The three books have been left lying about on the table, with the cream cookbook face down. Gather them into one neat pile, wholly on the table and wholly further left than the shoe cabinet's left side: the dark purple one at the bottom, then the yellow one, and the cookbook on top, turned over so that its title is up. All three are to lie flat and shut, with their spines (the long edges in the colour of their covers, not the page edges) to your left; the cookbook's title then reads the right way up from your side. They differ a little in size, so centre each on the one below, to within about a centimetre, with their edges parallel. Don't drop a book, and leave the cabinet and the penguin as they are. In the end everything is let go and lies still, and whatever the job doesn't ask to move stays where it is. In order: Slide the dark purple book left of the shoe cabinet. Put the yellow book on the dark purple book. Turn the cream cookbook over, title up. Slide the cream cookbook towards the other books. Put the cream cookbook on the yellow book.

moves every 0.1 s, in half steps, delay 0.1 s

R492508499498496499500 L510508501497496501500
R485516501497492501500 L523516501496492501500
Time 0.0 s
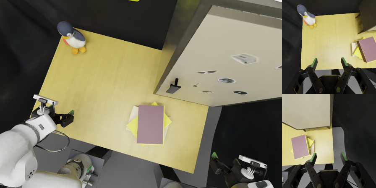C582 R590682207512588546596502471091e536639067 L411684259511588546596503472091e386638111

R466524501493484502500 L549524504489484503500
R451530501491476501500 L571528507484476503500
R439540499489470503500 L587538510480470502500
R435546498489466503500 L592542514478468501500
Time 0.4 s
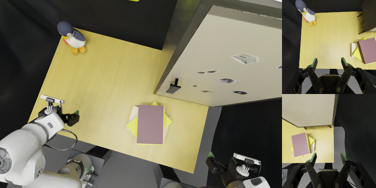C582 R586685208509589544597501477091e538638067 L417687258506590543598504479091e388635113

R446542497491472503500 L577534515481474500500
R446544497491472503500 L577534517479472499500
R444546496491470503500 L578536518480470498500
R451540496491474503500 L568530516482474498500
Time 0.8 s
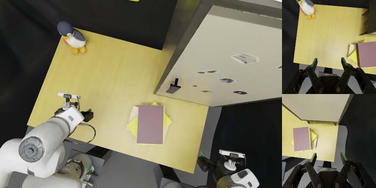C582 R579691208504591540600500490091e543638066 L428694259500593536600503491091e393628121

R447544495491472503500 L573534514480474498500
R444546496491472503500 L580536514478472497500
R451540496491474503500 L570530511480474498500
R448544498491474503500 L578534511478472497500
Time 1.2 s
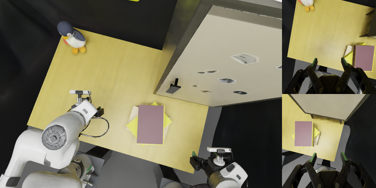C582 R572697208500593536600499502091e547637067 L438700260497596528600503503091e398622130

R446546499491472503500 L582538513478470495500
R452540499491474501500 L574532512480474496500
R448542499491472501500 L578536511478474495500
R445544501491472501500 L585538511478472495500
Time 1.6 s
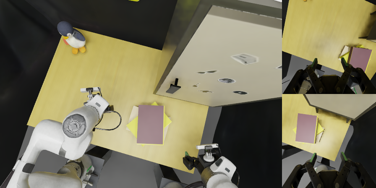C582 R565704207496595531599500514091e551634069 L448706261495598520599502514091e403618140

R451538503494476500500 L575532510481474494500
R448542504494474500500 L581534510479472493500
R446546505494472498500 L585536511477470492500
R452540505496474499500 L577530511481474494500
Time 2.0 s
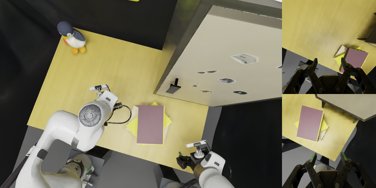C582 R558709207493597525597500526091e555632072 L457712261495599512597502526091e407614151

R449544506494474498500 L583534511480474491500
R446546505494472498500 L589538511480472491500
R452540505494476498500 L579532509482474492500
R448544506494474498500 L585536511480472489500
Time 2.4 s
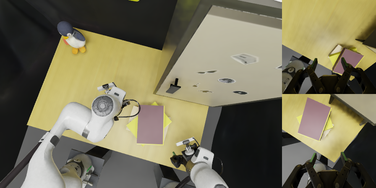C582 R551716207492598520593500538091e559628076 L467718262497600504593501537091e409613163

R448546506494472498500 L589538512480470489500
R452540505494476498500 L578532511482474490500
R449544506494474498500 L586536514483474488500
R446546505495474496500 L592538516484472486500
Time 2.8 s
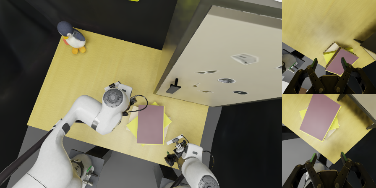C582 R545722207491598515587500549091e561624083 L477724262501600495588502548091e411613175

R451538507495476496500 L584534515485474487500
R449542506495476496500 L588538514485474487500
R451542507495476496500 L586538514485474487500
R456538506496478499500 L582532513487476487500
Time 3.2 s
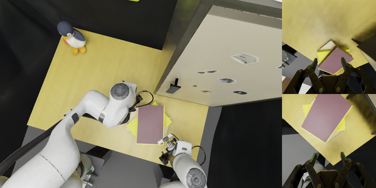C582 R538728207493599511581499558091e562620090 L487730263506599489581501558091e413615186

R466540508496482499500 L568536510491482489500
R474540508498488499500 L554534507494486492500
R482538509499492502500 L542532506496490494500
R485534508499494502500 L534526505497492495500
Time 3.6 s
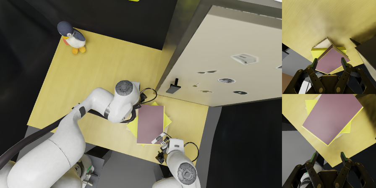C582 R534734207494599508577499564091e561617097 L494736264511598485577501564091e414617194

R488528504501494503500 L530520506499494496500
R489524503 L525516506501494496500
R489522503 L523514508
R489522501501496503500 L521514507501496498500
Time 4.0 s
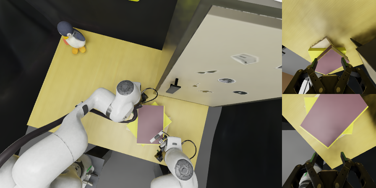C582 R533738208494600507575500566091e560615102 L496739264513598484575501566091e415618198

R490522499 L519514506
R490518499 L519512506
R490512499 L516508508
R492506499 L514502509
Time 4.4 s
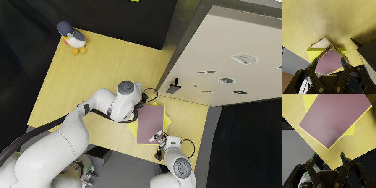C582 R533741208494600507575500566091e560615105 L497742264514598483575501566091e415619200

R492502499 L513498511
R492500499 L511496510
R494500498 L511496510
R497500497 L510498508
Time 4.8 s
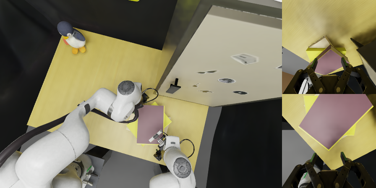C582 R532742208493600507575500567091e559614106 L498742264514598483574501567091e415619200

L506500506
L503502505
hold
hold
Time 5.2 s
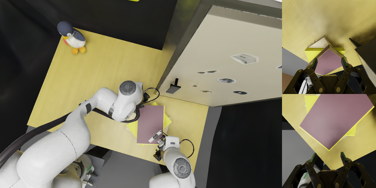C582 R531742208493599507574500567091e559614106 L499742265514598485574500567091e416620201

hold
hold
hold
hold
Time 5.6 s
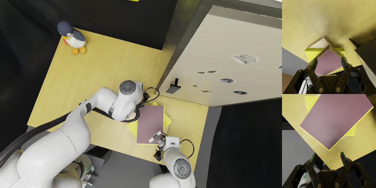C582 R531742208493599508574500567091e559614105 L499742265514598484574500567091e416620201

hold
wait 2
R502522501498498499500 L501522498500498500500
R502546501 L501544498
R501564503 L501562496
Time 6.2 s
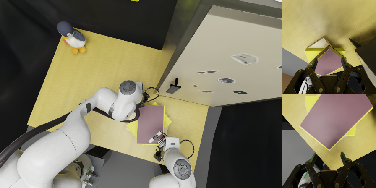C582 R532742208493599508574500567091e559614106 L499742265514598485574500567091e416620202

R501574504 L500574494
R497574508 L501572492
R496570511 L501566492
R496560513 L501554492
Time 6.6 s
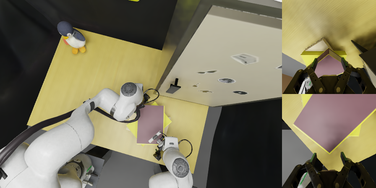C582 R532750207493599508574500567091e557613113 L499752265514598485574500567091e417623206

R495554515 L501546492
R494544517498500499491 L501534490500498500491
R494536519498500499491 L504526489500498500491
R490524524500500500487 L505520485500498500487
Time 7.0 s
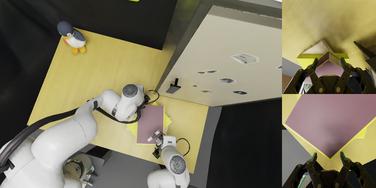C582 R531757208493599508574500567085e555612122 L501758264514598484574500567085e418625210

R487516532502500501494 L504516480499500502495
R488506536504500501492 L503512478497500501491
R490502537 L507510473
R489498539504500501495 L512510464496500501494
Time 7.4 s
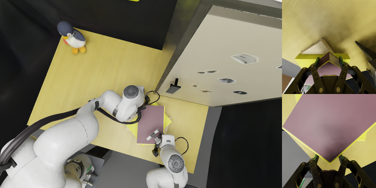C582 R529758210493599510574499567073e554612126 L501759263514598484574500567075e419626211

R488496542506500502500 L517512455494502500500
R486490550508500503500 L520512446492502499500
R484486556510500501500 L525512439489502501500
R482484559510500501500 L526512435489502501500
R481470563512500502500 L527498437490502499500
R481456565514500503500 L529484438490502499500
R481456565514500503500 L529484438490502499500
R481456565514500503500 L529484438490502499500
R481456565514500503500 L529484438490502499500
R481456565514500503500 L529484438490502499500
R481456565514500503500 L529484438490502499500
R481456565514500503500 L529484438490502499500
R481456565514500503500 L529484438490502499500
R481456565514500503500 L529484438490502499500
R467448569513500504500 L517474442490504499500
R453438573513502504500 L507466447490504499500
R425438580513504504500 L482466458489506501500
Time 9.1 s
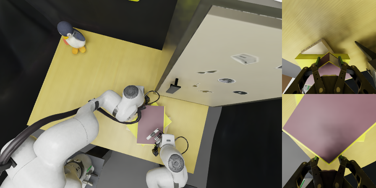C582 R529758210493599510574499567072e553612126 L501759263514598484574500568072e419626211

R397442588513506504500 L460468468489510501500
R402448586513506504500 L463474465490508499500
R391456586511508506500 L453480463488510498500
R389466587509510505500 L449482462488510498500
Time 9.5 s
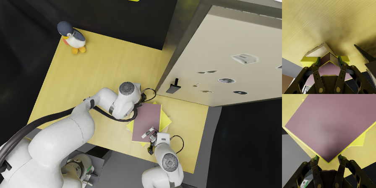C582 R521755213492599512575498566070e552612126 L494758267513598484575501566071e417625210

R382472589508510507500 L442482464488512498500
R375476591508512507500 L435482468488512498500
R372478593506512506500 L432480469488512498500
R374480593506512506500 L432480469488512498500
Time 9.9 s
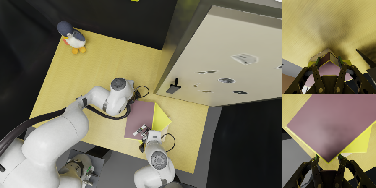C582 R509753217492599512577499564070e549612131 L484758271512598483577501563071e414624210

R376480594507512504500 L434480470488512498500
R376482594507512504500 L434480470488512498500
R381482591507512504500 L437480468488512498500
R379484591505512504500 L435480468488512498500
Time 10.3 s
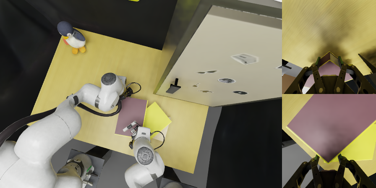C582 R494753221491599513579499561070e544613138 L472758277511598482580502560071e411623209

R379484593505512504500 L433480467488512498500
R383486592505512504500 L435480468488512498500
R381486593505512504500 L433480467486512497500
R381488593505512504500 L432480469486514497500
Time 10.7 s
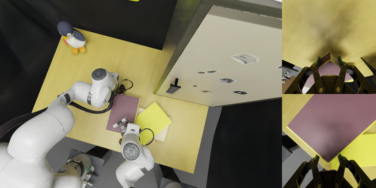C582 R480753225491599512582500558070e539616145 L460758281511598482582502557071e408623210

R387490593507512504500 L437480468486514497500
R386490595507512504500 L436478470486514497500
R388492598508514503500 L435478472486514497500
R392492597506514502500 L438478471486514497500
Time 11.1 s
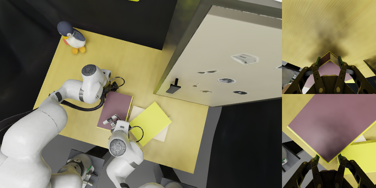C582 R466752229491599512584501555070e534619152 L448758286510598481584502555071e405623210

R393504599506514502500 L435490472486514497500
R395518600508512503500 L437502473485514499500
R397528601508512501500 L435512472485514499500
R425526593508512501500 L459512463484512499500
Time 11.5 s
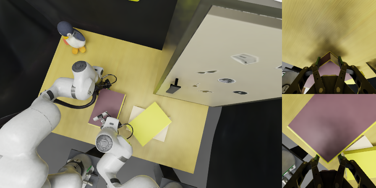C582 R452753233490599511586503552070e528623158 L437759290510598481586501551071e402623211

R428532596509512499500 L463520465484512497500
R427534600509512499500 L460526468484512497500
R436528599511510499500 L467524466484512497500
R440536598511510499500 L468532464484512497500
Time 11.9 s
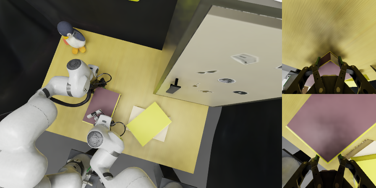C582 R442758235491599510587503549070e522629164 L428762293508598481587502549071e400625214

R449542597511510497500 L475540462484510497500
R465552592511508497500 L489550456485510495500
R479558588513506498500 L501556452487508496500
R491544585513506498500 L509544446487506496500
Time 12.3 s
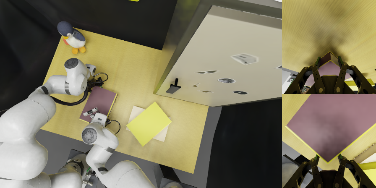C582 R435765237491599509588504547070e516635168 L423768295508598480588502547071e398628219

R494538582515504501500 L512536445486506497500
R494530582515504501500 L510528444486506497500
R493522584516504501500 L510520444486506497500
R492516582516504501500 L509516442485506499500
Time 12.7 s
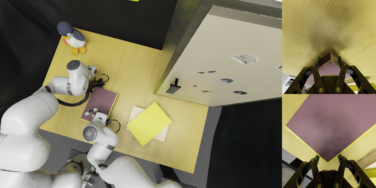C582 R435771237493599508588503547070e514639171 L423775296509598480588502547071e397632223

R492514582516504503500 L509512442485506499500
R493512580516504503500 L509512440485506499500
R494510580516504503500 L509510440485506499500
R494510580516504501500 L511512441485506499500
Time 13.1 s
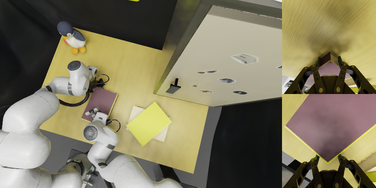C582 R435774237492599508588503547070e513640172 L423778296509598480589502546071e397633224

R494510582516504501500 L511512441485506499500
R494512582516504501500 L509514440485504499500
R496514581516504501500 L509518440485504499500
R499518580516504503500 L510524438485504499500
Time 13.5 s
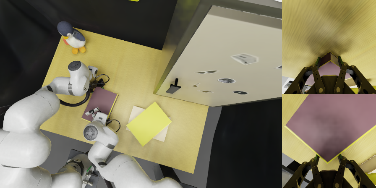C582 R435775238493599508588503547070e512641173 L423778296509598480589502546071e397633225

R499514580516504503500 L510522438485504499500
R499510580516504501500 L510522438484504499500
R501508580516504501500 L510522438484504499500
R501508580516504501500 L510522438484504499500
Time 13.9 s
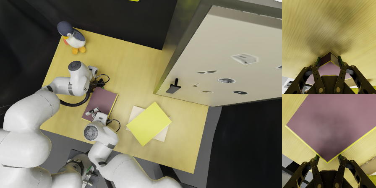C582 R434776238492599508588503547070e512642173 L423778296509598480589502546071e397633225

R501508580516504501500 L510522438484504499500
R501508580516504501500 L510522438484504499500
R501508580516504501500 L510522438484504499500
R501508580516504501500 L510522438484504499500
R498510550511508499500 L506514456490508499500
R496514520506514496500 L502506473496512499500
R500516506504512495521 L499506489499510497520
R504520493503510492521 L497504503503508497520
R510518489501506492518 L493500508501506496518
R519516487501506492508 L489496513501506498509
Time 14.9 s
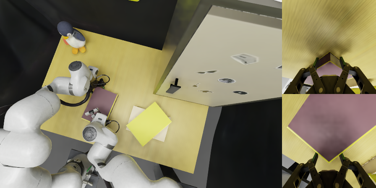C582 R433776237492599509590503544087e511642172 L423779296508598481590501544086e397633225

R524488491501504492500 L490468511
R527462496501504492500 L494442506
R543442497501500492500 L504424489499500497500
R561432495501496492500 L511410472499496497500
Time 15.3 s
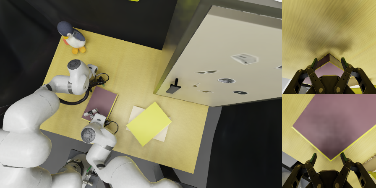C582 R432773236492599509590503543091e512640171 L422776299508598482590501543091e397633224

R589446494501488492500 L529426451499488497500
R612464493500482494500 L542448430499480497500
R617482490498480493500 L543470421498476499500
R617486490497478495500 L546484418498474499500
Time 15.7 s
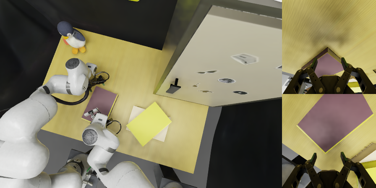C582 R439763238493599511587501548091e518633167 L425767297508598484588500547091e399628218

R613484489499476497500 L547488421501472498500
R611480490500476500500 L547488423503472499500
R584486488500482500500 L533486439503478499500
R586488488500482500500 L532486437503478499500
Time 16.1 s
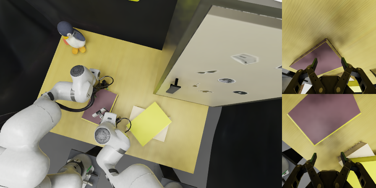C582 R454760238492599511581500558091e526627164 L433767289509598485582501557091e402625214

R590490490500478500500 L534484435503474499500
R597490492500476500500 L540486431503472499500
R609496496500476500500 L546486425502470501500
R613500495502474501500 L547484423504470501500
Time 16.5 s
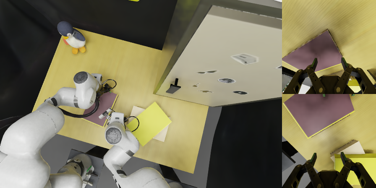C582 R465757238491599510575500567091e532623161 L438767283510599487576501565091e404622209

R608504493502474501500 L544484424504470501500
R608504493502474501500 L544482424504470501500
R606504493502474501500 L542478423504470501500
R601502495502474501500 L539478427504470501500
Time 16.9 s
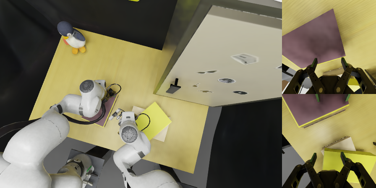C582 R480757239489599510565500576091e538620158 L446767274510599490567501575091e407620204

R602502496502474501500 L539474427504470501500
R604502497501474503500 L537470426504468501500
R600502497501474503500 L536470430503470503500
R602502498501474503500 L537468428503470503500
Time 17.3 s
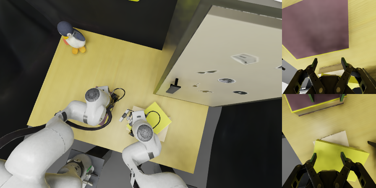C582 R494757240487599508555500584091e542618155 L454765266510599492556501583091e410618198

R602502498502474501500 L537466428503470503500
R596502496502474501500 L534468429504470501500
R598502497502474501500 L534468429504468501500
R599500495499472502500 L534468429503468503500
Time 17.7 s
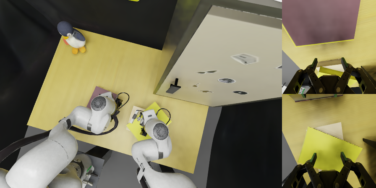C582 R508757241484598508544500590091e546617152 L462761257509599494545501589091e411615190

R597498494499474502500 L531468432503470503500
R599494495497474501500 L531470430503470503500
R601490495497472501500 L531470430503468503500
R599488495497474501500 L529472432501470504500
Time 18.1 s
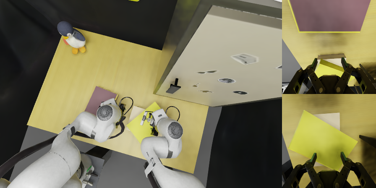C582 R522756241482598507531498595091e549616150 L469758249508600497533500594091e412614183

R590486494497476503500 L526474435501472504500
R578486494497478503500 L518476441499474504500
R565488494497482503500 L511478449499478504500
R552488496495484503500 L504482455499480504500
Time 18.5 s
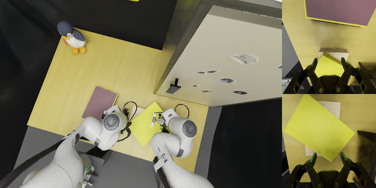C582 R535754242481598506520498598091e551615149 L476755242507600499521499598091e413613177

R541490497495488503500 L498484461499484504500
R532492500495490503500 L494488466499486504500
R527494501497492501500 L491490470497488503500
R527494502497494501500 L490492472497490503500
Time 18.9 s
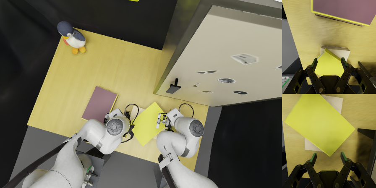C582 R541753241481598505514498599091e552615147 L479753239507600500515499599091e412613174

R527494501495494503500 L490492472497490501500
R527494501495494503500 L493492470497490501500
R529494501495494503500 L493492470497490503500
R525494502495496503500 L490492472497492503500
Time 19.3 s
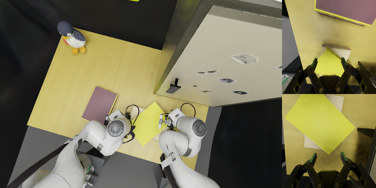C582 R543753241480598504511498599091e553615147 L480753237507600500512499599091e412613173

R518496502 L489492477497494503500
R515498501 L487494481499494502500
R510498501 L485494482
R511500499 L485496482
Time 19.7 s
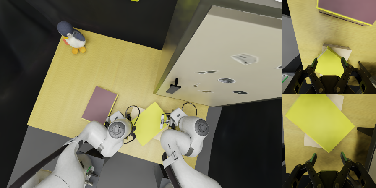C582 R545752241480598504510498599091e553615147 L481752236506600500511499599091e412613172

R510500501 L484496484
R510500501 L484496486
R508500503 L488496492
R504502501 L493498496
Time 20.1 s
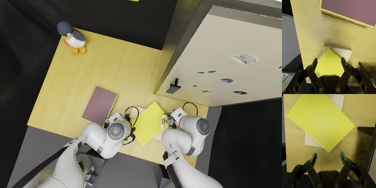C582 R546752241479598502510500599091e553615147 L479752234506600500509500600091e412613170

R501504503
R499506502
R500506500
R500506500
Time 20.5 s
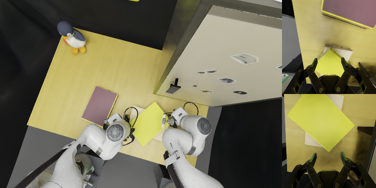C582 R546751241479598502510500599091e554615147 L478751234505600500509499600091e411613168

R499504502
hold
hold
hold
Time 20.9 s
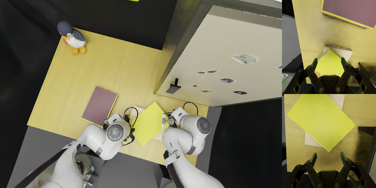C582 R546752241479598501510501600091e554615148 L478751234505600500509499600091e411613168

hold
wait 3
L503500503
L503498503
L503498503
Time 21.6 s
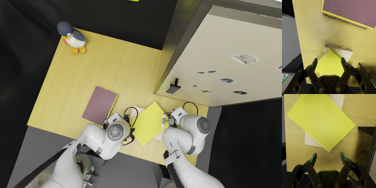C582 R546752241479598501509501600091e554615148 L478752234505600500508500600091e412613168

hold
hold
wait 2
R500520500 L499520502499502502500
R501540503 L499538504499504502500
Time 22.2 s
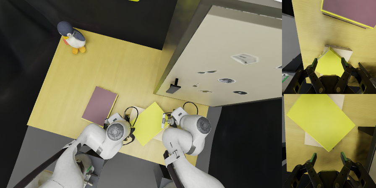C582 R546752241479598502509500600091e554615148 L479752234506600500508500600091e412613169

R500558500 L501556504
R499570497 L504568508
R495570496 L507570504
R492566497 L508566501
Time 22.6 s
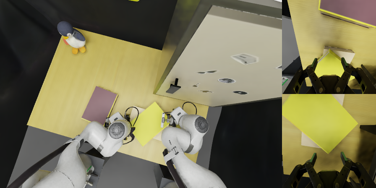C582 R547759242480598502510500599091e555617153 L478758235504600499511500599091e414613176

R491554497 L513556500
R488546498 L515548499
R485534499502498501491 L516536501501496498491
R483526501504498501491 L518528502501496498491
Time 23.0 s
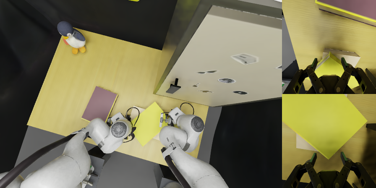C582 R546767242481598501510501599090e556619159 L479766234504600498512501599090e416615186

R479518499501498503488 L522518505501496496487
R475514498501500504494 L525512506504498495495
R476510496501500504491 L527506507504498495491
R476506496501500504500 L527502507504498495500
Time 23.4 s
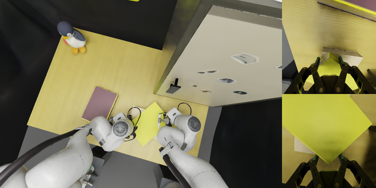C582 R543769242481598501509501600075e555621161 L482768234506600498511502599076e417617191

R473504493498500506500 L534498507506498494494
R463506486496498507500 L541490509508498490500
R454504485496498507500 L553486511508498488500
R447504482493498508500 L561484514507498485500
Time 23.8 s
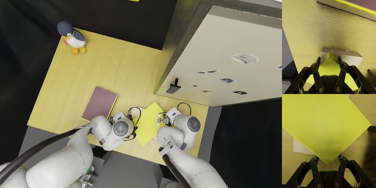C582 R543769242481598502509500600072e555621162 L482769235505600498511502599072e417617192

R443504481493496508500 L565482513508498484500
R442490483495498509500 L566468516509498484500
R444476486495498509500 L568454518509498484500
R444476486495498509500 L568454518509498484500
R444476486495496509500 L567456520511498485500
R442478483495496509500 L565456519511500485500
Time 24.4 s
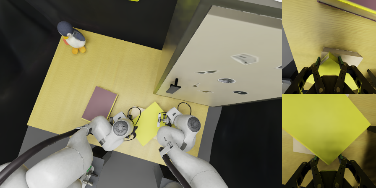C582 R543769243481598502510500600072e555621162 L482769235506600497510502599072e417617192

R443478481495496509500 L565458519511500487500
R443478481495496509500 L566458518511500487500
R443478481495496509500 L566458518511500487500
R443478481495496509500 L565458519511500487500
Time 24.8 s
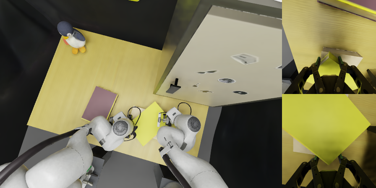C582 R543769243481598502510499600072e555621162 L482768235506600497510502599072e417617192

R443478481495496509500 L565458519511500487500
R429470485495496509500 L551450523511500487500
R417460491495496509500 L539440528513500487500
R391460500495496509500 L511442537512500489500
R365464506495496509500 L484446543513500492500
R369470501494496506500 L487452540513500492500
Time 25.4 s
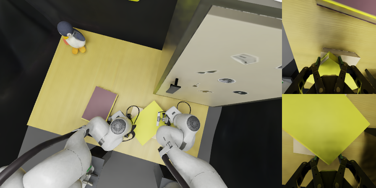C582 R541767245480598503510499599072e555620161 L479767236507600497510503599071e416616189

R360476502494496506500 L478458541513500492500
R358482503494496506500 L475460544513502492500
R351488510494496506500 L467462548513502492500
R372490504494496506500 L488462542513500492500
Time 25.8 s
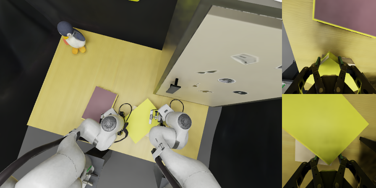C582 R529765248480598504511498599072e552621162 L468766240506600497510502599071e414615185

R369492507494494506500 L486462544513500494500
R366494510494494506500 L480462546513498494500
R358492514494494506500 L471462549513498494500
R348492521494488506500 L463462547513492494500
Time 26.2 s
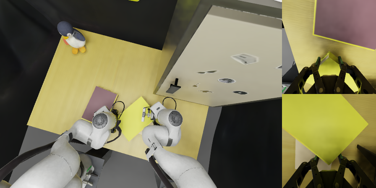C582 R519764251480598504510498599072e549622165 L458766243506600497510502599071e412614182

R344494524494480506500 L461462540513486494500
R348494526494476506500 L467462535512482496500
R348494526493474508500 L467462535512480496500
R348494526491474508500 L467462535512478496500
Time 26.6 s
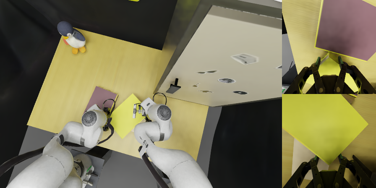C582 R506764257479598503504497600072e546626170 L446766245506600498504502600071e410613180

R350492522491474508500 L468462538513478494500
R348492521492474506500 L466462539512478496500
R346492521492474506500 L463462541512478496500
R347492517492474506500 L465462541512478496500
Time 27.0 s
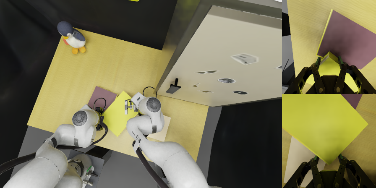C582 R494764265479598501494497600072e543631176 L435766246505600498493502600071e409613177

R345494516489474507500 L463462542512478496500
R346494514489472507500 L463462542512478496500
R347494510489474507500 L464462545512478496500
R345496510489472507500 L463464547514478496500
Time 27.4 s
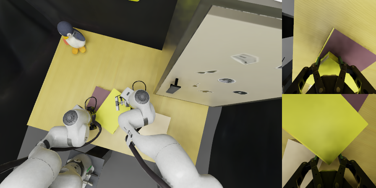C582 R481764272479598499483498599072e539638183 L424766247505600499483502599071e407612175

R346496508489472509500 L461464548514478496500
R349498505489474509500 L465464549513478498500
R372498493489478509500 L482464549513484498500
R380496488489480509500 L488464549513486498500
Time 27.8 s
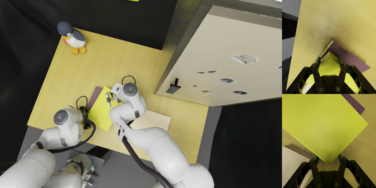C582 R468765278480598496474498597072e534646188 L414766248506600499473503596071e406612175

R387494484489482509500 L494466549513488498500
R391494481489482509500 L496466549515490501500
R396494476489484509500 L499466548515490501500
R401494474489484509500 L501466547515492501500
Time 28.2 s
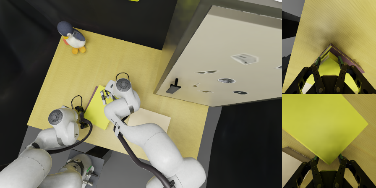C582 R461765282480598495468498595072e531652191 L409766248506600499467503594071e405612175

R410494468489486509500 L508466547515494501500
R415494465488488511500 L510466547515496501500
R415494463488488511500 L511466548515496501500
R416492462488488511500 L511466548515496501500
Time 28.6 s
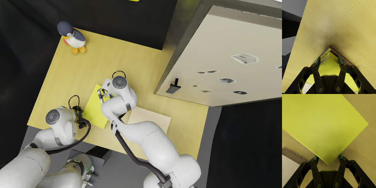C582 R457765284480598494465499594072e528656193 L406766249506600500464503593071e404612175

R416492462489488509500 L510466547514496503500
R418492460489490509500 L511466548514498503500
R423492458489490509500 L513466549514498503500
R430490456489492509500 L520466549514500503500
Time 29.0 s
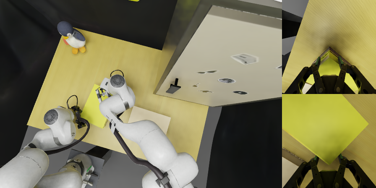C582 R454765285480598494463499593072e527658194 L404766249506600500462503592071e404612175

R433490455489492509500 L522466547514500503500
R437490454489492509500 L524466548515500501500
R437490454489492509500 L527466547515500501500
R437490454489494509500 L527466547515500501500
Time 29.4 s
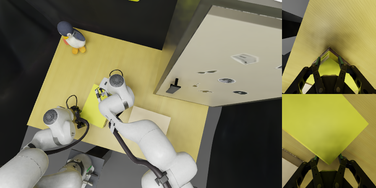C582 R454766285480598494463499593072e527659194 L403766249506600500461503592071e404612176

R438490452489494509500 L527466547514500503500
R438490452489494509500 L527466547514502503500
R439496450489494509500 L527468547514502503500
R441502449489496509500 L524470548514504503500
R441506449489496509500 L524476548514504503500
R441510449489496509500 L524480548514504503500
R440510451489496509500 L526484549514504503500
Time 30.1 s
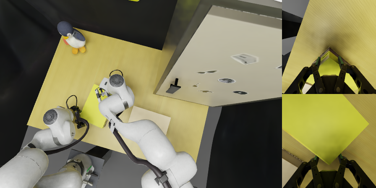C582 R454766285480598493463499593072e526660194 L403766249506600500462503592071e404612176

R440510453491496510500 L526486549515504501500
R439508455491496510500 L525490551515502501500
R439508455491496510500 L525492551515502501500
R439508455491496510500 L525494551515502501500
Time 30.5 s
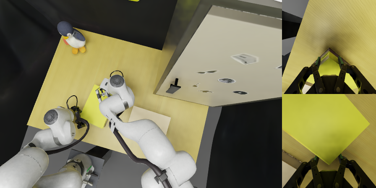C582 R454769284480598492463500593072e526661195 L403767248506600500462503592071e404612177

R439510455491496510500 L525494551515502501500
R439510455491494510500 L526490549513502500500
R440510453491494510500 L527488547513502500500
R440510453491494510500 L527484547513502500500
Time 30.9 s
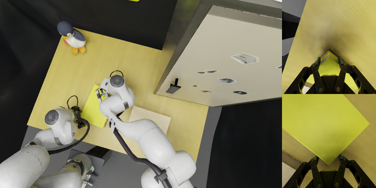C582 R454769285480598493464500593072e526661195 L403769249506600500462502593071e403613180

R440510453491494510500 L527482547513502500500
R440510453491494510500 L527482547513502500500
R440510453491494510500 L527482547513502500500
R440510453491494510500 L527482547513502500500
R440510453491494510500 L527482547513502500500
R460506468494494504500 L517486531508500501500
R478504484496492501500 L506490515506498502500
R492504493498494499519 L497492508504496501520
R506504502499494497519 L490494499504496501520
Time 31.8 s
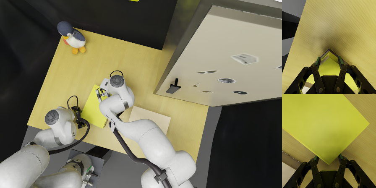C582 R453769285480598493463500593073e526661195 L403769249506600500462502593072e403613180

R511502504499494497516 L485492495504496501518
R521500507499494497507 L480490491503498503509
R520480504499494497500 L482468490
R519458500496494499500 L486448491
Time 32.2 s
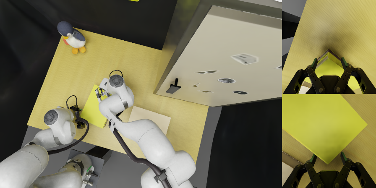C582 R453768286480598494463499593091e526661195 L402769249506600501461502592091e403613179

R523438487495500496500 L496426486501498503500
R530426472493506496500 L504414482499496502500
R545440446489520494500 L521428473497492501500
R562460421485532493500 L539446466496488501500
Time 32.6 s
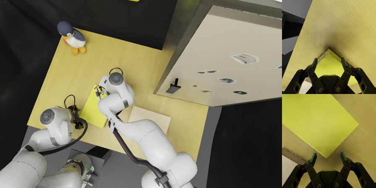C582 R454761287481598495465498594091e527658194 L402761249507600499461503592091e405612170

R575490401484540492500 L555466461492486499500
R583510390482544492500 L567482457490484499500
R571514408487536494500 L556490464492486497500
R572522410487538496500 L556490466492486497500
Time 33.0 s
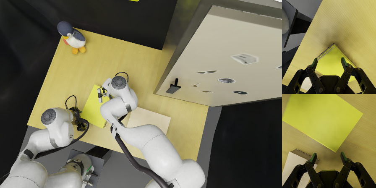C582 R461759279484598492482505598091e530649189 L409756245507600495456508590091e407613161

R571526412489540496500 L557490466493484496500
R563522424488536498500 L551490473495486496500
R569516420488540498500 L559488473493484496500
R574508417488546498500 L566486473491482495500e510506470
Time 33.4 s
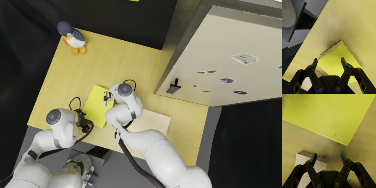C582 R469763270485598489500511599091e532643185 L416756241509599491452512587091e408613159

R561500430490536499500 L554486478492486497500e509506472
R566490427490538499500 L559486480492486497500
R571482425487544500500 L563486483492484497500
R581480420485550501500 L575486483491480495500
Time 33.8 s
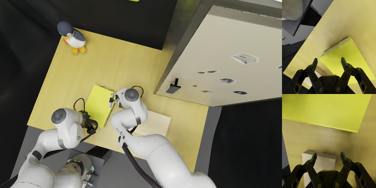C582 R476765262484598487518516597091e535637181 L423755239512598487448517583091e409613158

R588478418485554501500 L583486483490480492500
R593478421485556501500 L589488487488480492500
R593478423486556504500 L589490492486480491500
R592476427486558504500 L592492497485480493500
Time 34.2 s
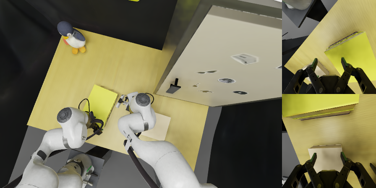C582 R486763254480597484542523588091e539631176 L434753237516597484442523578091e409613158

R590476431485558506500 L594494502485480493500
R590474437485558506500 L597496507486480491500
R591474442487558508500 L598496509484480491500
R591474448489558509500 L599496514484480491500
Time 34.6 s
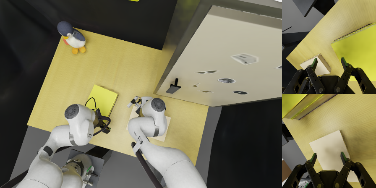C582 R499761247474595483563530571091e544626169 L446752238522596480437529572091e409613163

R592474452489558509500 L599496518484478491500
R592474457489558509500 L602506523484478491500
R591474461490558511500 L603518526484480491500
R587474466490556511500 L604524530485480489500
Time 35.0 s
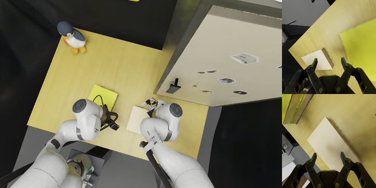C582 R512759243466593486579537549091e548622163 L459751241528593477433536565091e410613172

R587474468489556513500 L604526536487478489500
R560478471492542510500 L577524530490482492500
R557478475494540513500 L576516531492482493500
R552478475494540513500 L573510533492484493500
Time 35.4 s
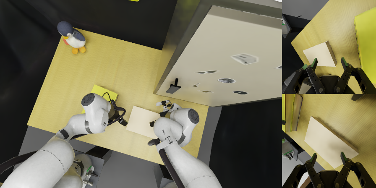C582 R524758241459591491587542527091e552619159 L472753246535590473431544558091e411614184

R547478478494536513500 L566504528493484496500
R547478478496534511500 L563502527495486496500
R539478479496530511500 L555502525495486496500
R530478480496526511500 L550502521497488497500
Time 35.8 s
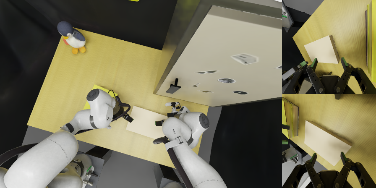C582 R532757241455589497589545511091e554618156 L480753250539588472430548553091e411616192

R525480481497522509500 L542502518496488499500
R519480481497520509500 L535504514498488499500
R513482481497516509500 L528504511498490499500
R510482482499514510500 L525504508497490501500
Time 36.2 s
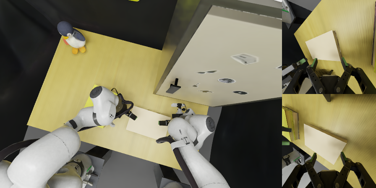C582 R536756240453588500588547502091e555617155 L485752252542586471430551550091e411617196

R510482482499514510500 L525504508497492501500
R512482483499514510500 L525504508499492502500
R512482483499514510500 L525504508500492500500
R508482484499510508500 L519504506499492502500
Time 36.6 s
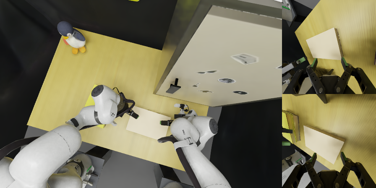C582 R539756240452588502588548498091e555617154 L488752254543585471429552548091e412618198

R501482484499508508500 L513506504499492502500
R497482484499506508500 L510506501499494502500
R495484484499504508500 L508506501501494503500
R497484484500504506500 L506506500501494503500
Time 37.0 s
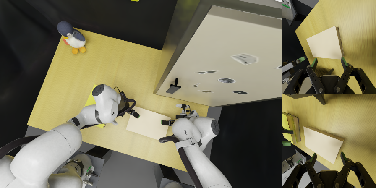C582 R540755240451587503587549496091e556617153 L489752254544585471429553547091e412618199

R497484484500504506500 L506506500501494503500
R498486487500504506500 L504504499
R499490489 L501504498
R500494494 L496502499
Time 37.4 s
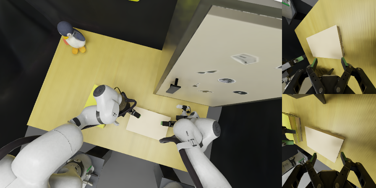C582 R539754239449586504586551493091e556616152 L491752254544585472428552546091e412618199

L494502500
L494502500
R499504502 L494502498
R499504502 L497500497
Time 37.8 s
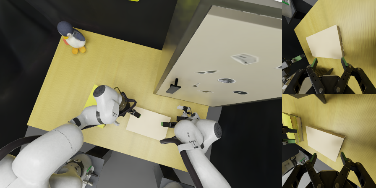C582 R539753238449586504585551493091e556616150 L490753255544585472427552545091e412618199

R501504504
R501504504
R501504504
R501504504
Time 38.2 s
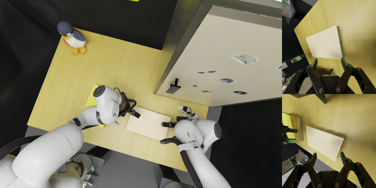C582 R539753238449586504585552494091e556616150 L490753254544585472427552545091e412618199

R501504504
R501504504
R501504504
R501504504
R501502504
R501500504
R501500504
R501500504
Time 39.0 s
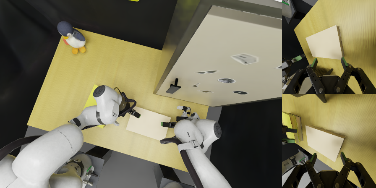C582 R539753238449586504585552494091e556616151 L490753254544586472427552545091e412618199

hold
hold
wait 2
R499524502501498498500 L498526499
R498548506 L498552499500498500500
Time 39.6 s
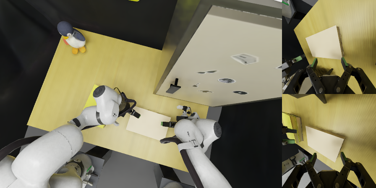C582 R539754238448586504585552494091e556616152 L490753254544586473427552545091e412618199

R498566506 L498568499
R498576506 L503580499
R496572507 L508578501
R493564508 L511572504
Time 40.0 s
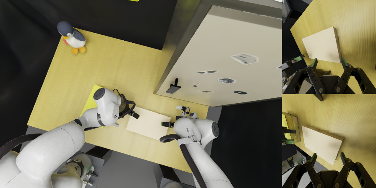C582 R540761238448585504585552494091e556619157 L488760253543586474426550545091e413620202

R491552510 L515562505
R491544510 L519554506
R487532508 L525542508
R484524510 L529532508
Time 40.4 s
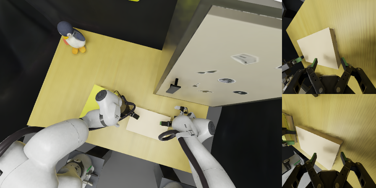C582 R539769238448585503585552494091e557622164 L488768252542587474426550545091e414623209

R482516509 L531526508
R482512509 L529520508
R479508508501498498500 L532516506
R477504507 L532512506
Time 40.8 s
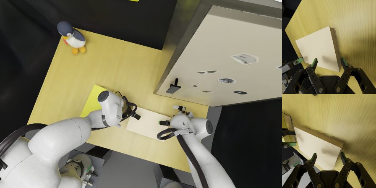C582 R537771239448585503585552494091e557623166 L490770252543587473426550545091e415625211

R468498506500496500500 L539508502496502494500
R460494508501496503500 L543504497494502494500
R449490508500494506500 L549502493492502491500
R436488510499494508500 L554500489490504491500
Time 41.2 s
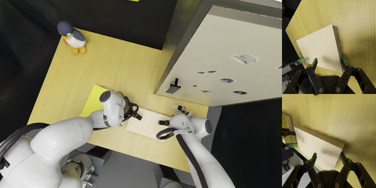C582 R537771240448585503585552495091e557623167 L492770251543586473427551546091e415625211

R436472510499494508500 L554486490490504491500
R436456510501494509500 L556470491493504489500
R437436511501496509500 L558450492493506489500
R440418510501496509500 L559432492493508489500
R445398507499500508500 L566412497492510491500
R451386503499504508500 L572400499492514491500
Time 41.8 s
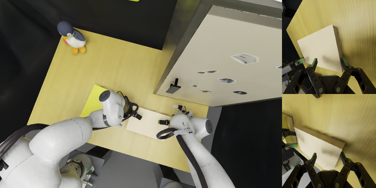C582 R537769241448585504585552495091e557623165 L492768252543586473427551546091e415624210

R456382498497506508500 L580396501492518491500
R456384494497508508500 L585398503492520493500
R456392492496510507500 L588406508492524493500
R456398492496512507500 L589414511491524495500
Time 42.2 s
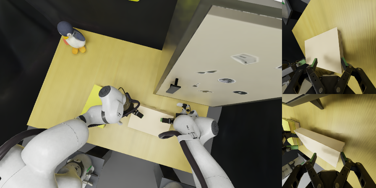C582 R540759244448585509585552490091e556619158 L495757255543586471430552550091e414622205

R455406496496514507500 L591420518491526495500e523516520
R454410498496516507500 L594426521489528494500e526522530
R453418501496516507500 L594436523489528494500
R451424503496516507500 L594446521491528495500
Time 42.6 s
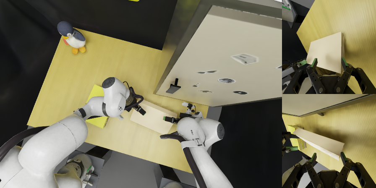C582 R543750246450585515583552482091e556616151 L499748260540585467436552556091e415622205

R446436503496512507500 L589464512489524494500
R444442505498510506500 L583474509489522496500
R442446508498508506500 L579480503489520496500
R442448510498508506500 L576482500489518496500
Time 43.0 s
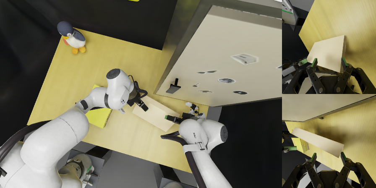C582 R544746246450585518581553475091e556615147 L503743266538585464441552562091e416624208

R443450513501506504500 L575482495489516496500
R441450512501506504500 L573482490489514496500
R441450514501506504500 L571482490489514496500
R440450516501506504500 L569484489489516496500
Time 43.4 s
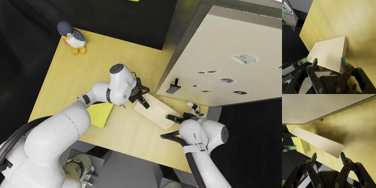C582 R545745247451585519580552471091e555615146 L505742269536585462444552565091e417626212

R439450518503506505500 L567484488489516496500e534530530
R437452517503504505500 L564486483489512496500e532526525
R436454515 L562490478489510496500
R436454515 L559490473489510496500
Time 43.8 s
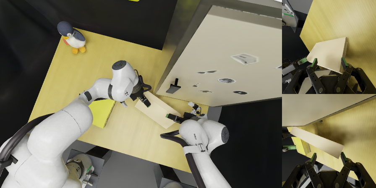C582 R545744248452585520579552468091e555615146 L506741271534585461446552566091e418627214

R435456512 L556490470489510494500
R435456512 L556490470489510494500
R435456512503498505500 L554490470489510494500
R435456512503498505500 L554490470489510494500
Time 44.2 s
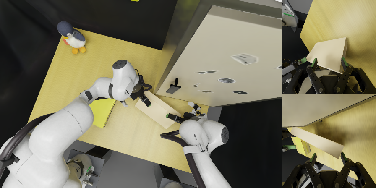C582 R545744248452585520579552467091e555614145 L506741272534585460446552566091e419628214

R435456512503498505500 L554490470491508495500
R431456505 L551490462491510495500
R427454497 L547490454491510495500
R417448483 L535484440491510495500
R405442469 L521476425491510497500
R399442460 L512474413491508497500
R397442455 L507468408491508495500
R399446456 L508468406491508495500
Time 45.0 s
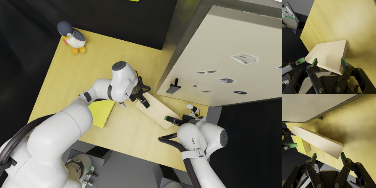C582 R542743243452585520579552468091e554613141 L504741269533585460446552566091e418626212

R402448459 L509470408492506493500
R403452462 L511472411492506493500
R404454464 L510476413492506493500
R406460465 L511480415492506493500
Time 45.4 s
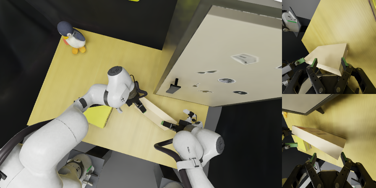C582 R537741237452585519579552468091e552612133 L499740262532585459446552566091e416622206

R406462465 L513482416492506491500
R409462463 L514482418492506491500
R409462463 L514480418494506492500
R411462464 L516478419494506492500
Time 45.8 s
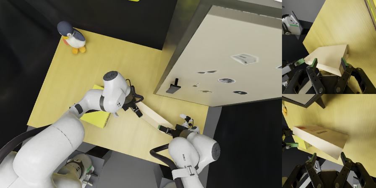C582 R532741231452585519579552468091e551612127 L493740256531585458446553566091e415620200

R413460465 L516476419494504492500
R414458467500500506500 L516474421493504496500
R415456470495500509500 L518474422491504497500
R416454472492502510500 L517476423489506501500
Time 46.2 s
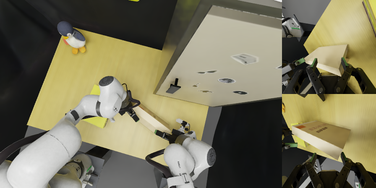C582 R527741224452586518579552467091e550612122 L489740249531585457446553565091e413617195

R416452472492500512500 L516476425487504502500
R415452472492500512500 L515478423484504503500
R415454470490498511500 L514478420482504504500
R414456467489498513500 L512478420481504506500
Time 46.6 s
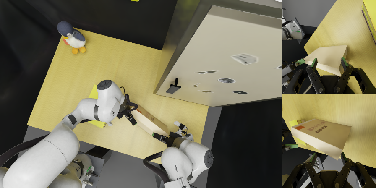C582 R523741220450585515577552463091e549612119 L485741244529585456445552565091e412616191

R413460465487498513500 L512480420483504507500
R413464465487498513500 L511484417483504507500
R411470462487498513500 L509486417482506509500
R411476462485498512500 L507492414482506511500
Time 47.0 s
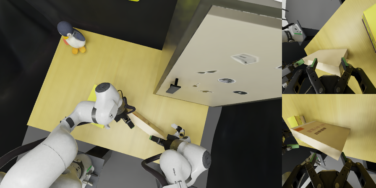C582 R519741215447584510575552460091e549612117 L481742239526584453442553562091e411615188

R411482462485498514500 L507496414480506510500
R410490460485500514500 L507502414480506510500
R409502455482500515500 L508508412480506510500
R406516454482498515500 L505522409479506512500
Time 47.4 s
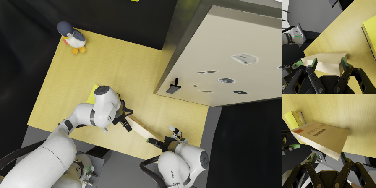C582 R515742210444583506573552457091e549613115 L477743234523584450440552560091e411614186

R406528454481498513500 L503534408479506512500
R500500500500500500500 L500500500500500500500
R500500500500500500500 L500500500500500500500
R502490507 L505496510
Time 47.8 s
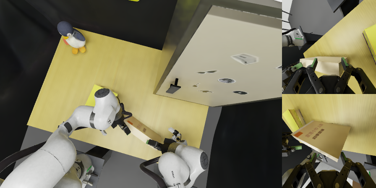C582 R515742208443582505572553455091e549613115 L475744230521583448438552559091e411614185

R497494501 L504496508
R498494499 L503498505
R483492494498496499500 L516494509500502500500
R472490491497496497500 L528492511501504498500
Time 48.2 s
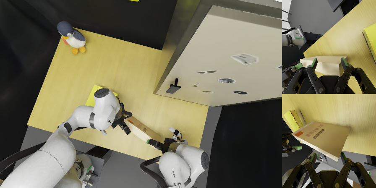C582 R515742209443582505572553455091e549613115 L475744230521583449438552559091e411614184

R464488488497494497500 L535488514
R460486493496494499500 L542488508499506497500
R457482496 L544488500497506497500
R456480498 L544488494495506496500
R452480499497496503500 L545490485492508497500
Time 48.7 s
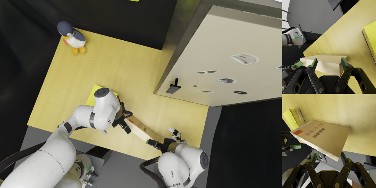C582 R515742209444582505573552456091e549613115 L476743232521584450438551560091e411614184

R448480499 L547492480491508497500
R443480500496496505500 L549494474489508496500
R439480501496496505500 L550494470488508498500
R439480501496496505500 L550494470488508498500
R439480501496496505500 L550494470488508498500
R439480501496496505500 L550494470488508498500
R439480501496496505500 L550494470488508498500
R439480501496496505500 L550494470488508498500
R439480501496496505500 L550494470488508498500
R439480501496496505500 L550494470488508498500
R439480501496496505500 L550494470488508498500
R430490489491496508500 L541506459485508499500
R422500481489498509500 L532516447484508503500
R415514472486498510500 L526530439482508504500
R410528466484496511500 L520544433481508506500
R500500500500500500500 L500500500500500500500
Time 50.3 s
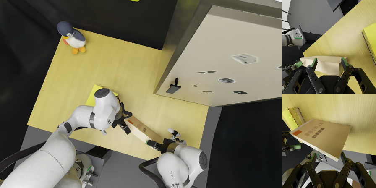C582 R514743207443582503572552455091e549613115 L475744230520584449438551559091e411614184

R500500500500500500500 L500500500
R499492502 L507488511
R499492502 L506490508
R499492502 L504492508
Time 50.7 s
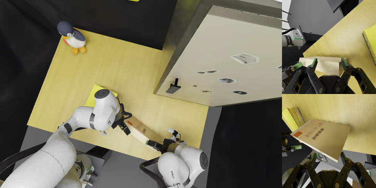C582 R514743207443582503572552454091e549613115 L474744230520584449438551559091e411614184

R485488499 L516490508498504499500
R474486496498498499500 L527488509496504501500
R468484496 L531488508496506501500
R462482500 L537488502494506500500
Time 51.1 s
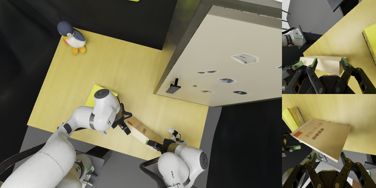C582 R514743207443582503572552454091e549613115 L475743230521584450438551560091e411614183

R459478503497496501500 L540488494492506499500
R458476505 L539490490490506499500
R454476506 L542490482488506498500
R449476506499498504500 L542492476488506498500
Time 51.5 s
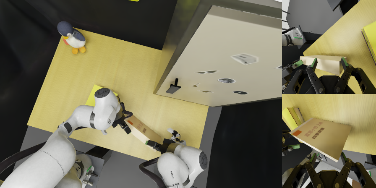C582 R514743207443582503572552455091e549613115 L475743231521584450438551560091e411614184

R446476505498498506500 L544494468486506497500
R441476506498496506500 L545496465485506499500
R441476506498498506500 L545496465485506499500
R441476506498498506500 L545496465485506499500
R441476506498498506500 L545496465485506499500
R441476506498498506500 L545496465485506499500
R441476506498498506500 L545496465485506499500
R441476506498498506500 L545496465485506499500
R441476506498498506500 L545496465485506499500
R441476506498498506500 L545496465485506499500
R434486497493498508500 L538506456483506501500
R426496488491498510500 L529516444482506504500
R420512482488498511500 L523530438479506506500
R416526479486498510500 L520544433479506506500
R500500500500500500500 L500500500500500500500
R500500500 L500500500500500500500
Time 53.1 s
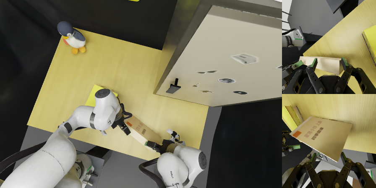C582 R513744205442581502571552453091e549613115 L474744229519583448438551559091e411614184

R503490505 L502494507
R499490502 L502496507
R499492502 L501498504
R501494498 L501498504
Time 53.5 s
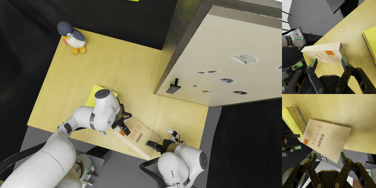C582 R513743206442581503571553454091e549613115 L474744229519583448438551559091e411614184

R499496496
R500496494
R500496494
R500496494
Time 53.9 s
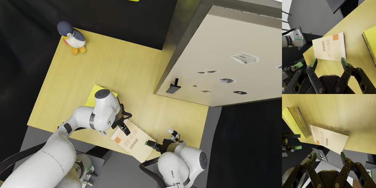C582 R513743207442581503571553454091e549613115 L474744229519583448438551559091e411614184

R492506474493498496500 L495508509499502502500
R483516456489496494500 L487516515498502506500
R488542454489496494500 L484542516
R497564459491498495500 L482566517498504506500
R505580472495500496500 L485586514
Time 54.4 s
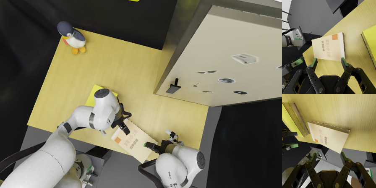C582 R511745203442582499573551454091e548613116 L473745230519584449437551559091e411614185

R504590487 L489596509497504503500
R502592494 L490596505
R501590496 L491590503
R500584500 L491582501
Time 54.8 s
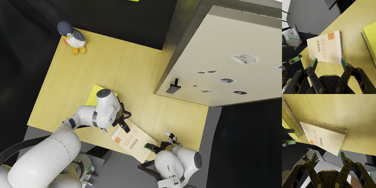C582 R512755200443582498573550453091e548612125 L473756231519583448437551558091e413617194

R497576508 L491574501
R494566511 L494564500
R494558513 L496556499501504504500
R490548511 L501546496501506504500
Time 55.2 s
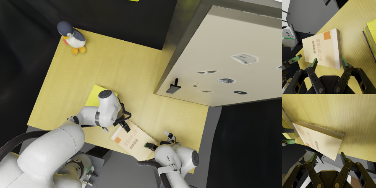C582 R512763200443582498573550453091e548613136 L472765231519583448437551558091e414620201

R487540513 L506538494501506504500
R487530513 L509528492501506503500
R487524513 L511522493
R484516516 L514518490499504502500
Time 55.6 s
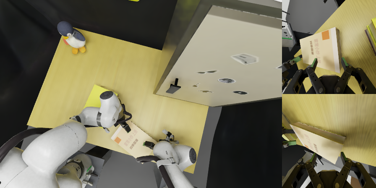C582 R510767201442582497573550453091e548614143 L473768230519583448437551558091e415621204

R482510517503502499500 L518514485497504501500
R475504525503502503500 L524512478496504501500
R464498532504502506500 L530512474494504500500
R468494538507502504500 L533508482494506498500
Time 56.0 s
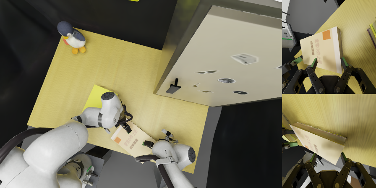C582 R510767202443582497573550453091e548614144 L474768229518583447438551559091e415621204

R471490543509504505500 L540506488495506496500
R481490557514506503500 L552506502499510491500
R491490571521510501500 L565506519502512488500
R501490585526512498500 L579506535503516484500
R500500500500500500500 L500500500500500500500
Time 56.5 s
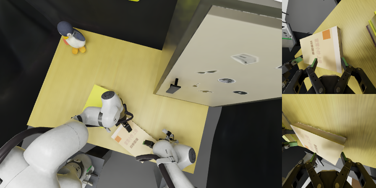C582 R510767203443582499572550453091e548614144 L475768231519584449439551561091e415622205

R500500500 L500500500500500500500
R495500490 L490502484
R496500494 L490502484
R497500495 L492502487
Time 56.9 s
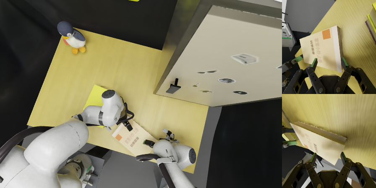C582 R511767203443582500573551454091e548614144 L476768233520584450441551562091e415622205

R497500495 L492502487
R501508496498506499500 L485508487496500505500
R507514498499510497500 L478514489496502507500
R507520498499510497500 L480520489496502507500
R507526498499508496500 L482524492496502507500
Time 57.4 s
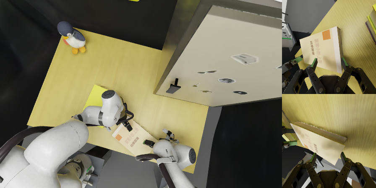C582 R511767204443582501572551453091e548614144 L476768233520584449440551562091e415622205

R505528497499506496500 L487524496496502505500
R504528501 L491524497498502506500
R501524504 L493520496498502506500
R497520508 L497518495
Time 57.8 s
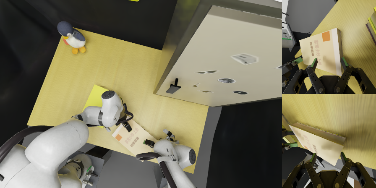C582 R511769203443582501571550451091e548615146 L475769232519583448440552561091e415622206

R492514512503500497500 L504516489
R486508516505500497500 L510514482497504503500
R479498525506500500500 L516510476495504503500
R470490532508500503500 L523506470493504502500
R471486537509500503500 L528502473494506500500
R474480542511502504500 L533498477494506500500
R479478550514504503500 L540496486495508496500
R485476558516504501500 L547494497497510495500
R494476570522508499500 L559494511499512491500
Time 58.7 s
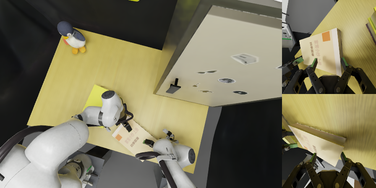C582 R510769204443582502571550450091e547615147 L475769232519583448440552561091e416622206

R501476578527508496500 L569496521502516488500
R503476581527510496500 L572498526503516486500
R503476581527510496500 L572502524501518485500
R501478580525510496500 L573504522500518487500
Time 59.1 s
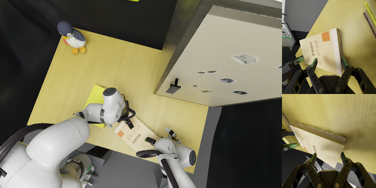C582 R514769209446584510571551451091e547615147 L480768238522584451445552565091e416624208

R501478580524510497500 L573504522500518487500
R492480569522506499500 L563504508497514491500
R490482568519506500500 L559504505497514491500
R489482566519506500500 L557506500496514492500
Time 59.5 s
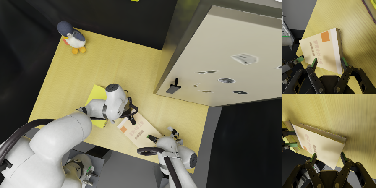C582 R517769213450585518571552452091e547615147 L484768244524585453450553569091e417626212

R489482566516506501500 L555506499496514492500
R484482562516504501500 L551506494496514492500
R484482560514502503500 L549506491496512494500
R482484559514502503500 L548506489496512494500
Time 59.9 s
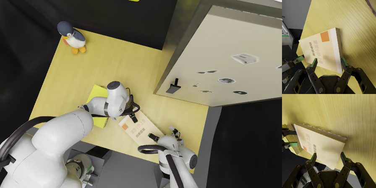C582 R519769216452585522571552452091e547615148 L487768248525585453453553571091e417627214

R484484560515504501500 L548508489496512494500
R484486560515504501500 L547508486496512494500
R485488558514502503500 L547510484496512494500
R484492556512502502500 L546514483495512496500
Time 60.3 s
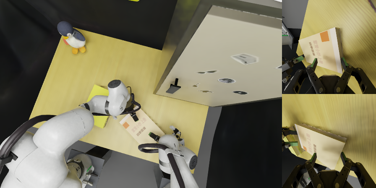C582 R520769218454585525570552452091e547616148 L489768250526585454455553572091e417628215

R482492553512502502500 L543514478493512496500
R480492553509500503500 L542514476492512497500
R479492550509500503500 L539514473492510497500
R479492550509500503500 L539514473492510497500
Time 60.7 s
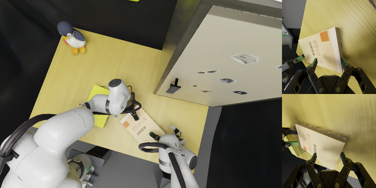C582 R521769218454585526570553452091e547616149 L489768252526585454456553573091e418629216

R480492548509500503500 L537514470492510497500
R480492548509500503500 L537514470492510497500
R480492548509500503500 L537514470492510497500
R480492548509498503500 L537514470492510497500
R478498528503498503500 L521516469493508502500
R477506511499498502500 L503520465494506504500
R489510501498498499500 L495520477496504505500
R499516489495498496500 L485522489498504506500
R505512485 L481518494498504506500
R508510482 L478516497498504506500
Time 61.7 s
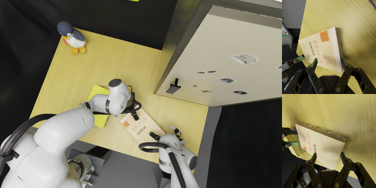C582 R521769218454585526570553452091e547616149 L489769252526585454456553573091e418629216

R508488482 L479494499498504506500
R508468482 L481472500498504506500
R508440484 L483444501498504506500
R508414482 L484418503501504504500
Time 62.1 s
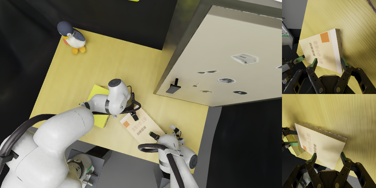C582 R521768219454586524571551452091e547615147 L489767251525585453456553572091e417628215

R508428482501496498500 L485432501503504505500
R509450478501492496500 L484454499504504508500
R513478475500478494500 L480482491506506508500
R516500476497468491500 L473502485506508508500
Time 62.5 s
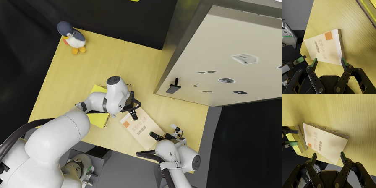C582 R521758219455586523573551455091e548613136 L488758252525586454458552574091e416624210

R519510481497460489500 L468512481510512509500
R523512489498456487500 L466514482511514510500
R521512494500452487500 L466520487516516508500
R519512500500450487500 L468526489518518508500
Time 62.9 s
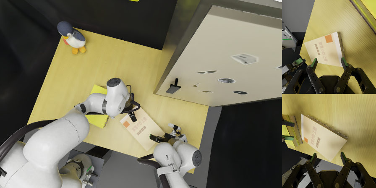C582 R522758217456589513584546471091e548613134 L486758250521587455459549577091e416623208

R520514504502448488500 L468538487519518506500
R519516506504448489500 L468546487519518506500
R521518507506446489500 L468542487519518506500
R519518506506446489500 L468536487519520506500
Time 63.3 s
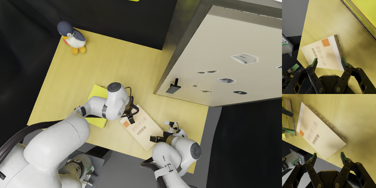C582 R524758217461592504592539494091e549613136 L483763249517590461464543583091e416623206

R519518506506446489500 L470522488520520504500
R518518508508446490500 L472512489520520504500
R518516508508444490500 L472500491520518504500
R518516508509444492500 L470494490520518504500
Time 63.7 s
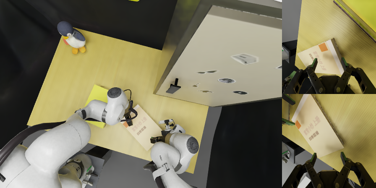C582 R526759217467594498592533520091e549613139 L480766247514593466470537588091e416622205

R518516508509444492500 L470490490520518504500
R518514508509446492500 L470490488520518504500
R518514508511446493500 L470490488520518504500
R518514510510446495500 L470492488520518502500
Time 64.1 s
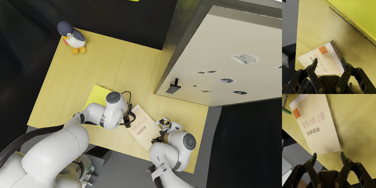C582 R528761218473596495585526545091e549613141 L477765246511595472475530592091e416620200

R518516510512444496500 L472492489520520502500
R520520511514444496500 L470492488520520502500
R519518513514444496500 L472490489520518502500
R521514513516446497500 L473490487520518502500
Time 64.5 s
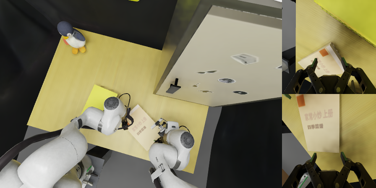C582 R529761218477597493570522568091e549614142 L474764245510597478482524595091e415617194

R522510516518446497500 L473488487518518502500
R522504516518446497500 L473488487518518502500
R522502516518446497500 L472488489519518500500
R523500514520446498500 L474488489519518500500
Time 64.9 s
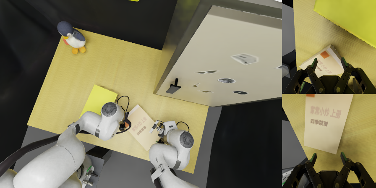C582 R531762219479598494551516585091e549614142 L471763243509598484488517598091e414615189

R521498513519448500500 L477488488519518500500
R522496511518450502500 L479488487517516499500
R521496507515460501500 L485490489515514499500
R519494506515462501500 L485490487513512498500
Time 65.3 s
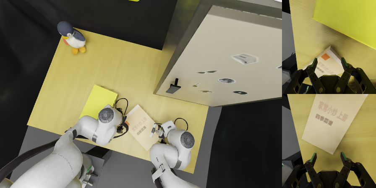C582 R533762220480598496528510595091e550614142 L468762242508599491495510599091e413614183

R519494506516460503500 L485490487514512496500
R515494505514468503500 L491492489511510497500
R513494504512474502500 L493492489509508497500
R511496504511480504500 L494492492509508499500
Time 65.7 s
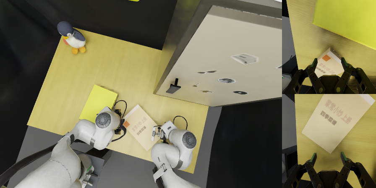C582 R534761221480598497511506599091e550614142 L466761241509600495499505600091e412613179

R508496501509486503500 L498494493507506498500
R508498501508492503500 L500496494504506499500
R506498500506496502500 L502496494
R506498500506496502500 L504498495
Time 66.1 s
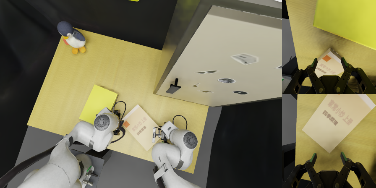C582 R535761222479598497505504600091e550614141 L465760241509600497501503600091e411613177

R506498500506498502500 L504498495
R506498500 L504498495
R505500497 L503498497
R503500497
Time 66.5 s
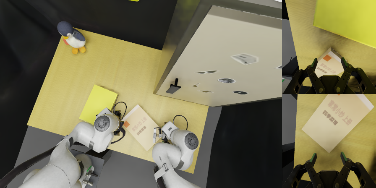C582 R535760222479598499504502600091e550614141 L466760240509600498502502600091e411613176

hold
hold
hold
hold
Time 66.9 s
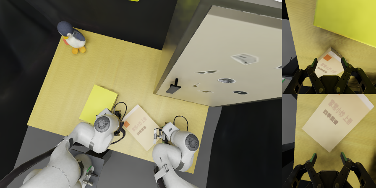C582 R536760221479598500504501600091e550613140 L466760240509600498503502600091e411613175

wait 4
R499524502 L504528506501500498500
R501550503501498498500 L509552511503498497500
R500568500 L510572509
R496580499 L509584503
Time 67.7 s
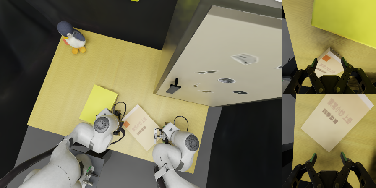C582 R536762222479598501504500600091e550614142 L466762241510599500502499600091e412613178

R489580501 L512582502
R484574503 L514576503
R480564508 L518564504
R477554511 L522554505
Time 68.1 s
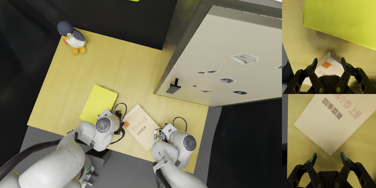C582 R537772220480598501504500600091e550616151 L465772241510599501503499600091e415616190

R474544515499498502491 L528542505496498499491
R472536514499498502491 L528534505496498499491
R470528515499498504487 L532526504498498499487
R467522517499498504494 L535522503498498499495
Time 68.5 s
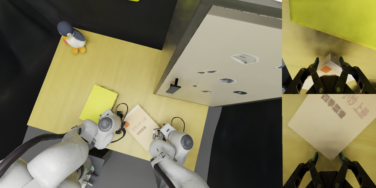C582 R535777220480598500504500600081e550619157 L467777241510599500503500600081e417618196

R467514518499498504492 L535516501499498497491
R467510518 L535512501
R465508518499498504495 L535510501499500497494
R459508516 L542510493
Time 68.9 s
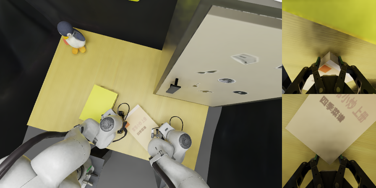C582 R533778221479598501503500600072e550619159 L469777241511599501503499600072e418619198

R454506517 L549510491499502496500
R446504518498498506500 L557508487
R447488520498498506500 L558494492
R446474524500498506500 L559480494502504494500
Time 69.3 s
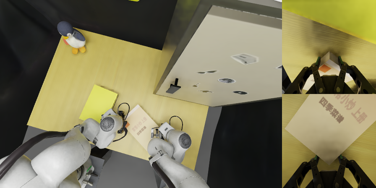C582 R533777222479598501503500600071e549619159 L470777242511599501502499600071e418619198

R448452523500498506500 L559458494499504496500
R448430523 L559436494
R448408523 L558414492
R449392521 L556400491501506496500
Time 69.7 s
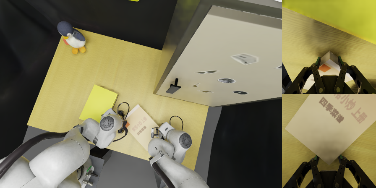C582 R533776222479598501503500600071e550619157 L470775242512599500500500600071e417618196

R449386519 L554396489501508496500
R449386515 L554396484501510496500
R449408513 L552420482501510498500
R449432513 L553444480501510498500
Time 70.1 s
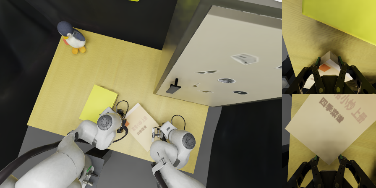C582 R533765223477597501503500600071e550615147 L470764243512599500499500600071e414615185

R449452513 L554464478501510498500
R449466513 L554478478499510497500
R451470515 L553484480499510497500
R450470517 L554484482499508497500
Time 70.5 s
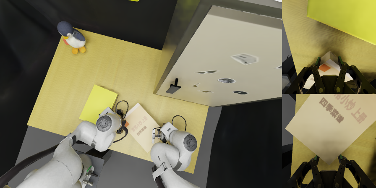C582 R533762223477597502504499600071e550614142 L470761243512599501500499600071e412614179

R450470517 L554482482499508497500
R450470517 L554482482499508496500
R441462518499502502500 L546474490499512497500
R430452521499506502500 L537468497499516497500
R408436524502516501500 L518452515499526497500
R387420530504524501500 L503440528496532499500
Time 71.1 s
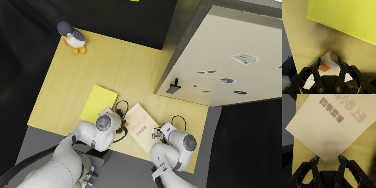C582 R532761222477597501505500600071e549614141 L469760243512599500502499600071e412613179

R395426531504520501500 L511444523496528499500
R384434531505526504500 L506458527496532499500
R377446533505530504500 L501474530496536499500
R381456534505528504500 L503484524494536500500
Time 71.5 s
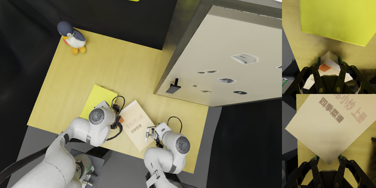C582 R523756223478598504516500599070e548613137 L463755250512599500513499599071e410613177

R370460541507532504500 L495490528491538501500
R364460548509534505500 L493494534491542501500
R371462552509532505500 L498498531491540503500
R365462558511534506500 L494502532491540503500
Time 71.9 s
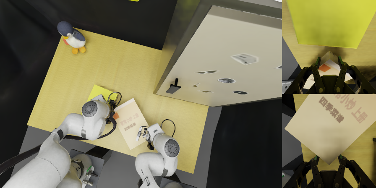C582 R512755222479598506529500596070e545613135 L456754257512599498527498596071e408613179

R360464565510536508500 L492504531489540503500
R365466569510534508500 L492504525489538503500
R358466573511534510500 L487506525488540504500
R355466576511534512500 L486506523486540504500
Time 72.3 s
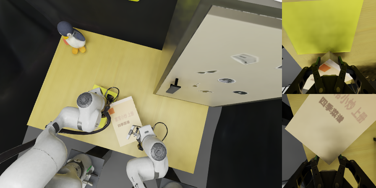C582 R500754222481598510543499590070e543613137 L450753265512599497541498591071e408614184

R379466574511528512500 L497506508486532504500
R384466575511526512500 L499508502486530504500
R380466576511528512500 L497508503486532504500
R364464579512532515500 L489508507486538504500
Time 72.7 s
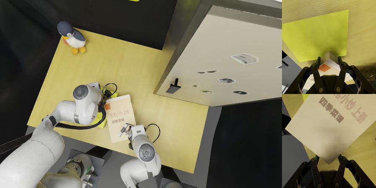C582 R489754223483598511554500584070e542614141 L445753272511599496551498586071e407614189

R379464578512526515500 L493508496486532504500
R381464579512524515500 L492508491484530503500
R378464582510526514500 L490510492484532503500
R366464586510530514500 L484508499484538505500
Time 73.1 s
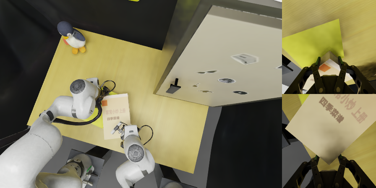C582 R479754224484598513563500577070e540616145 L441753278511599495561497579071e406615193

R384464584510524514500 L489508490484532505500
R390466584511524512500 L490510486482530504500
R391468588510526509500 L487512487482532504500
R381468591510532509500 L480510491482536504500
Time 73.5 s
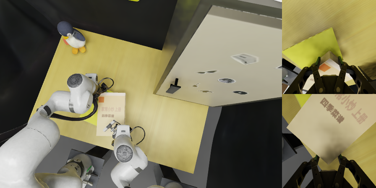C582 R467754225484598515571501570070e537618150 L437753283510599494570497572071e405617196

R379468593508532509500 L476510490482536504500
R375470598508534507500 L470512490482538504500
R378474601508534507500 L468512489482536504500
R386476603509532505500 L468512487482536504500
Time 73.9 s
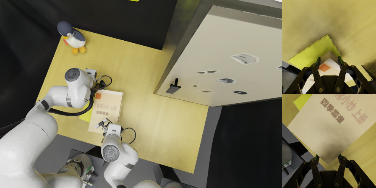C582 R454753227485598516580502559070e532621155 L432753289509599493579498561071e404618200

R413478598509524505500 L478510478482528504500
R426480598509522503500 L482510473480524504500
R439480596512520502500 L483508469479520506500
R441480594512520502500 L482508465479520506500
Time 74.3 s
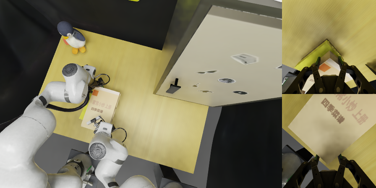C582 R443753229487598517586503551070e527624159 L428754294508599492586497551071e404620204

R446480592512518502500 L481508462479518506500
R453480590512516502500 L480508458479514506500
R465480587513514500500 L483508454481512506500
R469480587513512500500 L486508453481510506500
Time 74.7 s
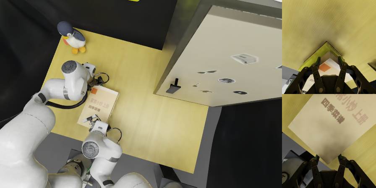C582 R437753231488598517589503545070e523627161 L427754296507599491589498545071e403620206

R472480585513512500500 L487508451481510506500
R474480586513512500500 L485508451479510506500
R471482587513512500500 L482508452479510506500
R476482585513510500500 L483508450479508506500
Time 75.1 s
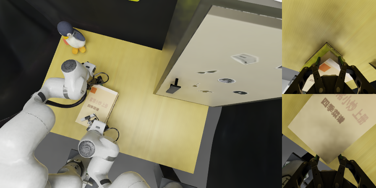C582 R434753232488598517591503541070e521628162 L426754297506599492591498542071e403621207

R482482585513508500500 L483508448479506506500
R489482583513506500500 L487508445479504506500
R492482582515506501500 L489508444481504506500
R494480580515506501500 L490506442481504506500
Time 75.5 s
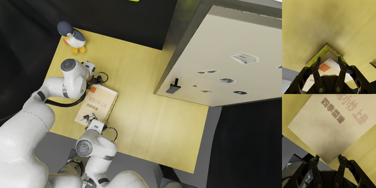C582 R432753233489598517592503540070e520629163 L425754298506599491592498540071e403621207

R494480580515504501500 L490506442481504506500
R494480580515504501500 L490506442481504506500
R494480580515504501500 L490506442481504506500
R494480580515504501500 L490506442481504506500
R494486587515500501500 L485508449479500506500
R496494596515498501500 L479510455479496506500
R496498594515498501500 L480514453479496506500
R497500592515498501500 L482518452479496506500
R498502588514498503500 L486522447479498506500
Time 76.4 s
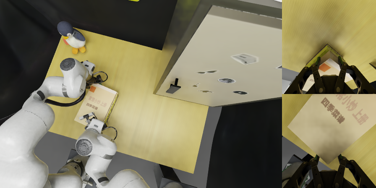C582 R432754234489598517591503541070e519630163 L424754299507599491591498541071e403622208

R499502586514500503500 L489522446479498506500
R498500583514500503500 L489524446481498506500
R497498585514500503500 L489524446481498506500
R497498585514500503500 L489524446481498506500
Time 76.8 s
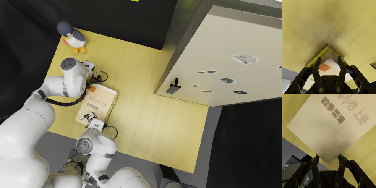C582 R432757234489598517591503541070e519631164 L424756299507599490591498541071e402622210

R497498585516500503500 L488524448483498507500
R496498587516500503500 L488524448483498507500
R497502585516500503500 L488526448483500507500
R498508583514500503500 L489532446483500507500
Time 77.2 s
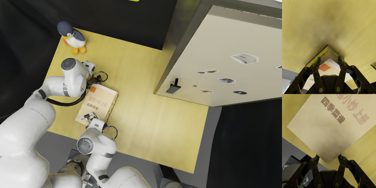C582 R432757234489598517591503541070e518631165 L424757299507599490591498541071e402623210

R498514583514502503500 L491536444483500507500
R498514583514502503500 L491536444483500507500
R498514583514502503500 L491536444483500507500
R498514583514502503500 L491536444483500507500
R498512583514502503500 L491536444483500507500
R498512583514502503500 L491536444483500507500
R498512583514502503500 L491536444483500507500
R498514583514502503500 L491536444483500507500
R498512583514502503500 L491536444483500507500
R498512552511506499500 L493528458487504506500
R497510522505510497500 L496520473494508506500
R497510522505510497500 L496520473494508506500
R499514508504508495521 L494518487496506505520
R504516495502506494521 L491516503501504504520
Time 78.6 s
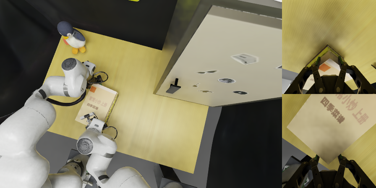C582 R431757234489598517592503540072e518631165 L424757299506599490591498540072e402623211

R506514489502506494518 L489512509501504504518
R508510484502504494508 L483506520501502504509
R511492487502504494500 L484488518
R514474490502504494500 L484470516
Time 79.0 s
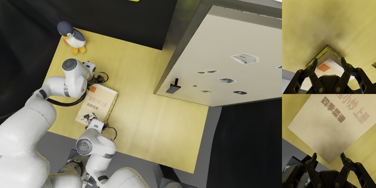C582 R431757233489598517592503539091e518631164 L425758299506599491592498540091e402623210

R516450490502504494500 L483446513
R518432489500504494500 L482426504
R520426479498504493500 L480414508496502505500
R521426469496504492500 L481412513
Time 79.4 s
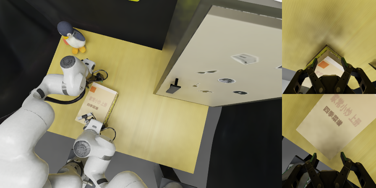C582 R430750234489597520592503539091e520628161 L425751302506599492592498539091e403622208

R522434453496502492500 L479420527
R526442441496500492500 L477430539
R529452432496500494500 L475442551
R530456428496500494500 L472448558495500503500
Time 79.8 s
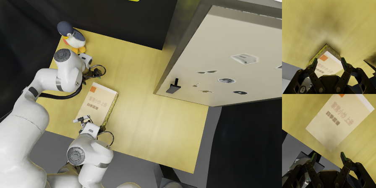C582 R430738229489597520593502538091e524624155 L424739305505600493592498539091e402620204

R531464439496500492500 L472460552495500503500
R530470449496500492500 L474472546492500504500
R527484465498502493500 L475490532492500504500
R521498475497502495500 L476502522492500504500
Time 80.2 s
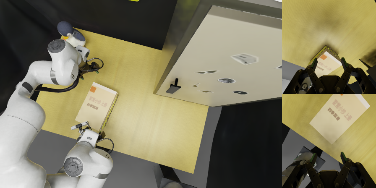C582 R432731222490598519592502538091e528620149 L424730311506600493592497539091e402620205

R518508483497502495500 L476510515492500504500
R515512486496502494500 L475512511492500504500
R512512489496502494500 L476510509494500504500
R512510489497502495500 L476510509494500504500
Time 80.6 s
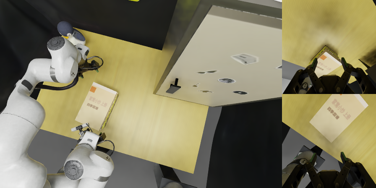C582 R433730221490598520592502538091e529619147 L423730312506600492592497538091e402621207

R509508492 L479508508494500504500
R506506494 L487506506
R503502497 L496504505
hold
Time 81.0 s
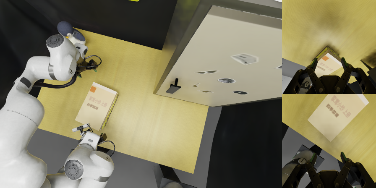C582 R434731220492598518592501538091e529619147 L420731313504599490592500539091e401622209

L504498499
L503496497
L501496496
L499498496
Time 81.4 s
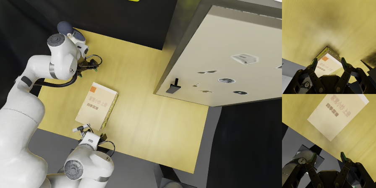C582 R434731219492598518593501538091e529619147 L421731314504599489593500538091e401623210

L497498495
L497498495
L499498496
L499498496
L499498496
L499498496
L499498496
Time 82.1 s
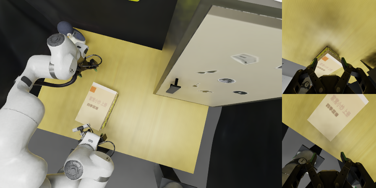C582 R434731220492598518593501537091e529619147 L421731314504599489592500538091e401623210

L499498496
L499500496
L499500496
hold
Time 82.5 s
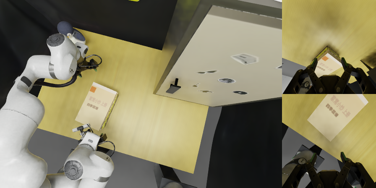C582 R434731220492598519593500538091e529619147 L421731314504599489592500539091e401622210

hold
hold
hold
hold
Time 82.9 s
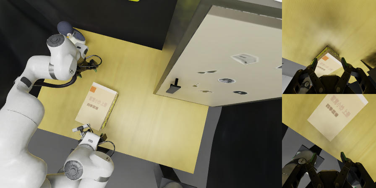C582 R434731220492598519593500538091e529619147 L421731313504599489592500539091e401622209

hold
hold
hold
hold
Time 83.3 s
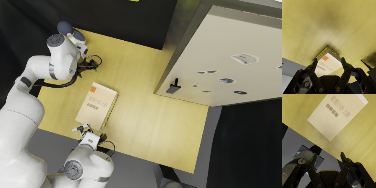C582 R434731220492598519593500538091e529619147 L420731313504599489592500539091e401622209

hold
hold
hold
hold
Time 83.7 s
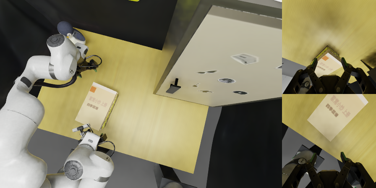C582 R434731220492598519593500538091e529619147 L420731313504599489592500539091e401622209

hold
hold
hold
hold
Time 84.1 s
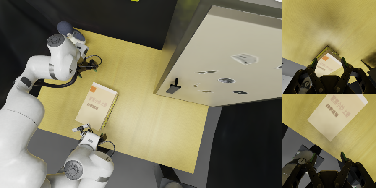C582 R434731220492598519593500538091e529619147 L420731313504599489592500539091e401622209

done
